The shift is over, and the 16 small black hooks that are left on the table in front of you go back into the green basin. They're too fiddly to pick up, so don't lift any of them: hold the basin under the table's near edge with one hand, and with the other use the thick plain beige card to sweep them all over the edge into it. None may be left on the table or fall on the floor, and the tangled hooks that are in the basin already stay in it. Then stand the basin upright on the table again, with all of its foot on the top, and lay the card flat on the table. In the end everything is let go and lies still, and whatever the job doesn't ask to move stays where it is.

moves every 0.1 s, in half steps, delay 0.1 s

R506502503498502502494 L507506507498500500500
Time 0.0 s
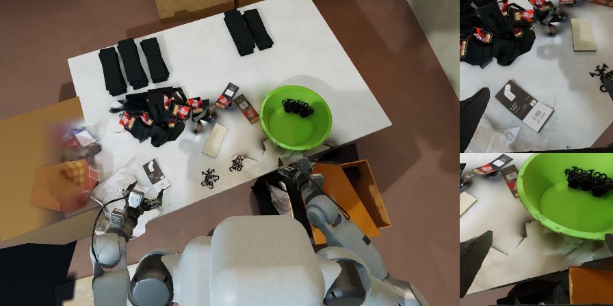C571 R567769344488560579599502514101e632729210 L431766314520559578596503473100e437721166

R509504505496506503494 L514514514496500501500
R520506515491512509490e517494528 L530524530492502503500e448514532
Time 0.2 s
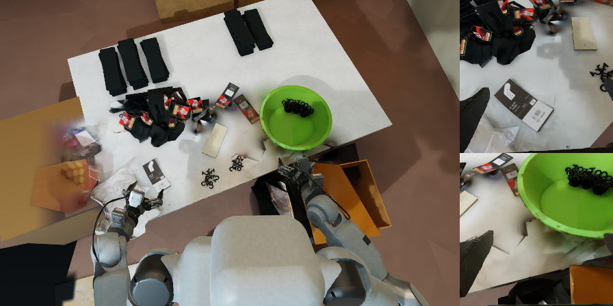C571 R567770344488561578599503513098e633730210 L431768314519560578597503474100e436721167

R526508519488514513493e523488539 L545532542488504502500e427522549
R526504519493510505500 L542522534492506501500
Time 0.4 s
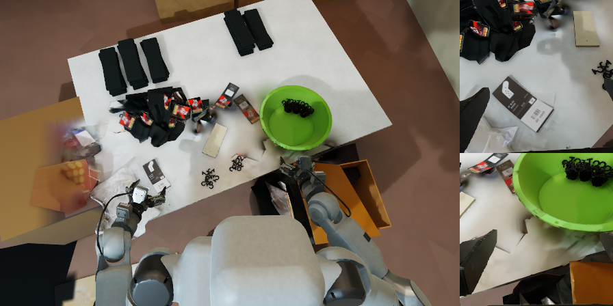C571 R569771345489564576599508508093e633730213 L433771318518564575597504474100e431723170

R524506517491510507493 L540522535492504501495
R528508518489514511494e516492532 L539534539487502504495
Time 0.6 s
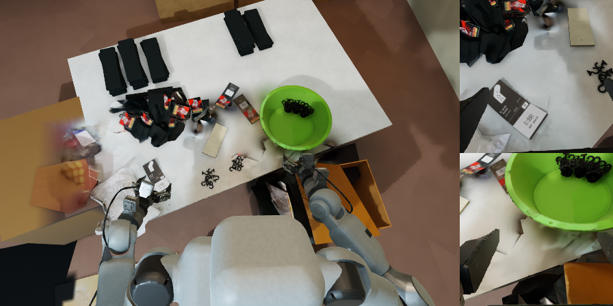C571 R571772346490566574599511504090e635729215 L438773321519566573596503472100e425725175

R533506524489516511500e525484541 L548532548487504504500e332448604
R522504517491508505500 L535530525490506503500e375448581
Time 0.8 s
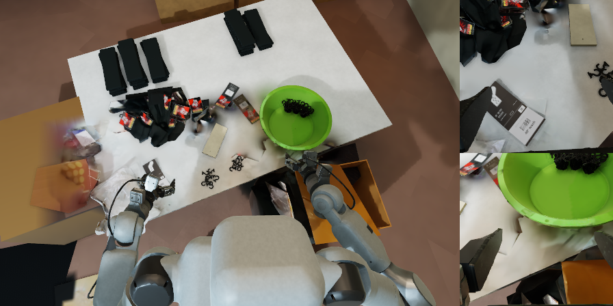C571 R574773348491569572599516498086e636729218 L441776326517569570596503473096e415725183

R522504517493510507494 L533532522489508505500
R526510515489514511494e520482533 L538540535485504504500
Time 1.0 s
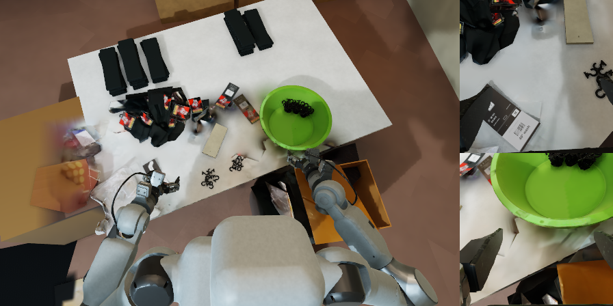C571 R576774349491572569598519493084e637728222 L446780329518573566596502471096e399720195

R531510522486516512500e527472542 L545538546485504504500e411476646
R526504517491510505500 L529526528491504505500e445478602
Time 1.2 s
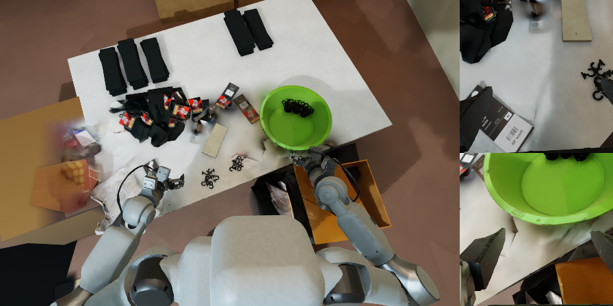C571 R578775350491574566597522488081e638727224 L449783333518576563596502471096e393718204

R524504517493510505494 L528526530491504505495
R524510515489514511494e518476531 L540536537488504502495
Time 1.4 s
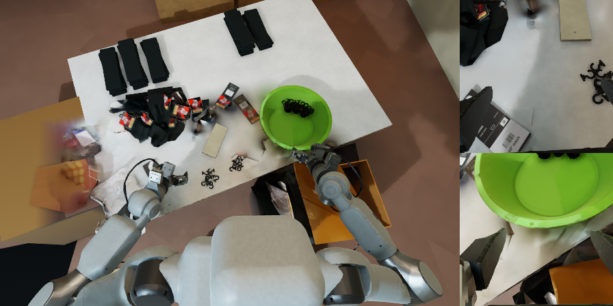C571 R581776352492576564596524484079e640726227 L452786336517578560595502470095e388717215

R531510522486516512500e523470537 L540536549487504504500e477496634
R526504517491510505500 L526524536491502505500e486490595
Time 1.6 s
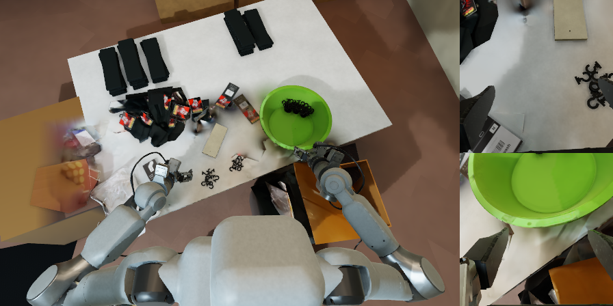C571 R584777354491580560593528476075e641724231 L458791340518582554595500469092e386717229

R524506517493510507494 L526524536493504505500
R524510515489514511494e509486525 L535534539489504505500
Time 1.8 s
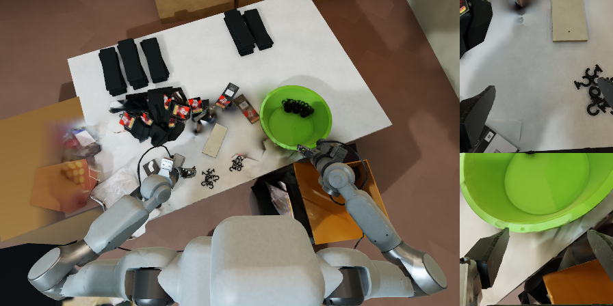C571 R585778355491581558591530472073e642723233 L460793343517584552595501468092e385717239

R536510521487516510500e510484532 L540538547487502504500e511498618
R526504517493510505500 L524524535493502505500
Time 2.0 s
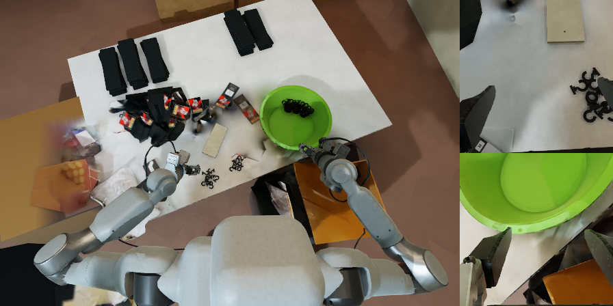C571 R588779357490584554588532465070e643722235 L465797347516587547594500467092e386718248

R526506517491510507494 L522524537495502505500
R524510515486514512494e505492527 L531538538490502503500
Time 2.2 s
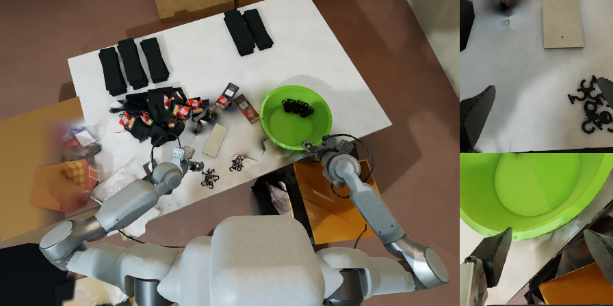C571 R590780357490585552587533463069e643721237 L466798350515587546594501467092e388718255

R533510524488516513500e504490529 L541542545490502503500e532498595
R526506515493510505500 L518528535493502505500
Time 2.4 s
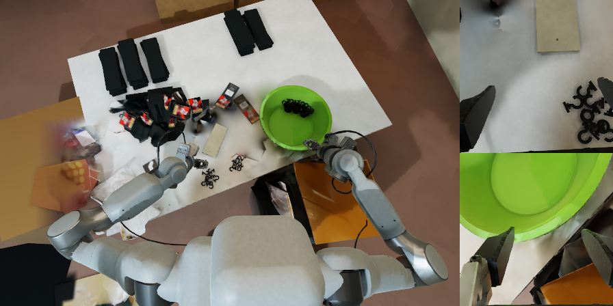C571 R593781360488587548582536455065e643721240 L472804355515590541594500466092e391719264

R526510515491512507495 L520528533496502503495
R526514517487514510500 L527540538494500503495
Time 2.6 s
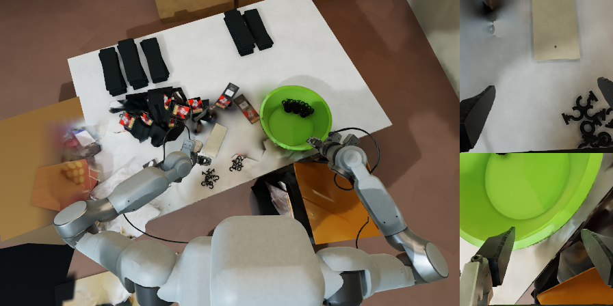C571 R595782360488588546580536452064e643721241 L473805357515590540594501465091e393719269

R537514525486516512500e500496532 L539548541492500503500e545504574
R524508517493510509500e505486521 L520530531496500503500e527490556
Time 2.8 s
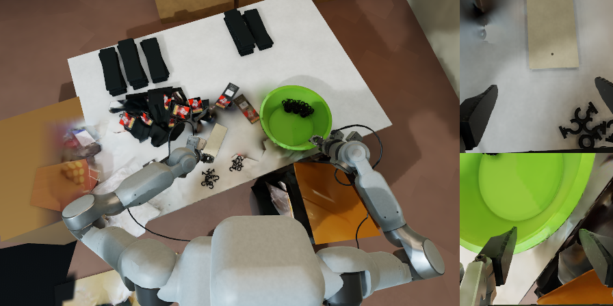C571 R597784362487590542576537446061e643722244 L477810360514592538594500465088e397721275

R534514520491512507500 L514526530496502503500
R534522520487516510500 L520532531494502501500
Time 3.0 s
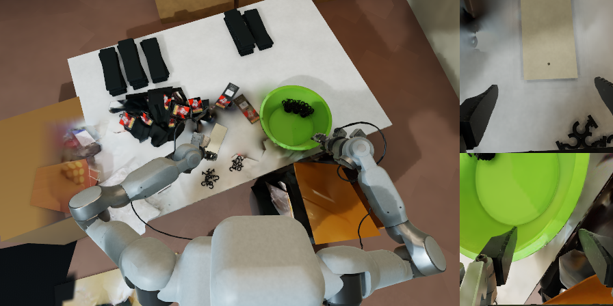C571 R600785364485591540573537442060e643721246 L479813363514592536594500465087e400720281

R537520525487516510500 L524532529496500501500
R522512515491510507500e501492522 L510522519e519480541
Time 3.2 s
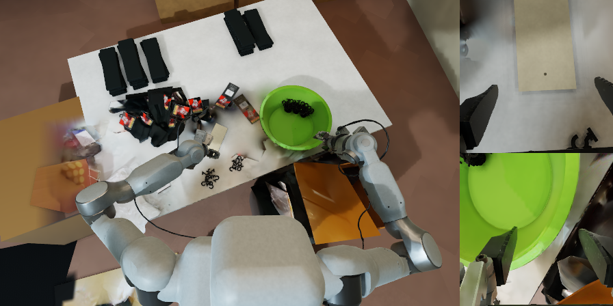C571 R603787366484592536568537436060e642722249 L482816366514593534593499464087e404721284

R520508515493508507500e506486519 L507514511e511468540
R523510513493508505500 L500508512498502504500
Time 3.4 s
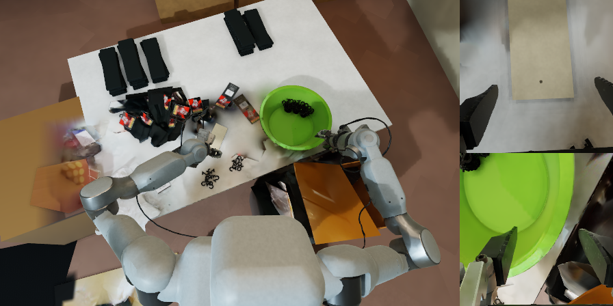C571 R605788367482592534565537433060e641722251 L484818368513593533593499465087e406720288

R525510513493508505500 L505508509
R511510509495506505500 L505506509
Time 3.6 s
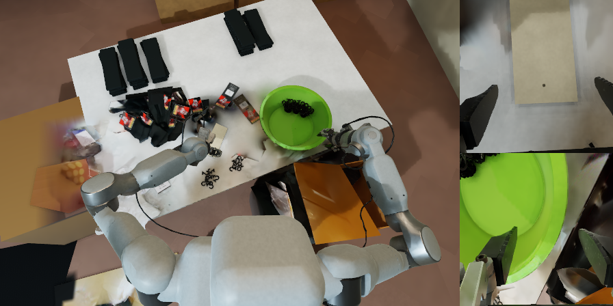C571 R608790368481593531561536430060e641722253 L484819369513594532593500464087e407718290

R513508510496506503500 L501506504e505470527
R509506507498504504500e505488511 L501504504e504460533
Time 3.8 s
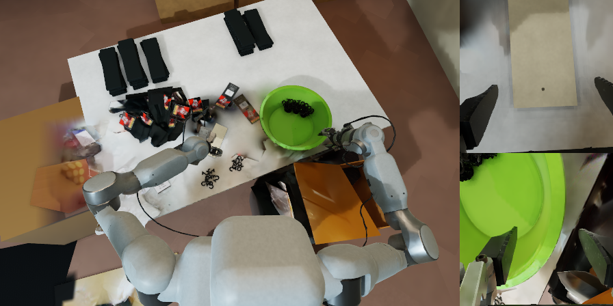C571 R609790369481593531560536428060e641722254 L485820369513594532593499464087e407717292

R509504507498504504500e507484511 L495500505
R513506506496504501500
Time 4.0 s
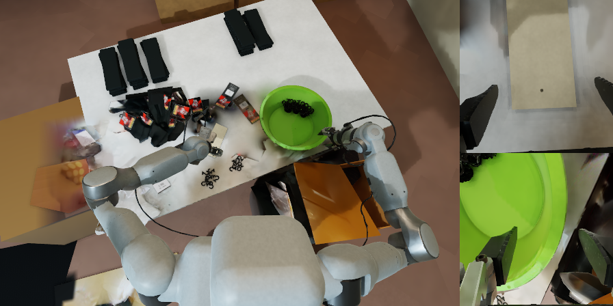C571 R609791370479593530559536428060e641721255 L485820370513594532593500464087e408714294

R513506508496504503500 Le504474519
R505502505 Le504474519
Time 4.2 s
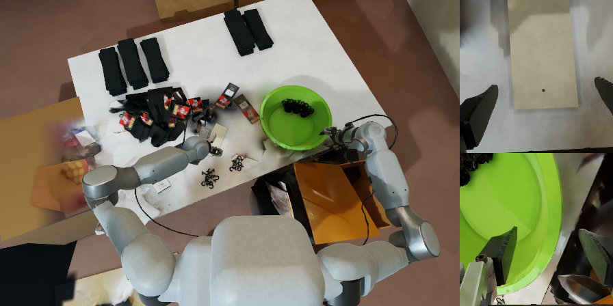C571 R611792370479593529557535426060e641721256 L485820369513594532593500464087e408713295

L498498504
hold
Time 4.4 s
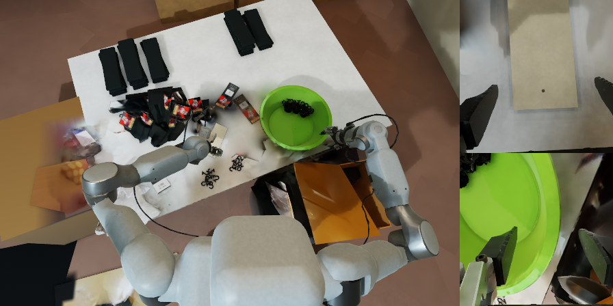C571 R611792370479594528556535425060e641721257 L485819370513594533593500464087e408711296

hold
hold
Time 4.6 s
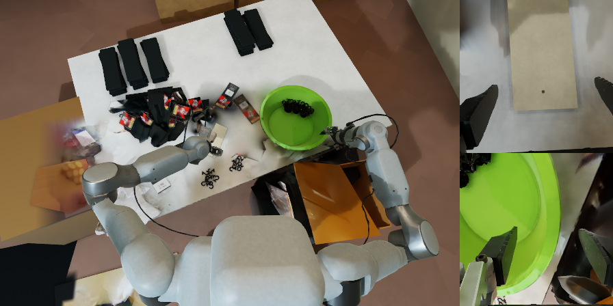C571 R611792370479594528556535425060e641721257 L485820369512594532593500464087e408711297

hold
hold
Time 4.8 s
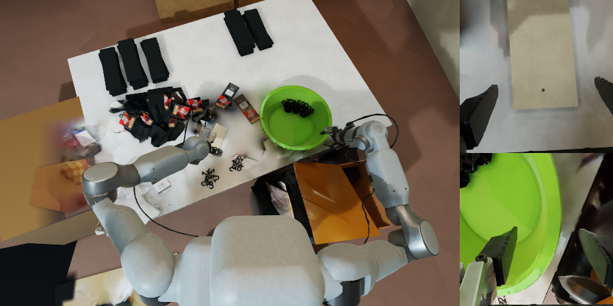C571 R611792370479594528556535425060e641721257 L485820370512594532593500464087e408710297

hold
hold
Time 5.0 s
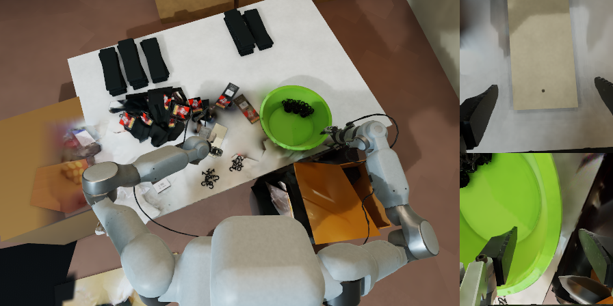C571 R611792371479593528556535425060e641721257 L485820370512594532593500464087e408710297

hold
L500506500
L500512498
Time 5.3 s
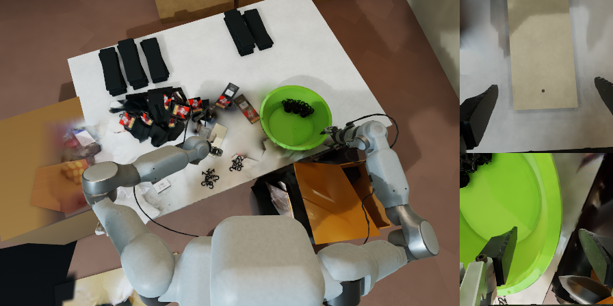C571 R611792371479593528556535425060e641721257 L485820370513594532593500464087e408710297

L498510498
L499512496e506478517
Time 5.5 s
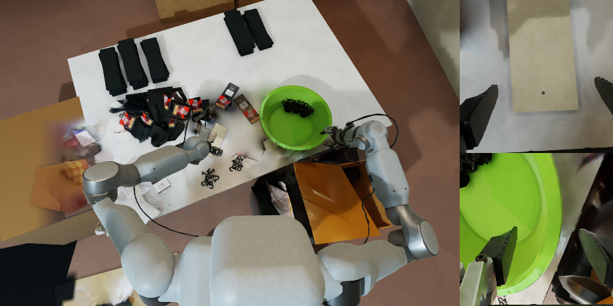C571 R611792371479593528556535425060e641721257 L485821370513594532593500464087e408710297

L498514498e507474521
L494510499
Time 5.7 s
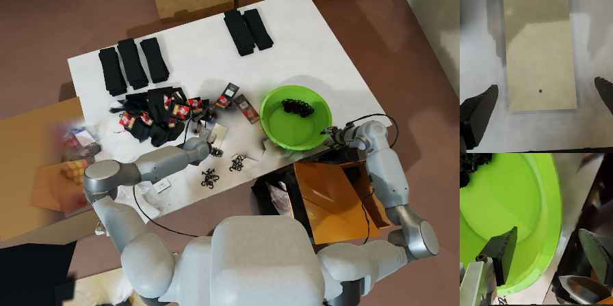C571 R611792371479593528556535425060e641721257 L485822369513594532593499464087e409709299

L494510499
L498512498
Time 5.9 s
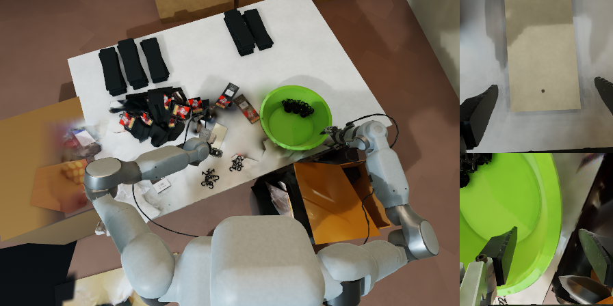C571 R611792371479593528556535425060e641721257 L485823369513594532593500464087e410708300

L500512498e508488513
L501514496e510484515
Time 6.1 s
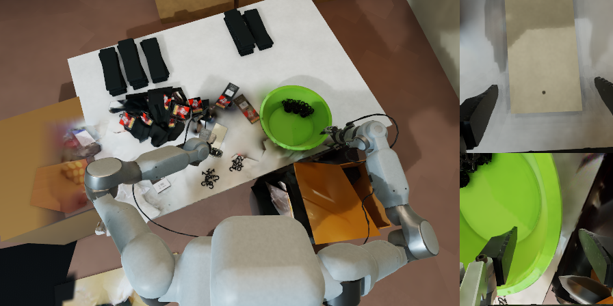C571 R611792371479593528556535425060e641721257 L485825369513594532593499464087e410707301

L496508501
L496508501
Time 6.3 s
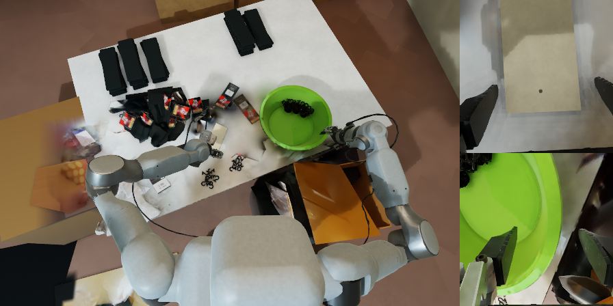C571 R611792371479593528556535425060e641721257 L485825369513594532593500464087e411706302

L498510500
L500510500
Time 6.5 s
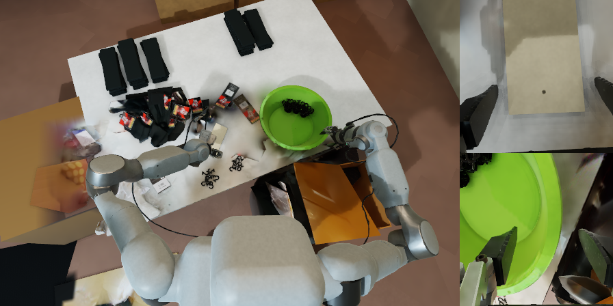C571 R611792371479593528556535425060e641721257 L485826369513594532593500464087e411706302

L498512498e509492511
L498510498e509488511
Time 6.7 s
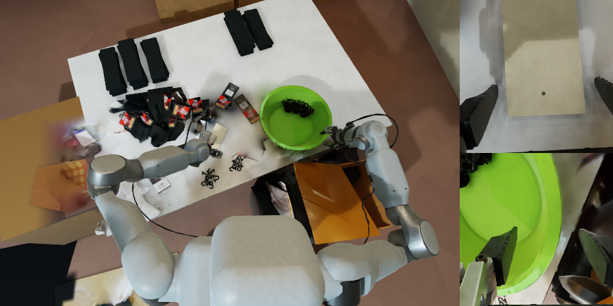C571 R611792371479593528556535425060e641721257 L485827370513594533593500464087e412706302

L496512498
L500500500
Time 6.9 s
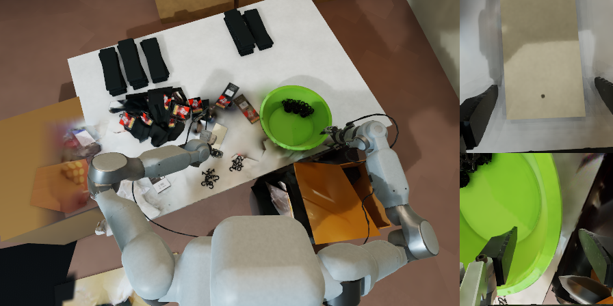C571 R611792371479593528556535425060e641721257 L485827370513593533593500464088e413705303

L500500500
hold
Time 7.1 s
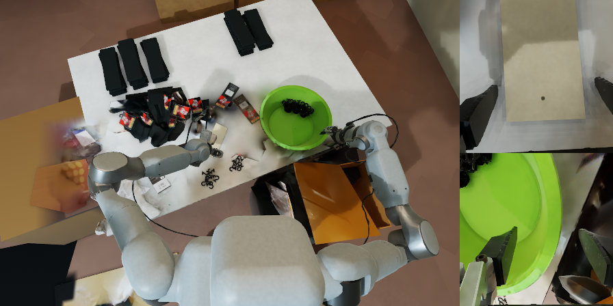C571 R611792371479593528556535425060e641721257 L485827370513594533593500464088e413705304

hold
L498494498
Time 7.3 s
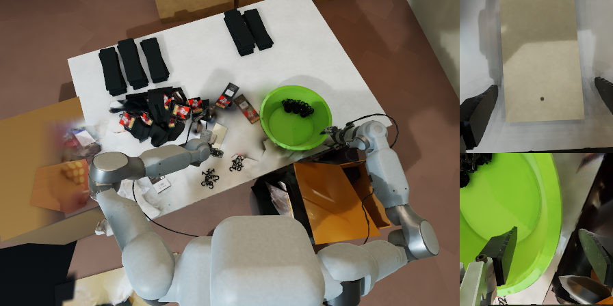C571 R611792371479593528556535425060e641721257 L485827370513594533593500464088e413705304

L498488498
L500490498502500498463
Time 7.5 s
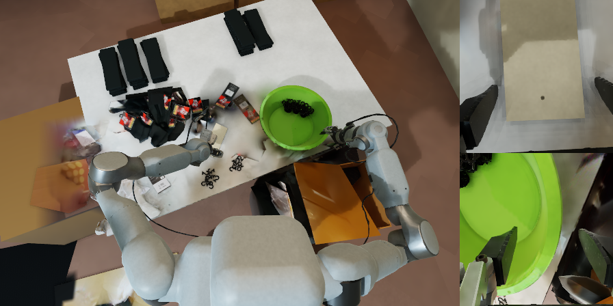C571 R611792371479593528556535425060e641721257 L485826370513594532593500464087e413704304

L500494498502500498463
L500498498500500500474
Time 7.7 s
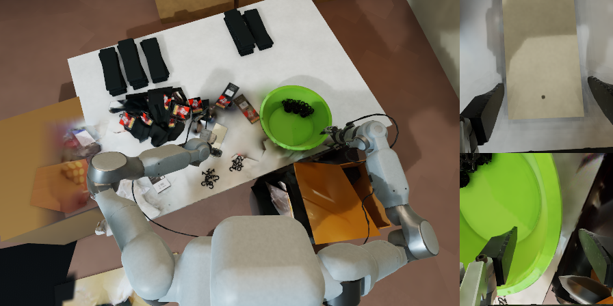C571 R611792371479593528556535425060e641721257 L485825370513594533593500464073e412704304

L502500498500500500483
L500500498500500500483
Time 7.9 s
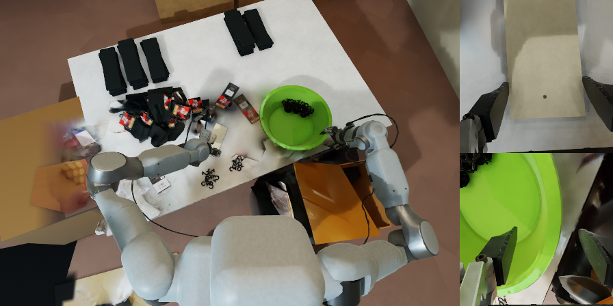C571 R611792371479593528556535425060e641721257 L485825370513593533593500464069e412704303

L502500498500500500483
L502492498
L500484498
L500474500
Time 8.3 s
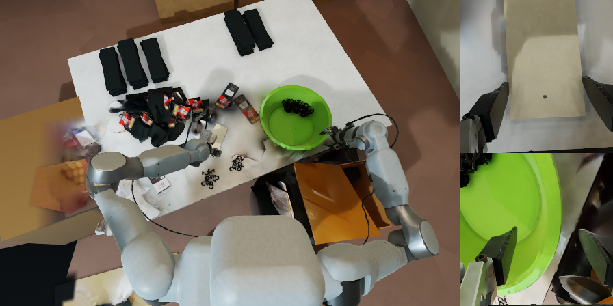C571 R611792371479593528556535425060e641721257 L485825370513594533593500464069e412704303

L501468504e495474505
L501480504e499478506
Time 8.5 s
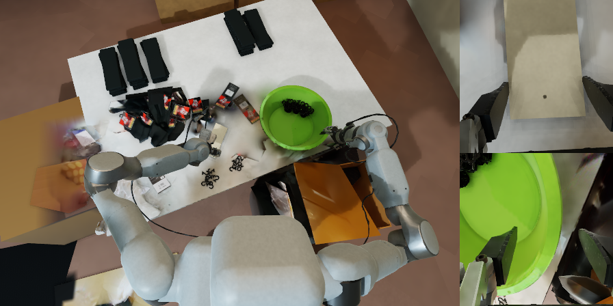C571 R611792371479593528556535425060e641721257 L485822370513594533593499464069e411702303

L500492502
hold
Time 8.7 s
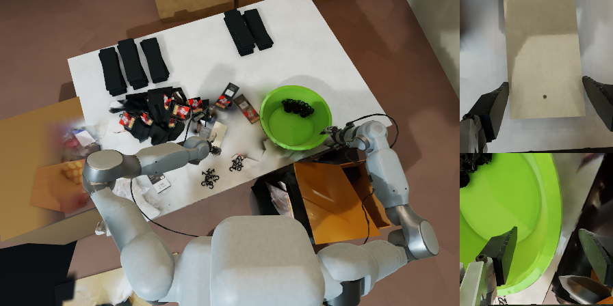C571 R611792371479593528556535425060e641721257 L485820370513593533593500464069e411700304

hold
hold
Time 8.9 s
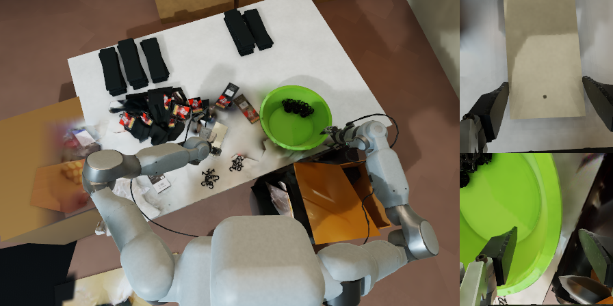C571 R611792371479593528556535425060e641721257 L485820370513594533593500464069e411700304

hold
R498508502500500500488 L515500496500496498490
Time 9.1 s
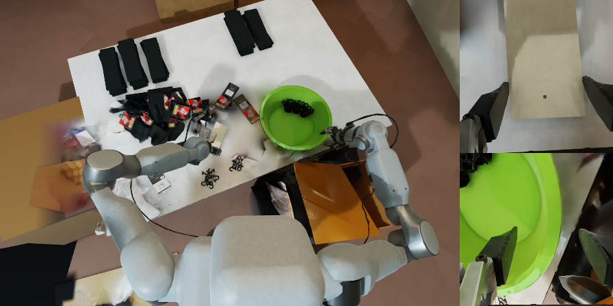C571 R611792371479593528556535425060e641721257 L485820370513593533593500464069e411700304

R498514504500500500488 L528498489499494496490
R495524505500500500485 L553498479499490492490
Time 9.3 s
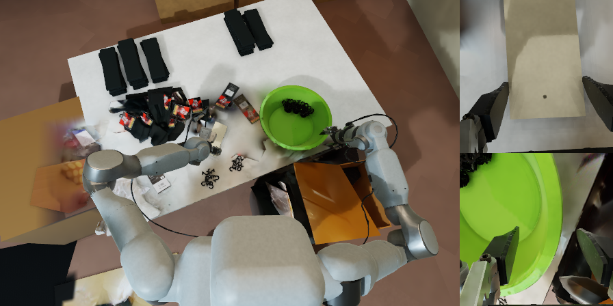C571 R611793371478593528556536425054e640721257 L486820370513593533594499466069e411701304

R495530509500500498491 L566498474499484490490
R493530507500500500495 L568500470497486490490
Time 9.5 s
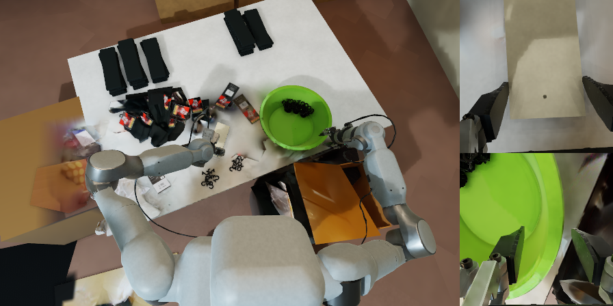C571 R610795371479594528556535425046e640722258 L491820368514593534596497471069e413702305

R493528507500500500492 L566500472499486490490
R497530508500502500492 L568498472499482490490
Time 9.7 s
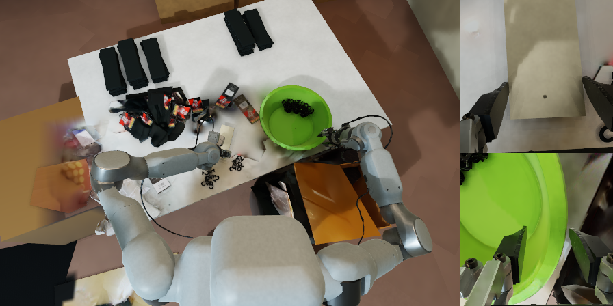C571 R609799372479594528556535425041e638724259 L499820365515592535597492479069e416706305

R493532509500500500495e497500510 L575500465497482490490
R497520506e503492508 L549498480499492494490e515536494
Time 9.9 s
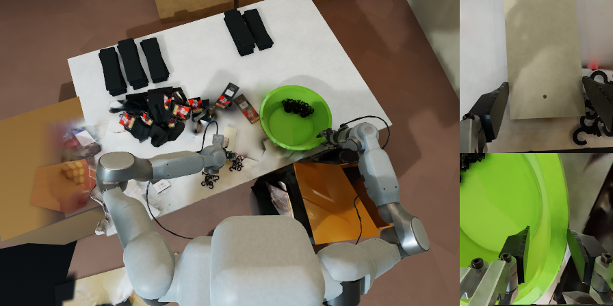C571 R608801373478593528556536426037e638725259 L504820363515592535598490484069e418708305

R501516504 L545500480499492494490e515538490
R503518506 L555500477499482490490
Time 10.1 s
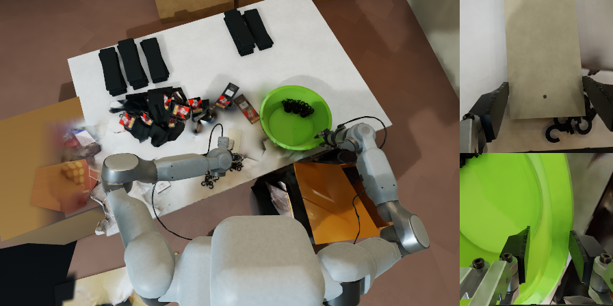C571 R608804374478593528557536426036e637725260 L509819361516592536599487489069e421713305

R499524506 L575498467498482488490
R498516504 L549498476497492492490
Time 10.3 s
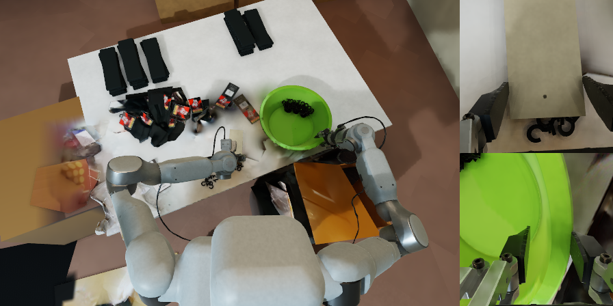C571 R608805374479593528557536426036e637725261 L515819358517591537599484494069e423715305

R499508504 L545500481499490494490
R499506504e505488507 L555500481499482492490
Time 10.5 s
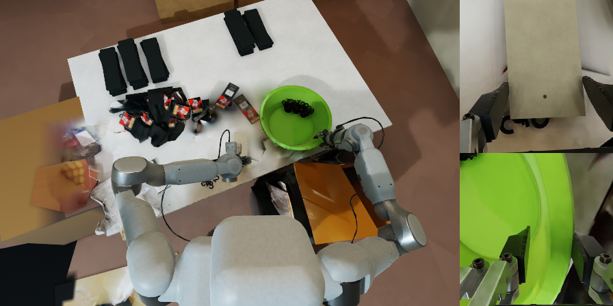C571 R607807374479594528556535425036e636726261 L520819356518591537598482498069e426718305

R498508504e507486507 L575500467498484488490e544550489
R506506501 L545500481499490494490e524536487
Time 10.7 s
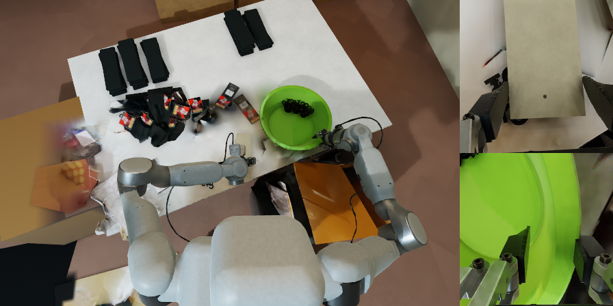C571 R606808375478593528557536426036e637725262 L528818353519590538597477505069e430722305

R506502501500502500479 L543502481499488494490
R506500501500502500479 L555500481499482490490
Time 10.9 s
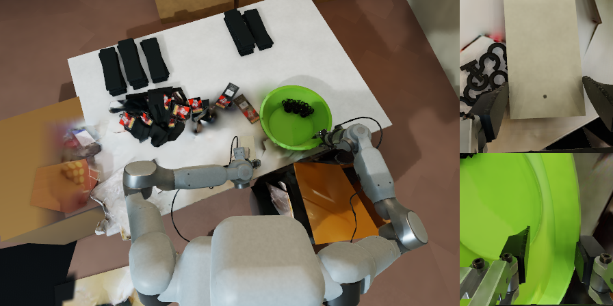C571 R606808375478593528557536426033e637724262 L531819351519590538597476508069e432725304

R506498501500502500485 L566502470497484490490
R504498501500500498480 L554510475499486492490
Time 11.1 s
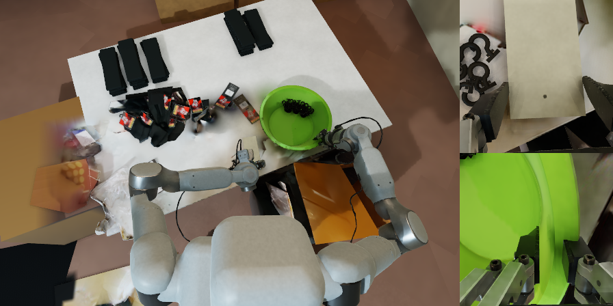C571 R606808375478593528556536425017e637724262 L539818348520590539595472516069e437729303

R504498501500500498483e508486501 L545516481499486494490e537540478
R504498501500500500492e510484503 L518524486498492498490e519534478
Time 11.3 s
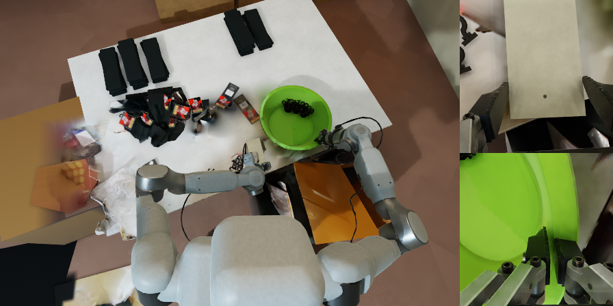C571 R607808375478593528556536425005e637724262 L543819347521589540593470519069e440731302

L501526492
R500498498 L476520495
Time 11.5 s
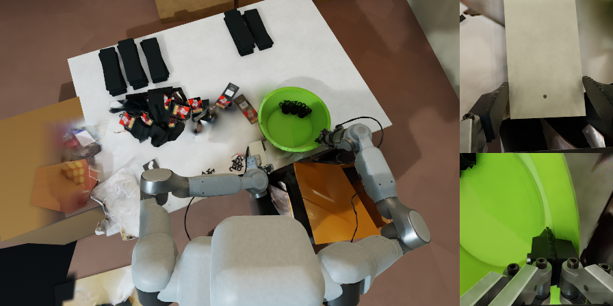C571 R607808375478593528556536425002e638723263 L545821345521589540593469521069e442734300

R500492500 L465510491
R500478500 L456504482
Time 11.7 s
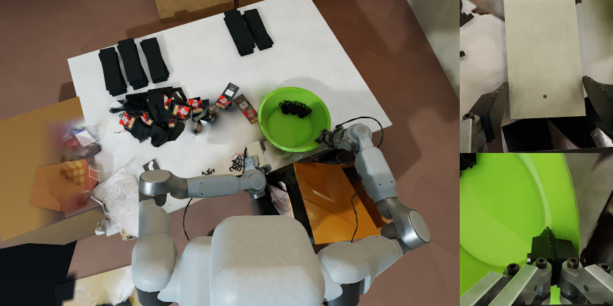C571 R607808375478594528556535425002e638723263 L542823345520589540593469521069e440735299

R500466500 L449504475
R499458506 L445504473e444504469
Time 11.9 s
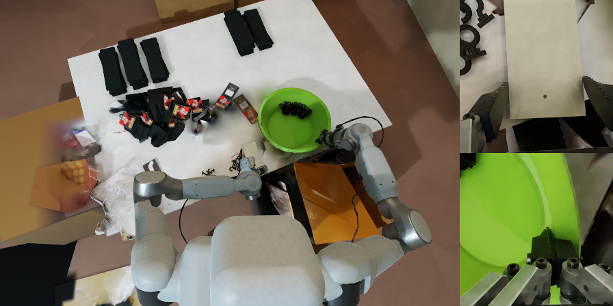C571 R607806374479594526557534425002e638722262 L536823343520589541593469522069e434734297

R497454510 L445504473e444506465
R497464510 L445504471
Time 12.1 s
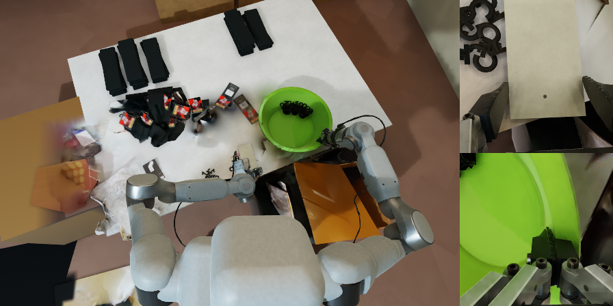C571 R607803374479594527557534425002e639721262 L532823342521589541593469521069e430734295

R497474510 L443504471
R495484507 L443504471
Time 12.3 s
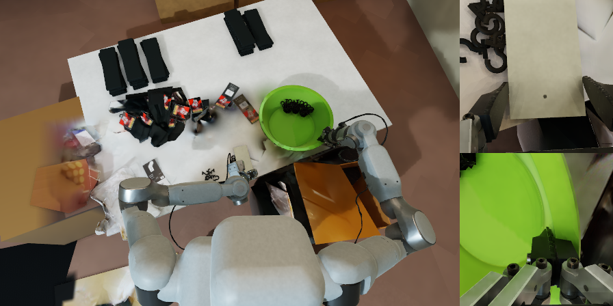C571 R607801374479594527557534425002e640720262 L526823339520589541593469522069e425734292

R497488508 L445504471
R497490506 L445504471
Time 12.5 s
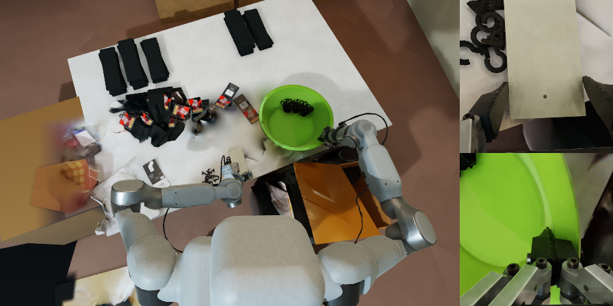C571 R607800374479594527557534425002e640720262 L520823337521589541593469521069e419732290

R497490506 L445504473e449494455
R497492506 L445504473e449494453
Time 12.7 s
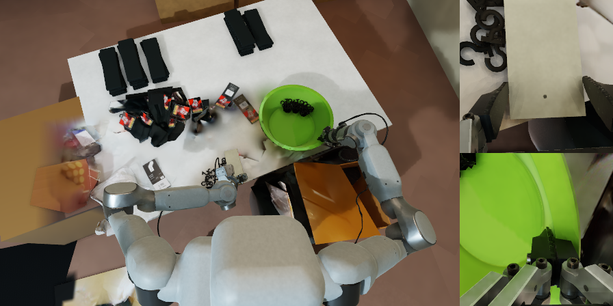C571 R607800374479594527557534425002e640720262 L513823334520589541593469521069e413731285

R497492506 L449504473
R497494506 L466502482
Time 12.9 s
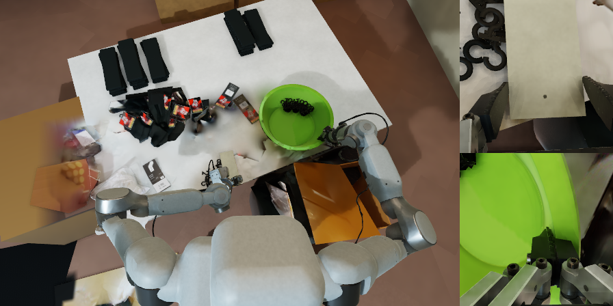C571 R607799375479594528557535425002e640720262 L508823332521589541592469522069e409730282

R498498504 L472500484
L474498483
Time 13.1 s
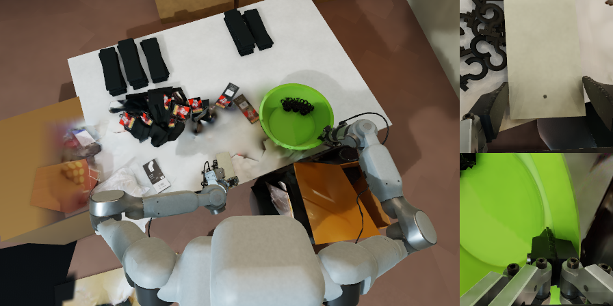C571 R607799375479594528557535425002e640719262 L506823331520589541592469522069e407729280

L476498485
L491490493
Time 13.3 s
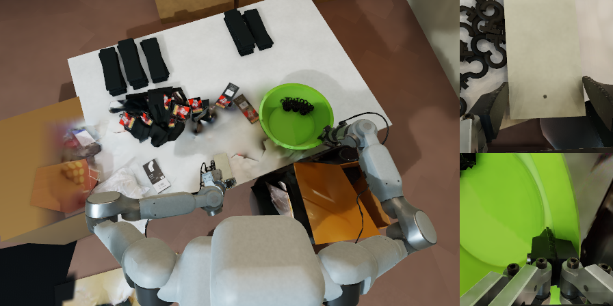C571 R607799375479594528557535425002e640719262 L503823330520589541593469522069e405727279

L499486496
L502484498
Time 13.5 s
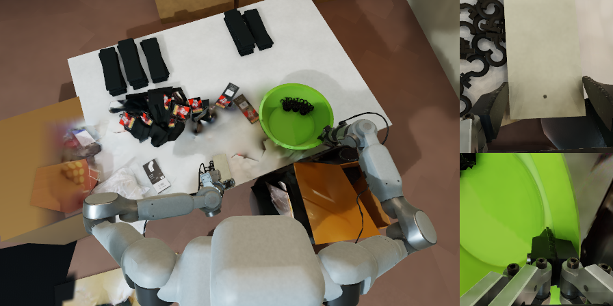C571 R607799375479594528557535425002e640719262 L502822329520589540593469522069e403727278

L500484502
L500490502e495502491
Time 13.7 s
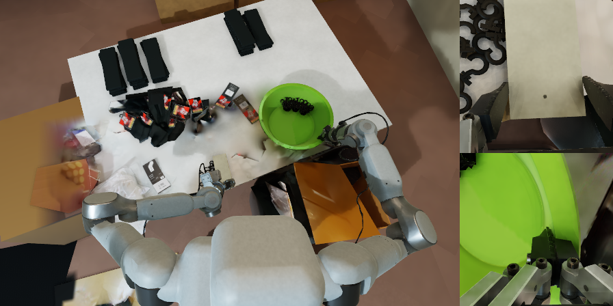C571 R607799375479594528557535425002e640719262 L502820328520589540593469522069e403726278

L502490502e497504492
L502490500
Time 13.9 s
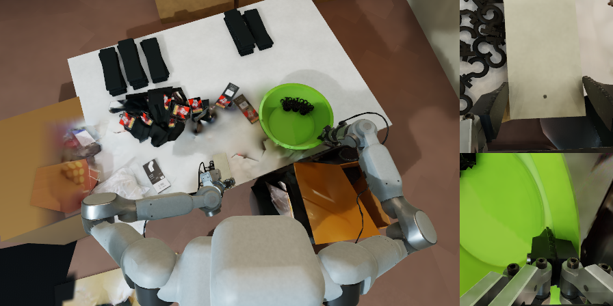C571 R607799375479594528557535425002e640719262 L502819329520589540593469522069e403726278

L502490500
L500494500
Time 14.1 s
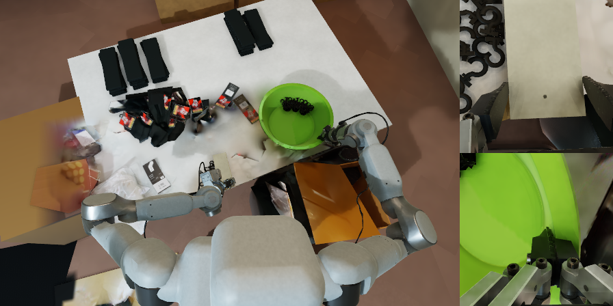C571 R607799375479594528557535425002e640719262 L502818329520589540593469522069e403726277

hold
hold
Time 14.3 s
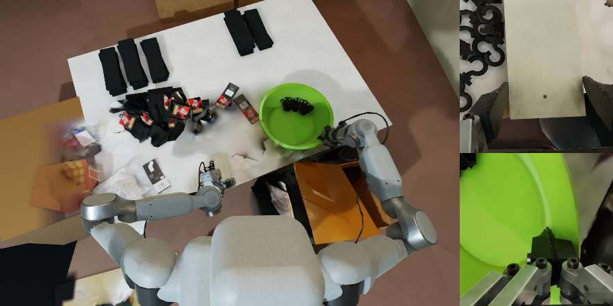C571 R607799375479594528557535425002e640719262 L502818328520589540593469522069e403726277

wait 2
R488500500 L491500505500504500490
R474500501500496500498 L481502510502508502490
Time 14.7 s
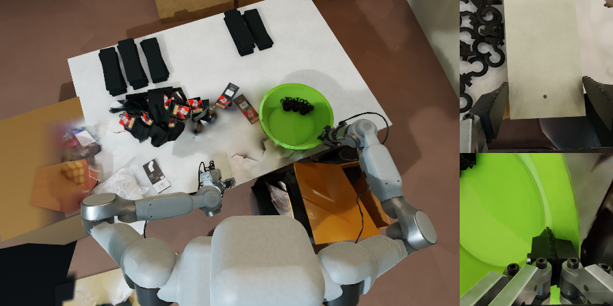C571 R607799375479594528556535425002e640719263 L502818329521589540593469521069e402726277

R446498499500488500498 L461502519503516504490
R429498501500486500498 L449504522503522504490
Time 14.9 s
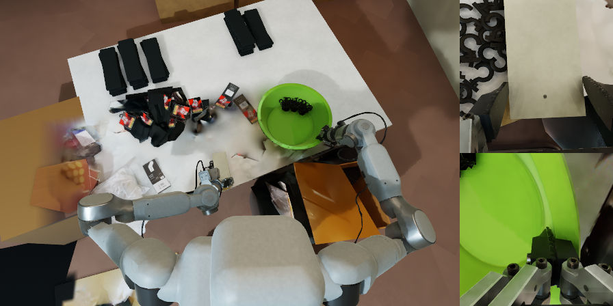C571 R604799375478594527557535426002e639720263 L500818330522589540594469516069e400724277

R439498502502488500498 L449504522501514504490
R441498503502488500498 L451504522501514504490
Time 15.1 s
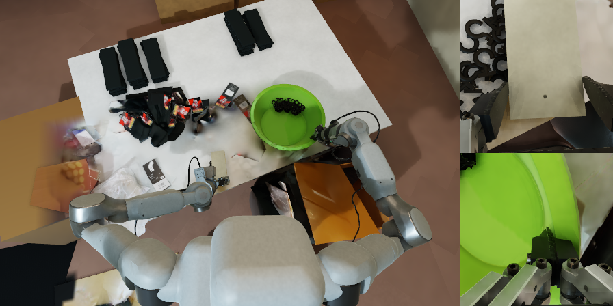C571 R597799375477594527561535429002e638721265 L495818332524589539595471509069e397720275

R435500502500488498498 L449504524503520504490
R421498502500486500498 L432506528505522509490
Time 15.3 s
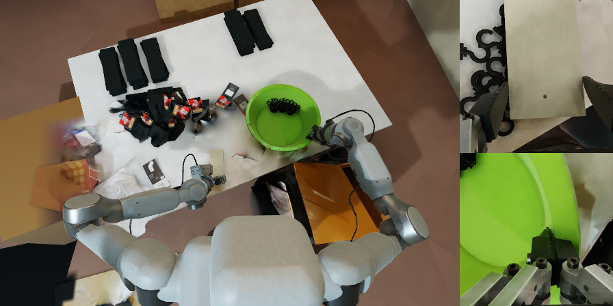C571 R590799376476594526564535432002e636723267 L489818334526589537596472500069e393715274

R443498501500488500498 L453506518501514506490e482482482
R450498498500488500498 L455504520501514504490e484486480
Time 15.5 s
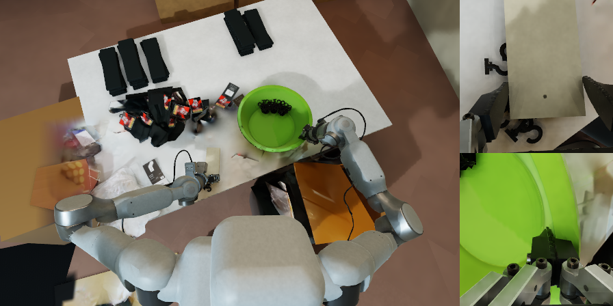C571 R584799376475594525566535434002e634724269 L485818336526589537596474495069e391713272

R438498496500488500498 L449504524503522504490
R420498496502484500498 L428506529503522508490
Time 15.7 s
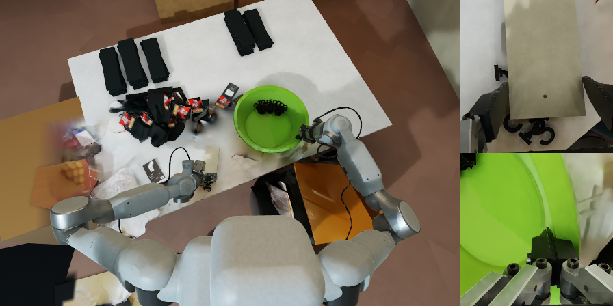C571 R580799376474594524569535436002e633725270 L482818337528589535596475487069e389711271

R448498497502490500498 L455504520501512504490
R458498481500488500498 L453504522503512504490
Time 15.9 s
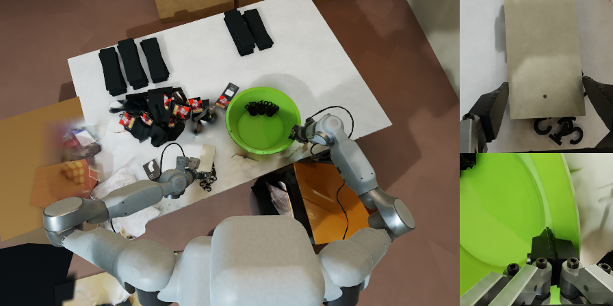C571 R572799375473593523571536440002e631727272 L475818340528590534595477480069e387708269

R452500466500486498498 L443506521503524504490
R445500461500484500498e506494501 L428506529503522508490
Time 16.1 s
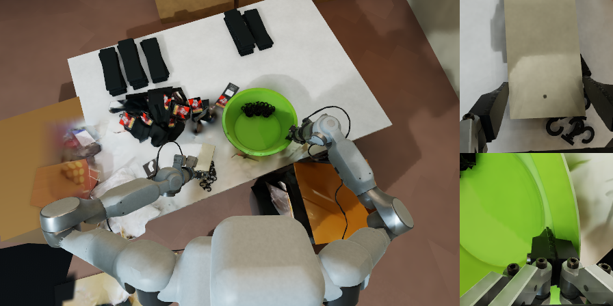C571 R567798373472593522574536444002e630727272 L470818342531589533593479470069e386705268

R454502446498484500498e515488490 L436506528503520508490
R468500437500484498498 L451504524503522506490
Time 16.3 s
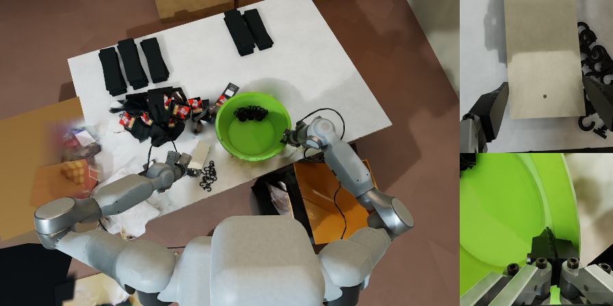C571 R562799368471594520577535448002e631726272 L465819345531590531591482462069e385703268

R468500431500484500498 L449506524501522506490
R476506451498488500498 L463506518501512504490
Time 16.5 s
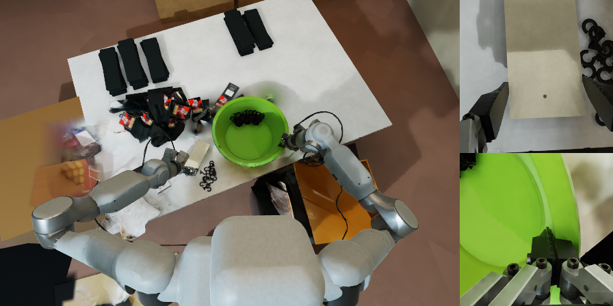C571 R559798362470593519580536452002e633725270 L460819347532590529587483454069e385701268

R478504451500488500498 L474504517501512504490
R476500438500486500498 L484504512501520504490
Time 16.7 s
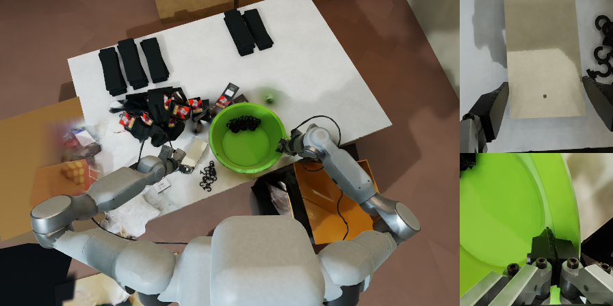C571 R558798359469593518581536454002e634725268 L458819348532590529586485452069e385700269

R469502424498484500498 L479504522503520506490
R477502445500488500498 L484504514501514504490
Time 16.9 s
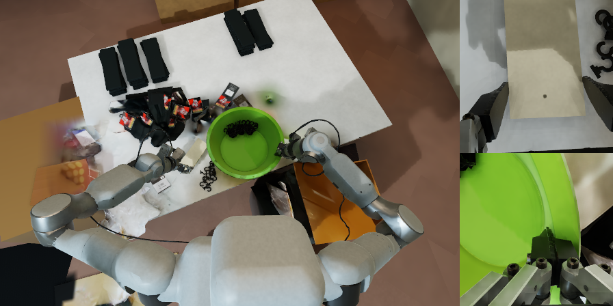C571 R555798353468593516583536458002e635724266 L457819350533591527582487445069e385700270

R479502447500488500498 L491504511501516504490
R478504435500486500498e518482482 L495504511501520506490e508486529
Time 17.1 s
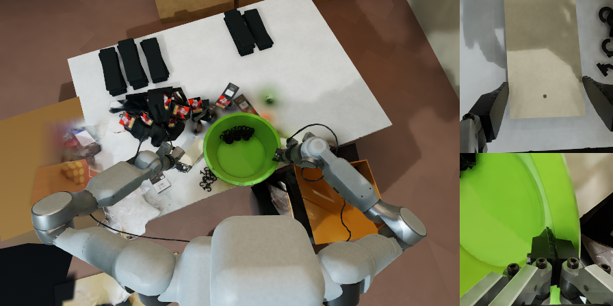C571 R553798347468593515585536462002e637723263 L455819351533591525578489439069e386699272

R469504424500484500498e519482480 L496504516501522506490e512484534
R479504445498488498498 L496502514503516504490
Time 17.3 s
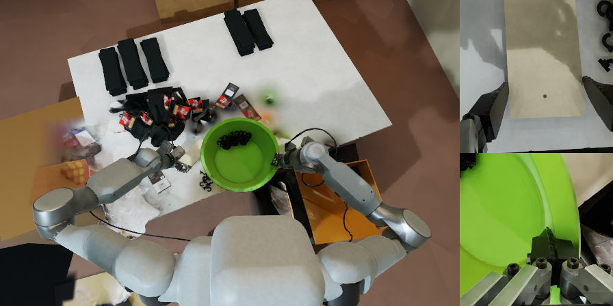C571 R550798339467593514587536466002e639722262 L456820352533592523573491432069e386698274

R477500447498488500498 L494504513503514504490
R476500436500486500498 L497504510501520504490
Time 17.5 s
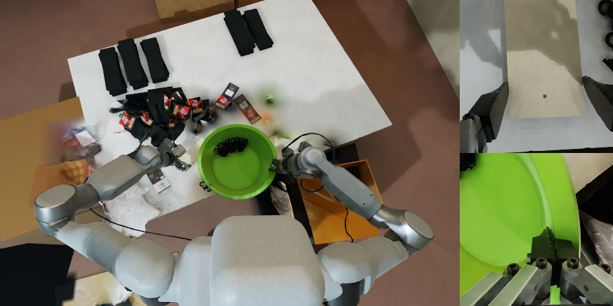C571 R549798336467594512588535468002e640721261 L455820353533592523571492430069e387697276

R469502424500484500498 L498502518501522504490
R477504443498488500498 L494502515501516504490
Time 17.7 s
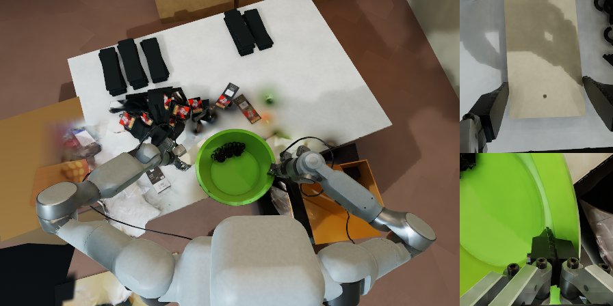C571 R545798328466594510590535474002e641720259 L455820355533592520563494423069e388697278

R479502445498488500498 L494502513503516504490
R478502437500486500498 L497504512503520504490e513486528
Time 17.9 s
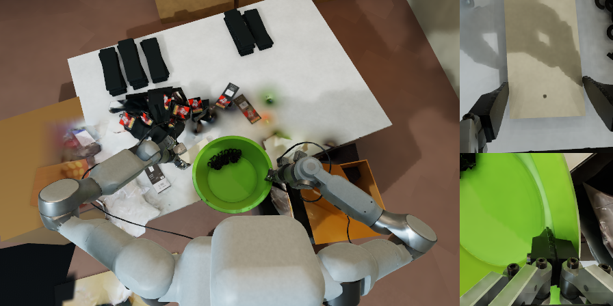C571 R544798325466594509590535476002e641720258 L455820356533592519560495420069e389696280

R470502422500484502498 L498504514501522504490e516486532
R477500443498488500498 L495502511501516506490
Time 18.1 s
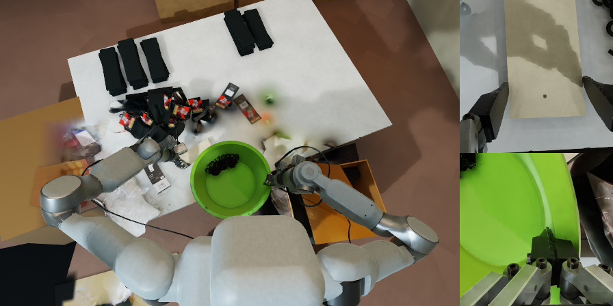C571 R542798319465593508591536481002e642720256 L456820356534593518554497416069e390695282

R479500445498488500498 L492502513501512504490
R476500436500486500498e507492495 L497504510501516504490
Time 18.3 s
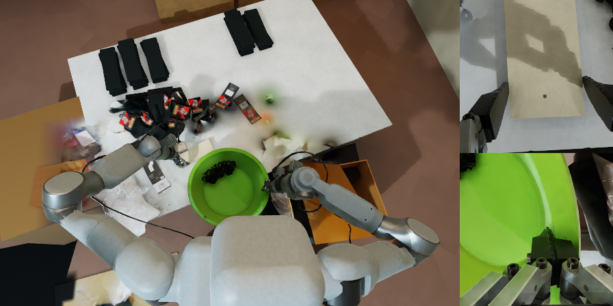C571 R539798313465594507592535485002e642719255 L455820358533593516548498412069e392695285

R470502422498484502498e505492493 L495504511503516504490
R479502443498488500498 L497502508502512502490
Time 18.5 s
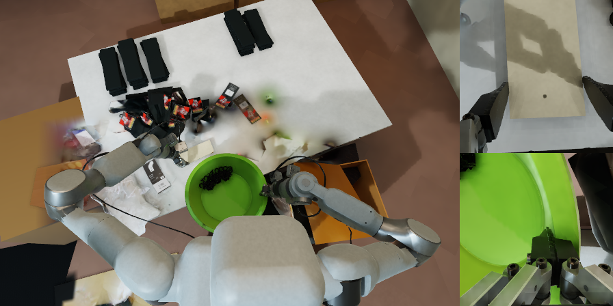C571 R536799305465593504593535490002e643719255 L455820359532593515542500409069e392694286

R487504446496492499498 L496502503500508502490
R492510433492490497498 L497502506500506502490
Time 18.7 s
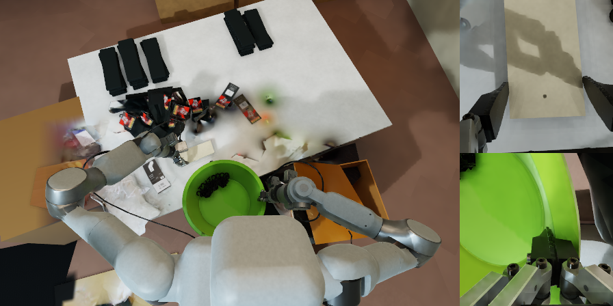C571 R535799302465594503593535492002e643718254 L455820359532594514540500408069e393694287

R490512418490488497498 L499502506500506502490
R500518421486492496498 L498502504
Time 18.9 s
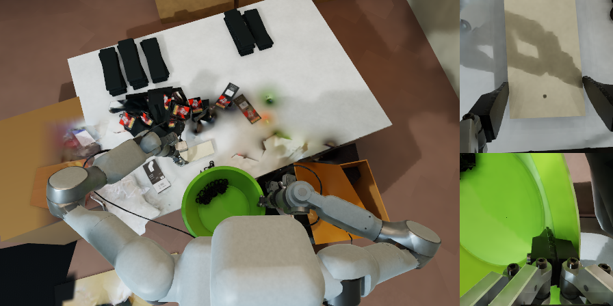C571 R535800294466594498594534495002e643719253 L455820360532594514538501407069e393694288

R510524423483496494498
R519526426481496492498
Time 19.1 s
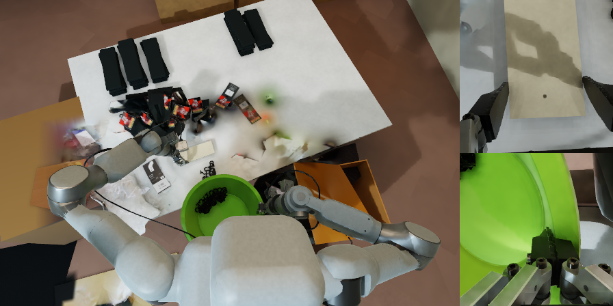C571 R536803287468595492595531494002e643719252 L455820360532594514537501407069e394694288

R510516453486496496498
R511524459483498494498
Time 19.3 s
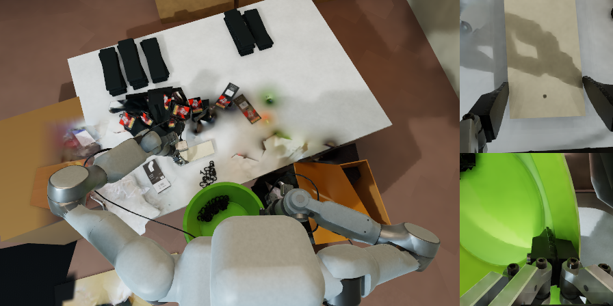C571 R536804281470594487595529494002e643719252 L455820360532594513537501407069e394694288

R520540450475500489498
R515534458479500491498
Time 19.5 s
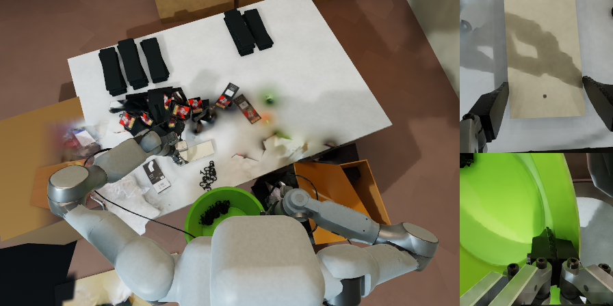C571 R538807277473594481596526491002e642720252 L455820360532594513537501407069e394694288

R506536485481500492498e482518534
R498546498477498491498e467528554
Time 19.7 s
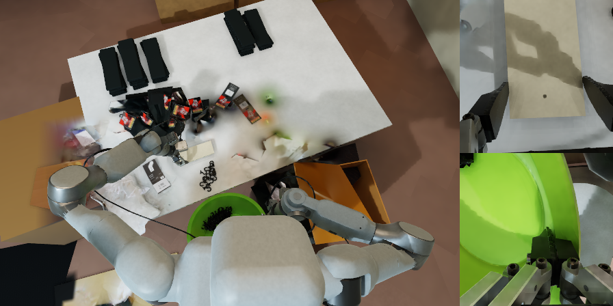C571 R539810274475593474597522489002e640722254 L455820360532594513537501407069e394694288

R493550527483498492498
R488548549489500495498
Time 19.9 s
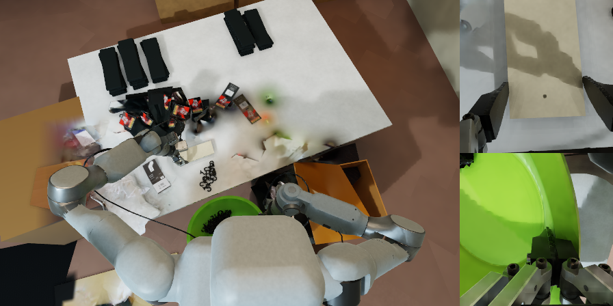C571 R538816275479591465598518488002e636727261 L455821360532594513537501407069e394694288

R481538556
R483532552e471506551
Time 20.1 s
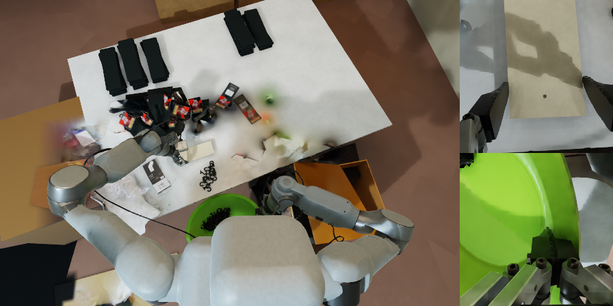C571 R537819280479591463598517488002e633729264 L455821360532594513537501407069e394694288

R485524540e480494550
R495514524
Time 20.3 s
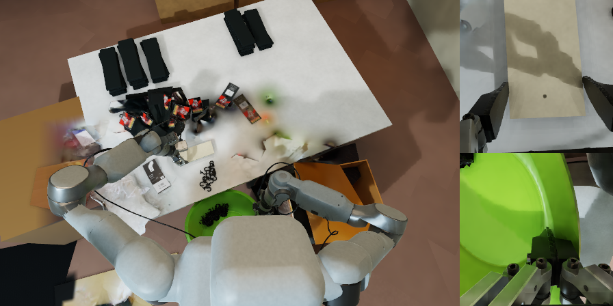C571 R534822286479591463598517487002e629730270 L455821360532594513537501407069e394694288

R496510518
R492512515
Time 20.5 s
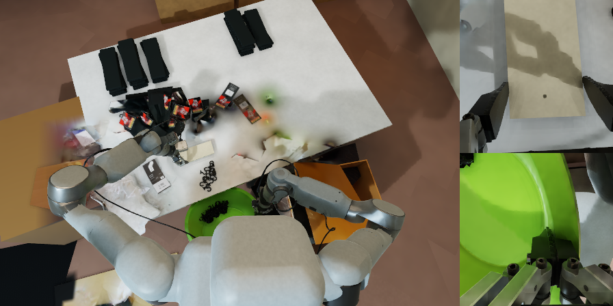C571 R534823288480591463598517487002e628730272 L455821360532594513537501407069e394694288

R492512517e488492529
R492510515e492486529
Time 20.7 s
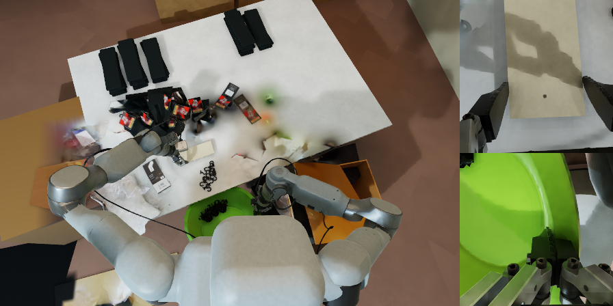C571 R533825290479590463598517487002e627729274 L455821360532594513537501407069e394694288

R496506514
R497506508
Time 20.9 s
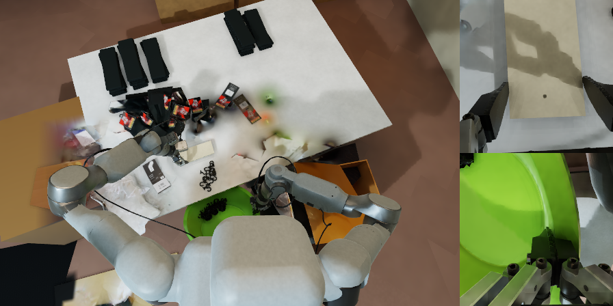C571 R533825291480591463598517487002e626729276 L455821360532594513537501407069e394694288

R495506505
R493506507
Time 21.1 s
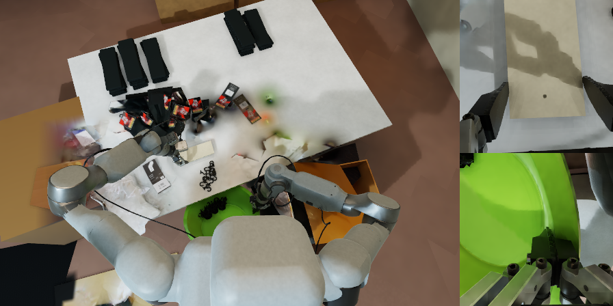C571 R533826292480591463598517487002e626729277 L455821360532594513537501407069e394694288

R493506509e493490521
R496504503e497488520
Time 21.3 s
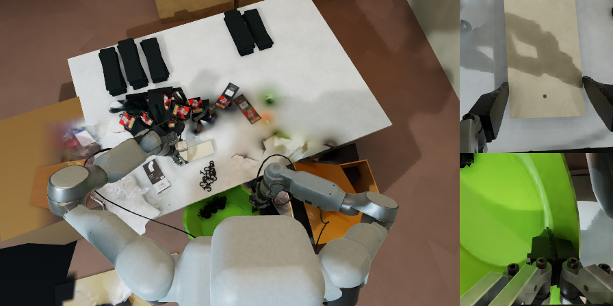C571 R531826293479590463598517487002e625728279 L455821360532594513537501407069e394694288

hold
hold
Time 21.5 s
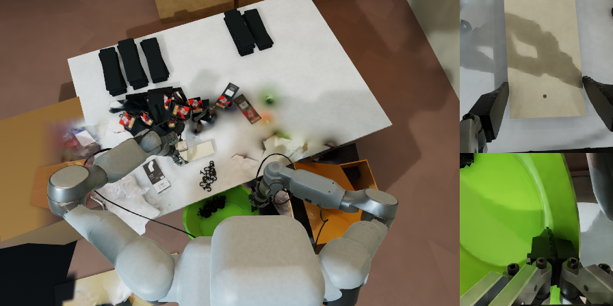C571 R532827294480591463598517487002e625728280 L455821360532594513537501407069e394694288

hold
hold
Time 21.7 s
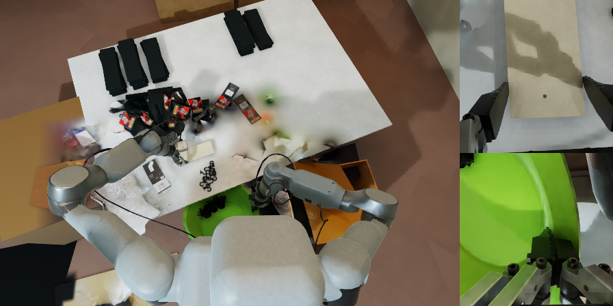C571 R532827294480591463598517487002e625728280 L455821360532594513537501407069e394694288

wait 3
L502504498
L504508499
L508518499
L510526497
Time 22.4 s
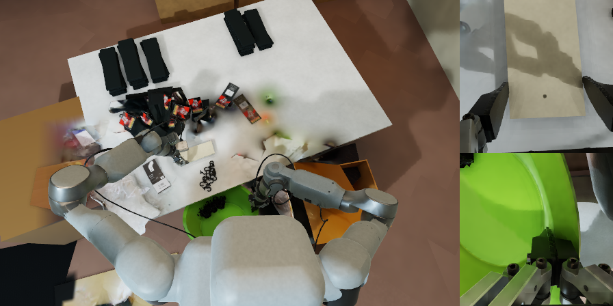C571 R532827294480591463598517487002e625728280 L455821360532594513537501407069e394694289

L512524487
L510516481
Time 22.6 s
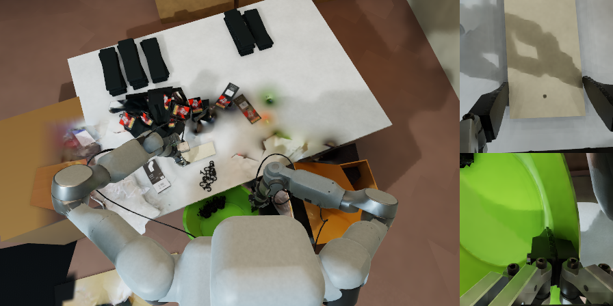C571 R531827294480591463598517487002e625728280 L456824360532594514537501407069e395696289

L516508466
L520504450
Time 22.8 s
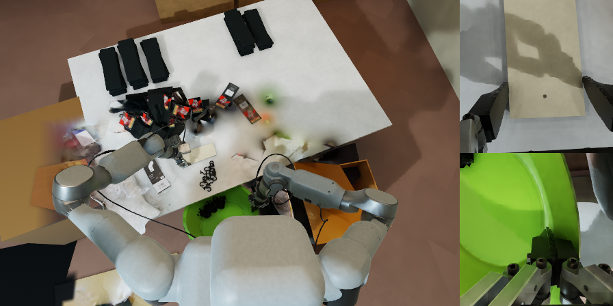C571 R531827294480591463598517487002e625728280 L458825358531594514537502407069e395696288

L524502441
L526502439
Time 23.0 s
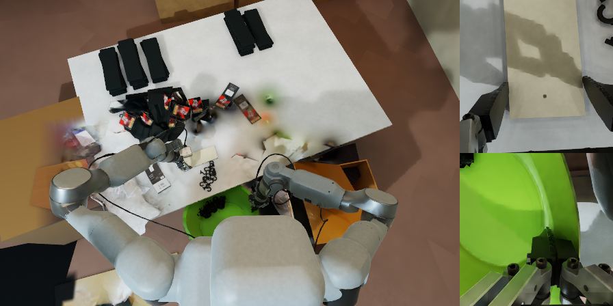C571 R531827294480591463598517487002e625728280 L460825353531594514537502407069e393696286

L528502437
L526502437
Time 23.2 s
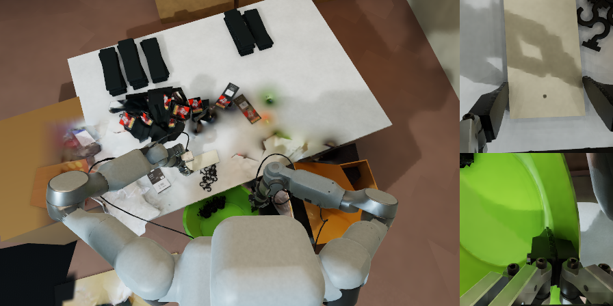C571 R532827294480591463598517487002e625728280 L461825349531594514537502407069e392696285

L526502437e483508472
L524502439e485508472
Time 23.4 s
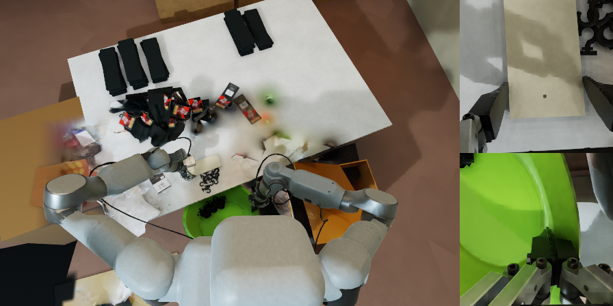C571 R532827294480591463598517487002e625728280 L464825343531594514537502407069e391696283

L525502443
L523502446
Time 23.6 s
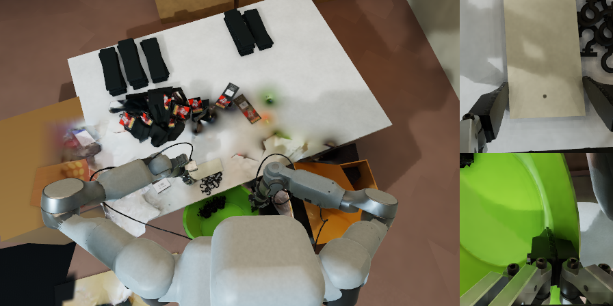C571 R532827294480591463598517487002e625728280 L466825337532594514537502407069e389697280

L521502448
L518502450
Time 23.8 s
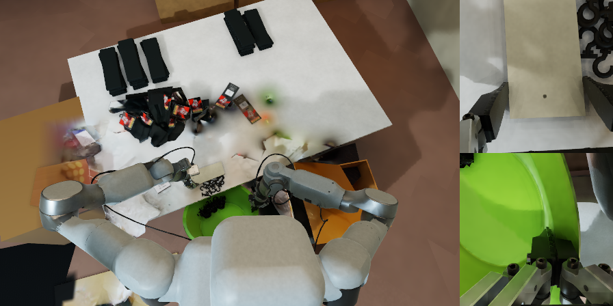C571 R532827294480591463598517487002e625728280 L468825334532594514537502407069e388697279

L516502452
L516500452
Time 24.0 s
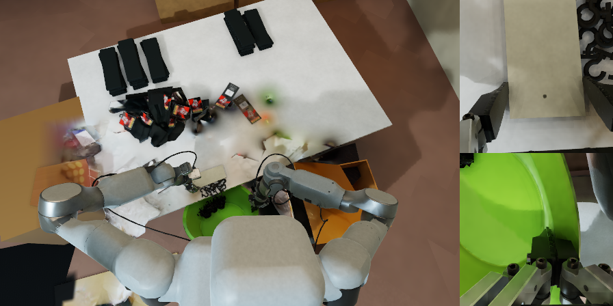C571 R532827294480591463598517487002e625728280 L469825330532594514537502407069e388697277

L516502452
L518502452
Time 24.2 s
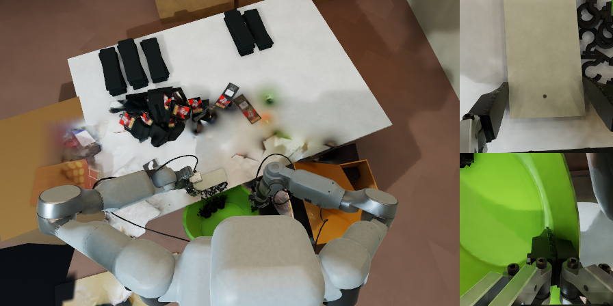C571 R532827294480591463598517487002e625728280 L471825325532594514537502407069e387698276

L518502454
L518500454
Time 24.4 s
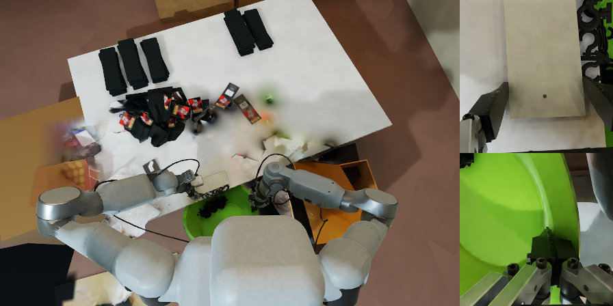C571 R532827294480591463598517487002e625728280 L473825321532594514537502407069e387698275

L513498461
L510498469
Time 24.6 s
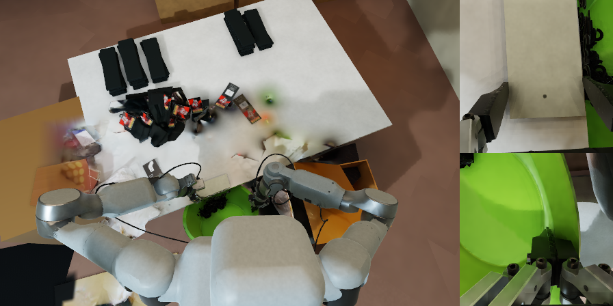C571 R532827294480591463598517487002e625728280 L474825318532594514537501407069e386698274

L504486486e498484504
L500474498500498500490e496476503
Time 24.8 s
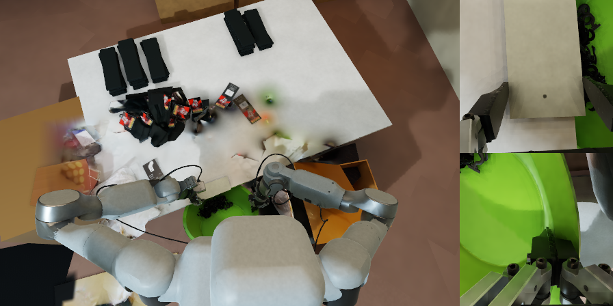C571 R532827294480591463598517487002e625728280 L475825316532594513537501407069e386698274

L498470534502488500490
L497474554500480500490
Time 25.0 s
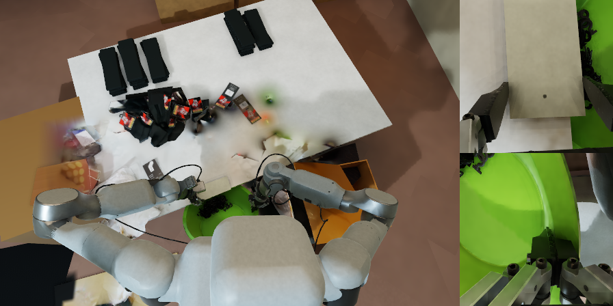C571 R532827294480591463598517487002e625728280 L474822317531594514541500409069e386696274

L497484570502476500490
L496494578502474500490
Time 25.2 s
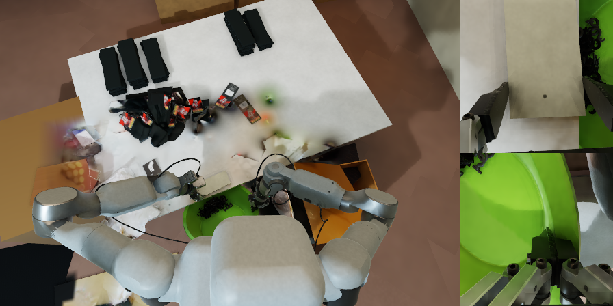C571 R532827294480591463598517487002e625728280 L474820322530594516547500411069e386696275

L495500568502476500490
L493502570502476500490
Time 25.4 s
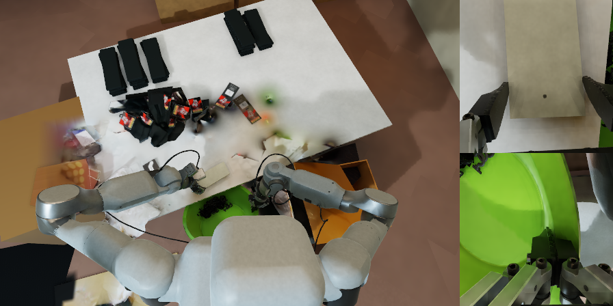C571 R532827294480591463598517487002e625728280 L474819330529594519555500416069e387697277

L493502570500474500490e518506531
L493500570500474500490e520502533
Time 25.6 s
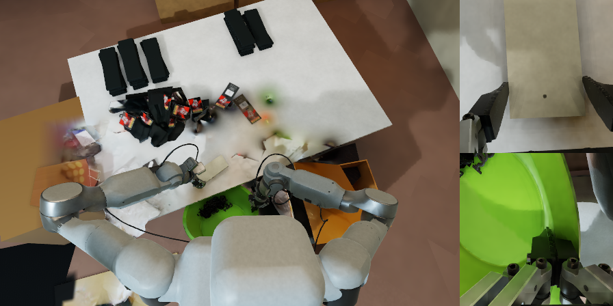C571 R532827294480591463598517487002e625728280 L474820336527594522562500422069e389698279

L493500572502474500490
L492500576502472500490
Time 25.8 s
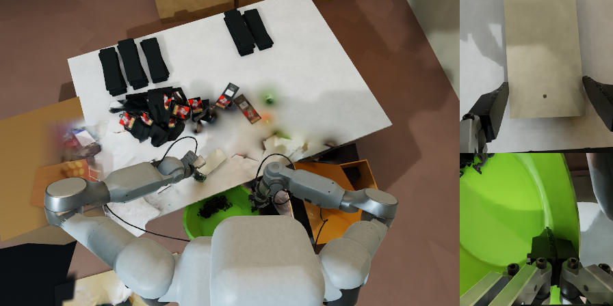C571 R532827294480591463598517487002e625728280 L473820345525594525571500430069e392699283

L495500570500476500490
L494502560500480500490e522500531
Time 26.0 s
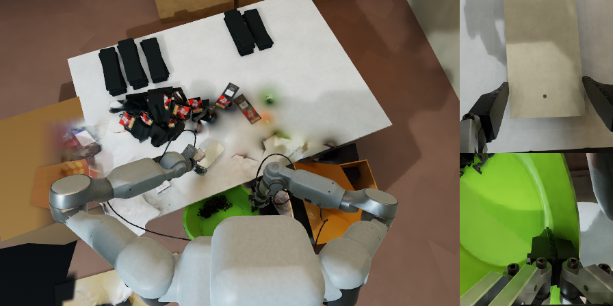C571 R532827294480591463598517487002e625728280 L473820351523594527576500435069e393700285

L494502550500482500490e520494531
L493500541502486502490
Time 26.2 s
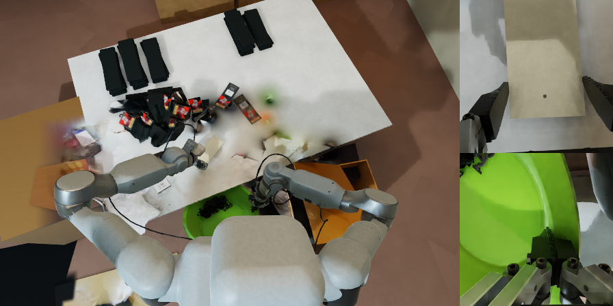C571 R532827294480591463598517487002e625728280 L473820356522594528581499441069e395700288

L494500533502488502490
L497500526500490500490
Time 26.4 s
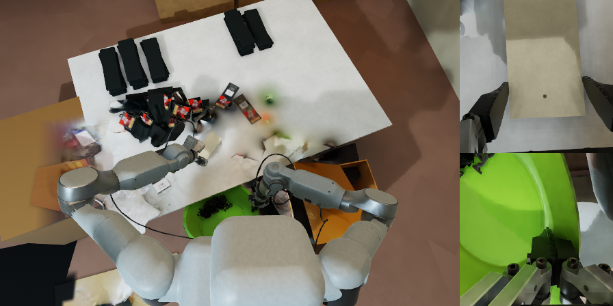C571 R532827294480591463598517487002e625728280 L472820361519594530584500446069e397700290

L497500520500492500490e513486522
L496500516500494500490e513480524
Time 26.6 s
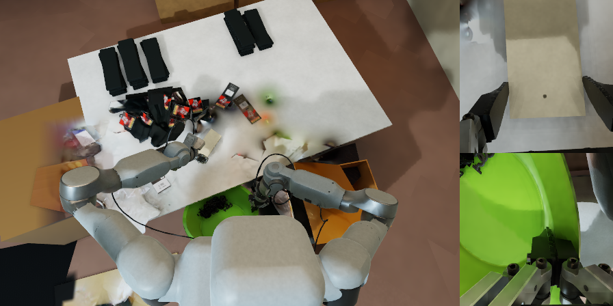C571 R532827294480591463598517487002e625728280 L472820362519593530585499448069e398700291

L496500516500496502490
L494500515500494502490
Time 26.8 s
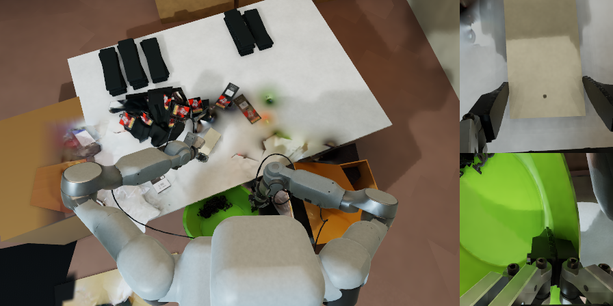C571 R532827294480591463598517487002e625728280 L472820364518594530586499450069e399698294

L496500514500494500490
L498500514500494500490e510486515
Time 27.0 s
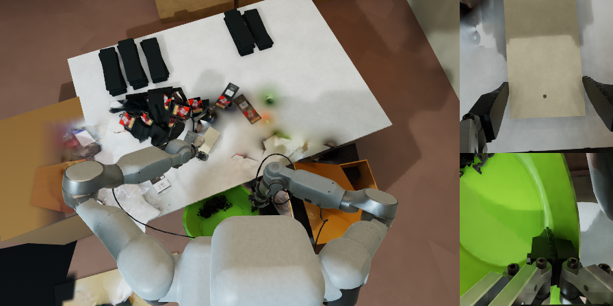C571 R532827294480591463598517487002e625728280 L472820365518594530587499451069e400698295

L499500510e512482520
L497500506
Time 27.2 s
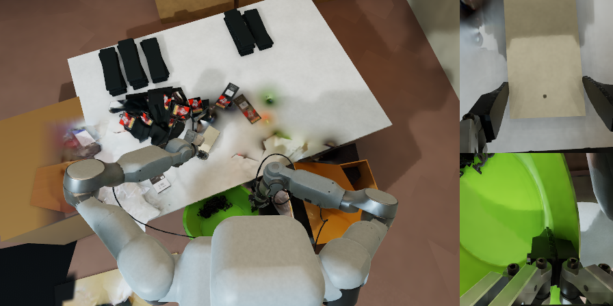C571 R532827294480591463598517487002e625728280 L472820366518594531588499453069e401697296

L496500501
hold
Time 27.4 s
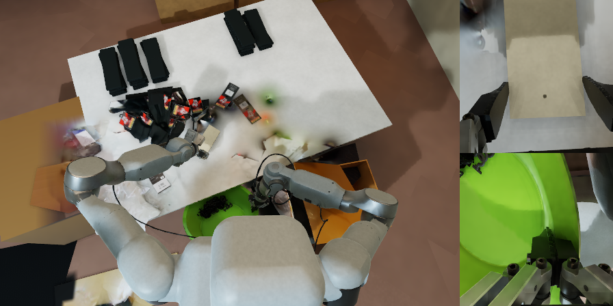C571 R532827294480591463598517487002e625728280 L472820367517594531588499453069e402696297

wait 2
L498506500
L498510500
L500520500
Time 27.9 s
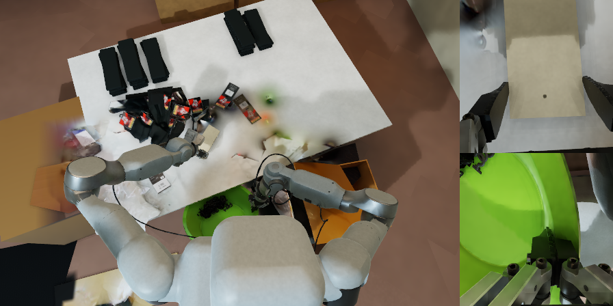C571 R532827294480591463598517487002e625728280 L472821367517594531588500453069e402697297

L501528496
R503496492 L501524496e512500514
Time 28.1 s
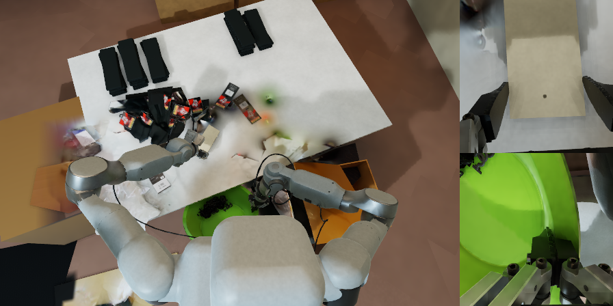C571 R532827294480591463598517487002e625728280 L472823367517593531588499453069e403697298

R508492483e512484500 L498518498e512494514
R517482464e528478487 L498508500
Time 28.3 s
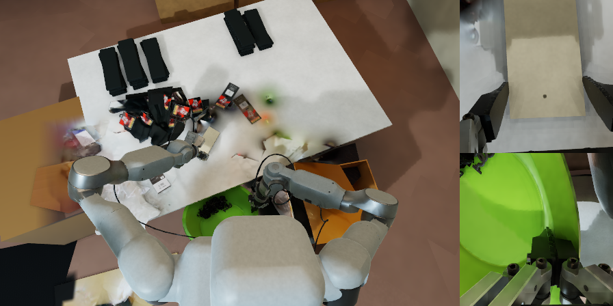C571 R531826292479590463598517488002e625727280 L472825366517594531588499453069e403697298

R526474451
R523468442 L498502500500500500514
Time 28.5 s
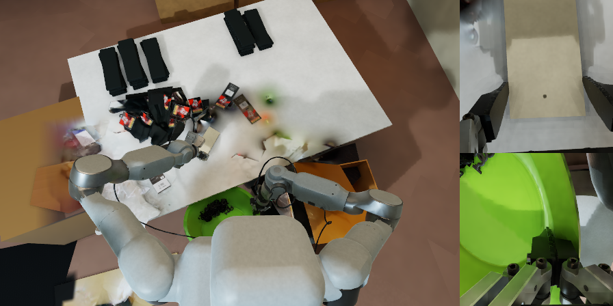C571 R534823288480591463598517487002e629724277 L472825367517594531588499453069e404697299

R524468437
R519472448 Le505488509
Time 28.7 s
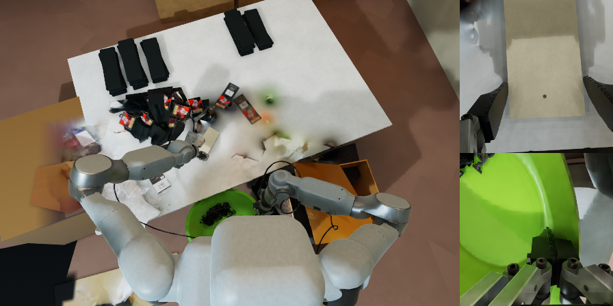C571 R536821283480591463598517487002e632722275 L472825367517594531588499453074e404697299

R518466456508500503498 L500500500500500500507e507486511
R518456456515500506498 L500498500500502502505
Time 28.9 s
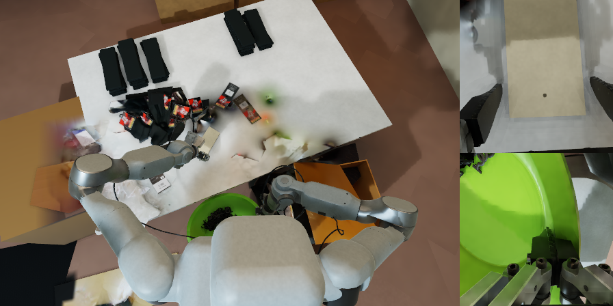C571 R538818278479591464598517488002e636720271 L472826367517594531588499453081e404696300

R507448479523500509498 L502492500
R493446507529498514498 L502484500
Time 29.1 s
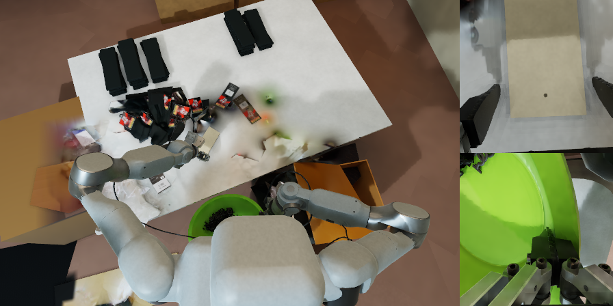C571 R540812275477593473597521489002e642714265 L472825367517594530588500453085e405695300

R489454539527500513498 L494470499
R489464555525502509498 L485462494
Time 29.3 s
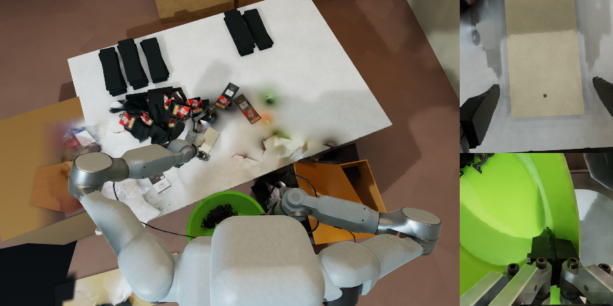C571 R539807278472594482596527492002e644711262 L471823367517594531588500452085e403694299

R488472559523502507498 L485464494
R492476562517504506498 L473462489
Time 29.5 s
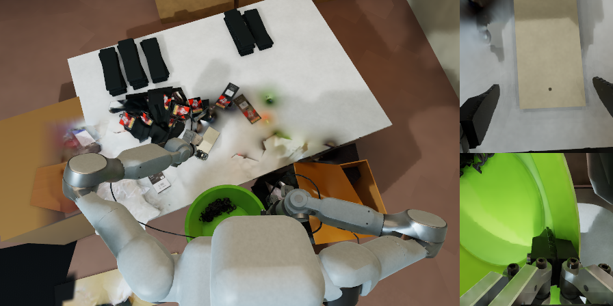C571 R538805282470595488595530494002e645709261 L470820366517594531588500453085e402692298

R495482572515508506498 L458458483
R500484581518510504498e503500492 L452460482
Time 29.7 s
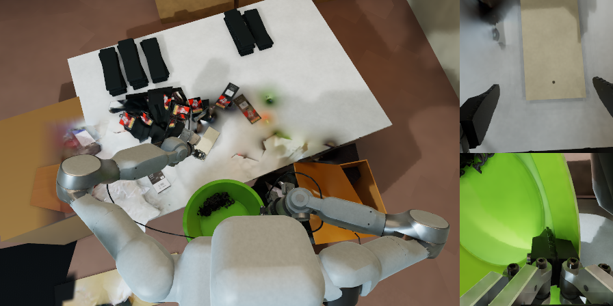C571 R536803288467594493594533494002e646709261 L466816366517594531588500453085e399689295

R509492576512516502498e501504490 L454460480
R514496566506522501498 L450460478e467454461
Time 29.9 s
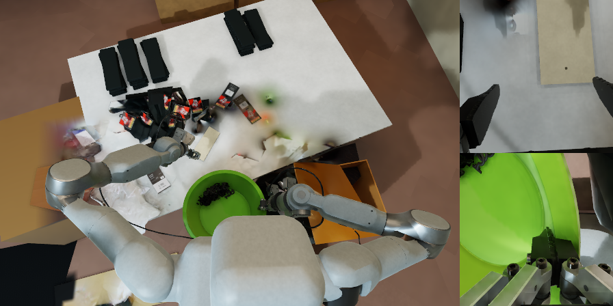C571 R536801297465594501593535491002e646709260 L460811363517594531588500452085e394685290

R515500568506524501498 L444460479e467454458
R509500543504514501498 L470476486
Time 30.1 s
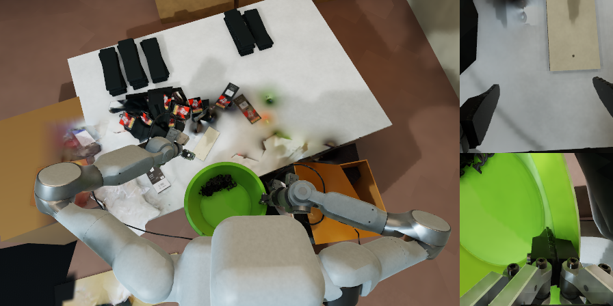C571 R538801304465594505592535484002e646709260 L453806362517594531588500452085e391682286

R512500546502516500498 L470476484
R516500563500526500498 L459466477
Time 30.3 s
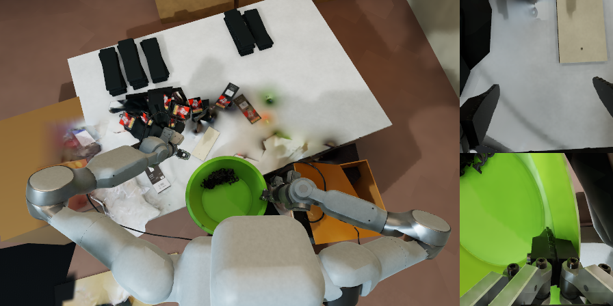C571 R538801305465594506592535481002e645709260 L451805361516594531588500453085e389680283

R521500571502528498498 L452464482
R521500571504526499498 L471474486e487470474
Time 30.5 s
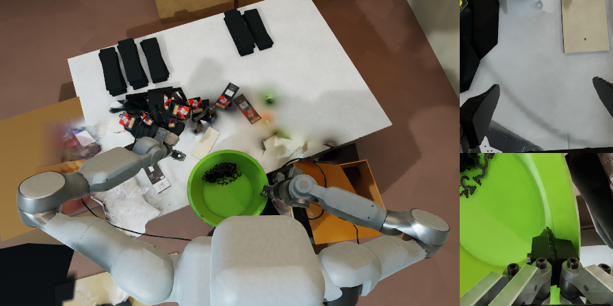C571 R540801311466594509589535472002e645710261 L446801359516594531588500453085e386678279

R521502575502530500498 L483482488e494472487
R521500569502526500498 L487488490
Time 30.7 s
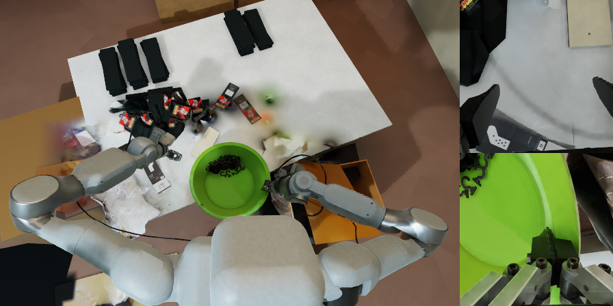C571 R541802319467594513585535462002e644711262 L443798358516594531588500452085e385675276

R523500571502526498498 L493496495
R523500575502530498498e485526510 L503500494
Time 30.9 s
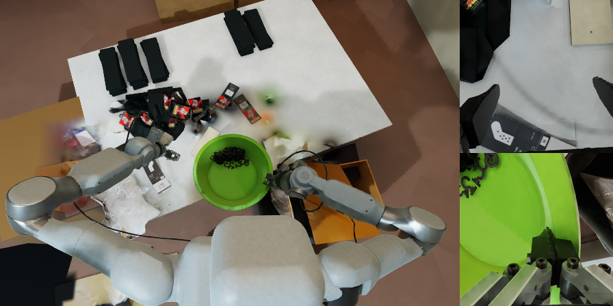C571 R543802325469594516582535454002e643713264 L442798358516594531588500453085e384674275

R519498571502526498498e485524508 L503502494e507480511
R520504565502526500498 L503500494e508476513
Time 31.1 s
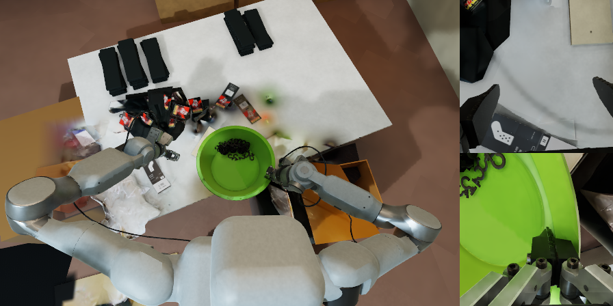C571 R545802333471594520577535447002e642715265 L441798358516594531588500453085e385673276

R521508569502530500498 L502500496
R519504553502520500498 L504500497
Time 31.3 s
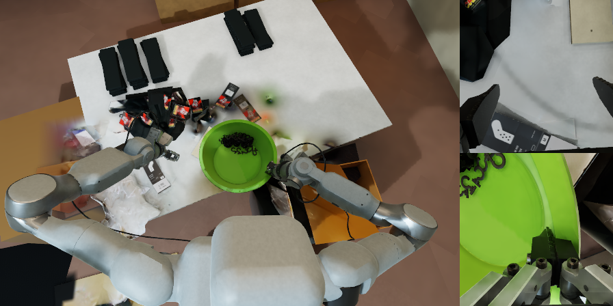C571 R546802337472594522573535441002e640716266 L441798358516594531588500453085e385672276

R516510536500512500498 L502502496
R513516538500514498498 Le508478513
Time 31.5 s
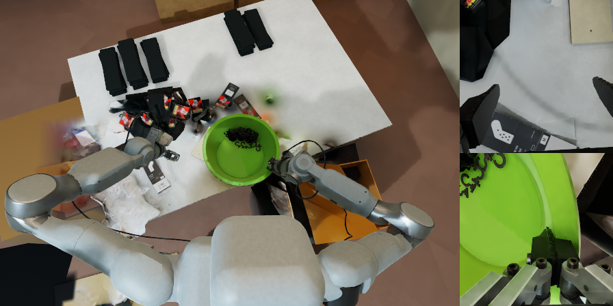C571 R548804341473594523569535437002e639718267 L441798358516594531588500453085e385671277

R512520534502510498498 Le510476515
R509520521
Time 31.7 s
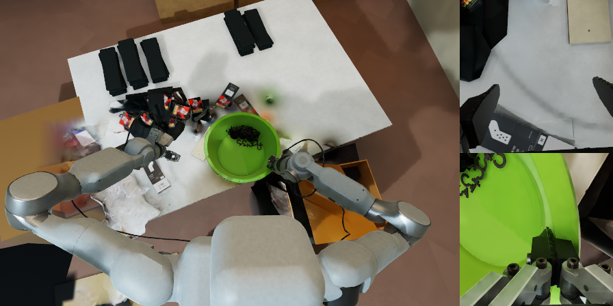C571 R548806344475594524567535434002e638719268 L442798357517594531588500453085e386670278

R507516511e493514495
R505514505e495514493
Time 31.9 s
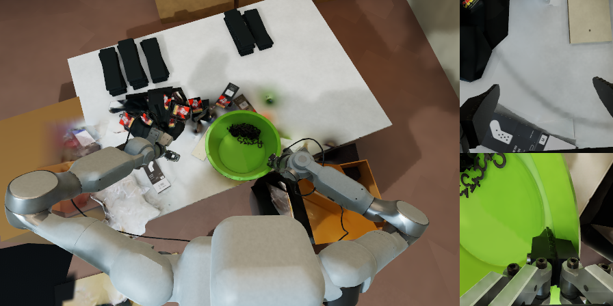C571 R549807346475593525566536434002e637720268 L442798357517594531588500452085e386669278

R505506505
R507504505 Le507484509
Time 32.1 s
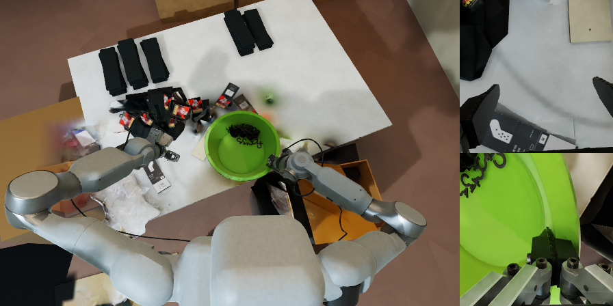C571 R548808346474593525566536434002e637721267 L442798357517594530588500453085e386669279

R507504505500502498540 Le505486509
R507504505500502498540
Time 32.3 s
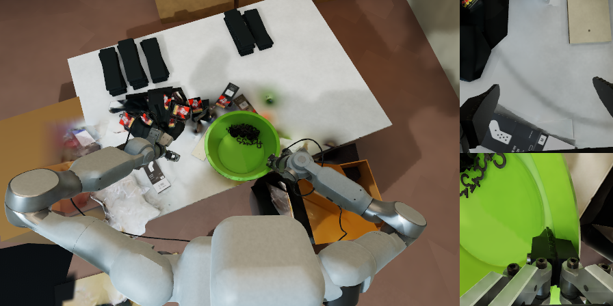C571 R548808346474593525566536434006e637721268 L442798357517594531588500453085e387668279

R508502503500502498535
R510502503500502498516
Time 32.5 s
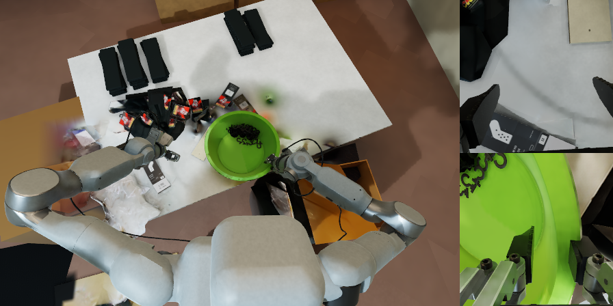C571 R548808346475593525566536434039e637721268 L442798357517594531588500452085e387668279

R506502503500502500505
R504502501
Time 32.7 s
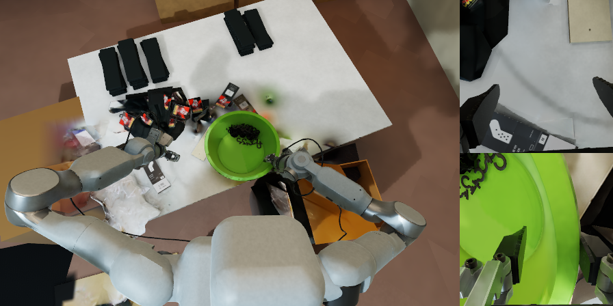C571 R549808346475593525566536434044e637721268 L442798357517594531588500453085e387668279

hold
hold
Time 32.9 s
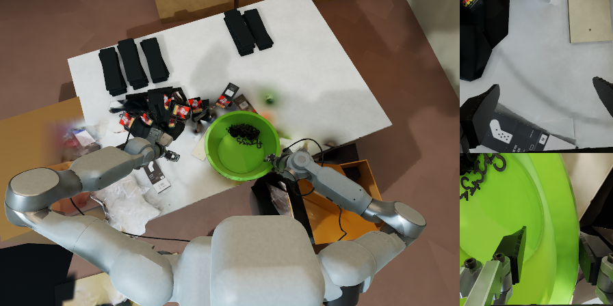C571 R549808346475593525566536434044e637721267 L442798357517594531588500453085e387668279

R504486497500500500505
R509472493500500500505
R512450487500500500508
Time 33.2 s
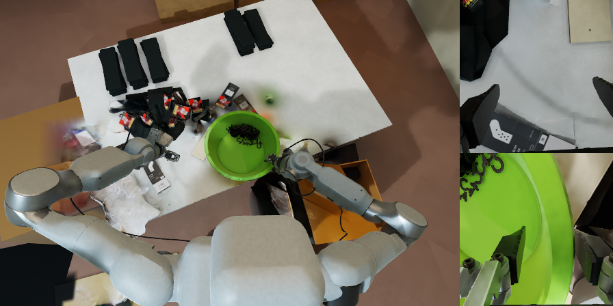C571 R550807345475594525566535433046e638720267 L442798357517594531588500453085e387668279

R514432486502498500506
R509432491 Le507484509
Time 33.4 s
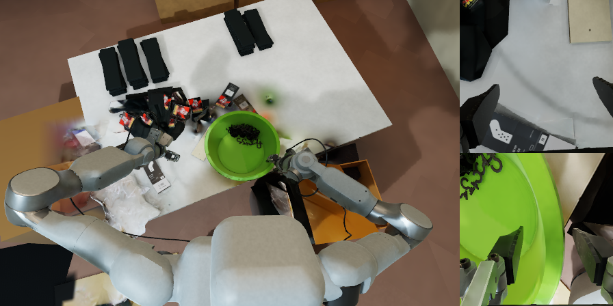C571 R552802343476594524566534433051e640718266 L442798357517594531588500453085e387667280

R507442491 Le509482511
R507450489e510490483
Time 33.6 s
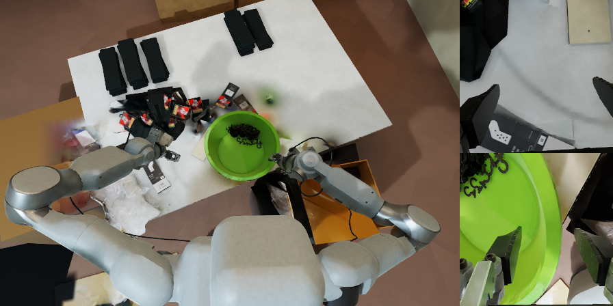C571 R553795342475594525566535434053e642714264 L442798357517594531588500452085e388666281

R507456493e508496483
R503466490
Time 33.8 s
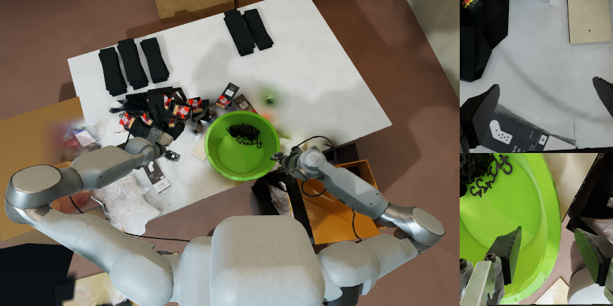C571 R555790342475594525566535434053e643713262 L442798358517594531588500452085e388666281

R503474490
R503478494 Le509484509
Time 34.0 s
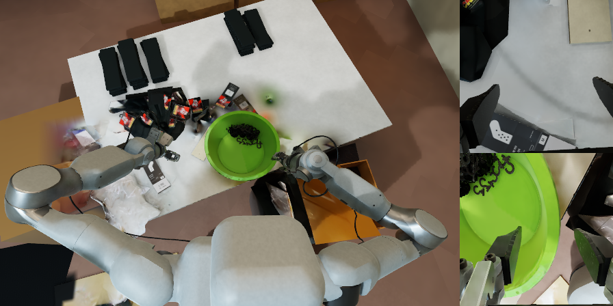C571 R555788341475594525566535434053e644713261 L442798357517594531588500452085e388666281

R501482496 Le509484511
R500482498
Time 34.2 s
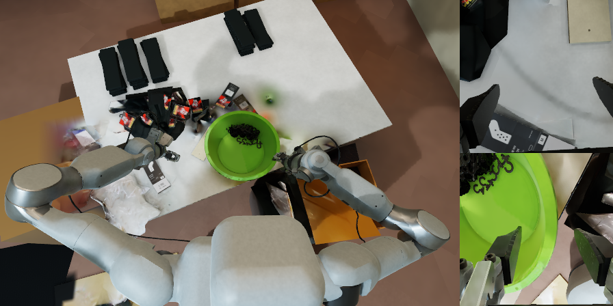C571 R556787340475594525566535434053e644712261 L442798357517594531588500453085e389665282

R500482498
R502482498e499506492
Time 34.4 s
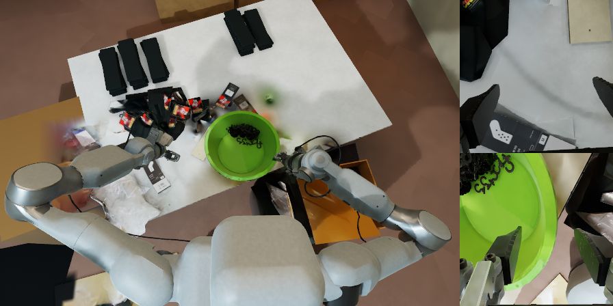C571 R556785339475594525566535434053e645711260 L442798357517594531588500452085e389664282

R502484498e499508492
R499490496
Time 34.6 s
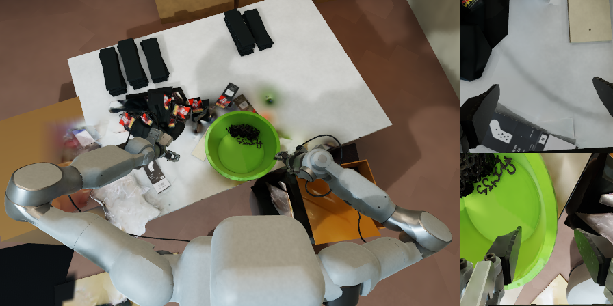C571 R557783340475594525566535434053e645711260 L442798357517594531588500452085e389664282

R497496496
R496498498 Le505490507
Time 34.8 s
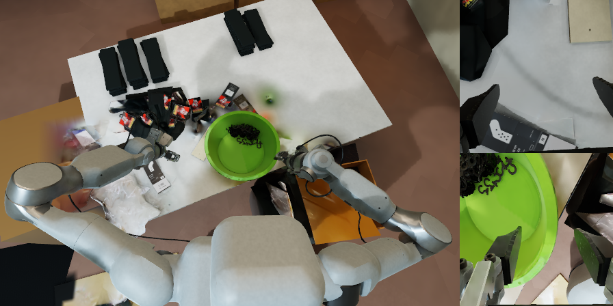C571 R557783340475593526566536434053e645712259 L442798357517594531588500453085e389664282

Le505490507
hold
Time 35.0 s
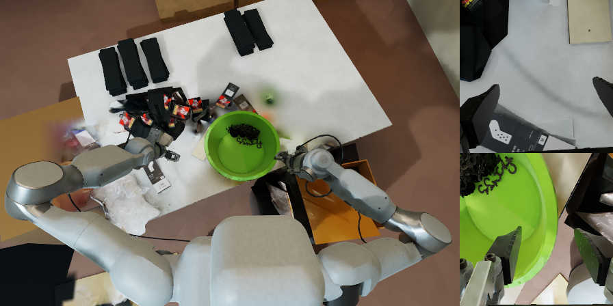C571 R556783340475593526566536434053e645712259 L442798357517594531588500452085e390663283

hold
hold
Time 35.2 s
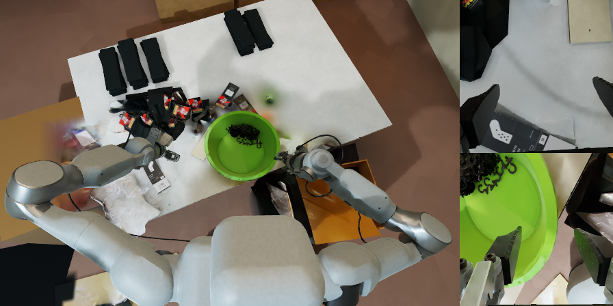C571 R556783339475593525566536434053e645712259 L442798357517594531588500452085e390663283

hold
hold
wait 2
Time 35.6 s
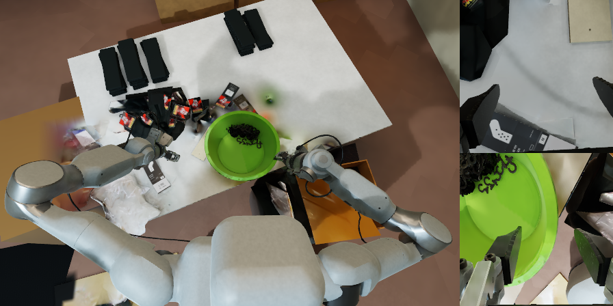C571 R556783339475593525566536434053e645712259 L442798357517594531588500453085e390663283

hold
hold
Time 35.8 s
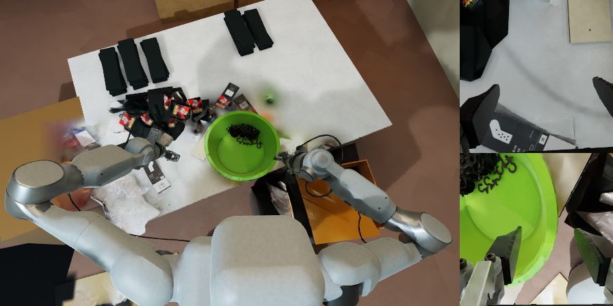C571 R556783339475593525566536434053e645712259 L442798357517594531588500453085e390663283

hold
hold
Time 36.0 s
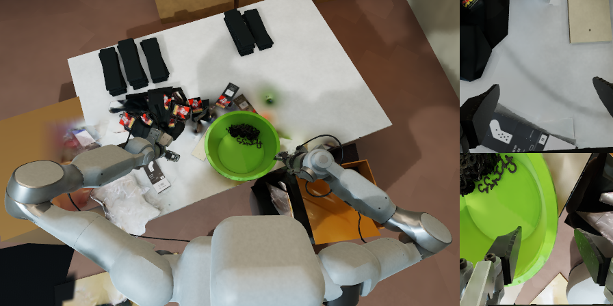C571 R556783339475593525566536434053e645712259 L442798357517594531588500453085e390663283

hold
hold
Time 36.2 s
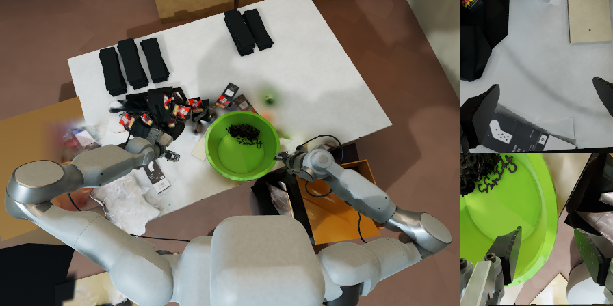C571 R556783339475593525566536434053e645712259 L442798357517594531588500453085e390663283

hold
hold
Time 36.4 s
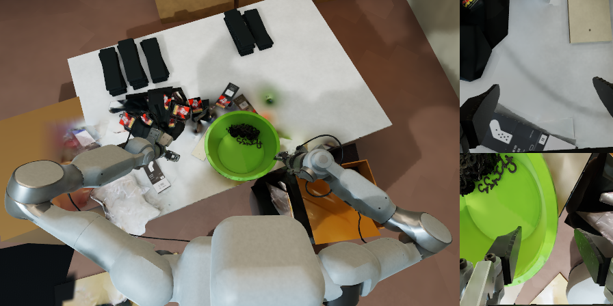C571 R556783339475593525566536434053e645712259 L442798357517594531588500453085e390663283

hold
hold
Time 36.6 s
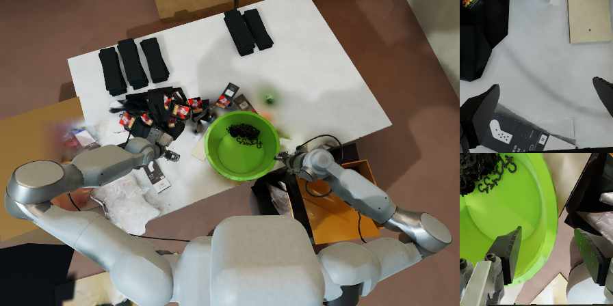C571 R556783339475593525566536434053e645712259 L442798357517594531588500453085e390663283

done
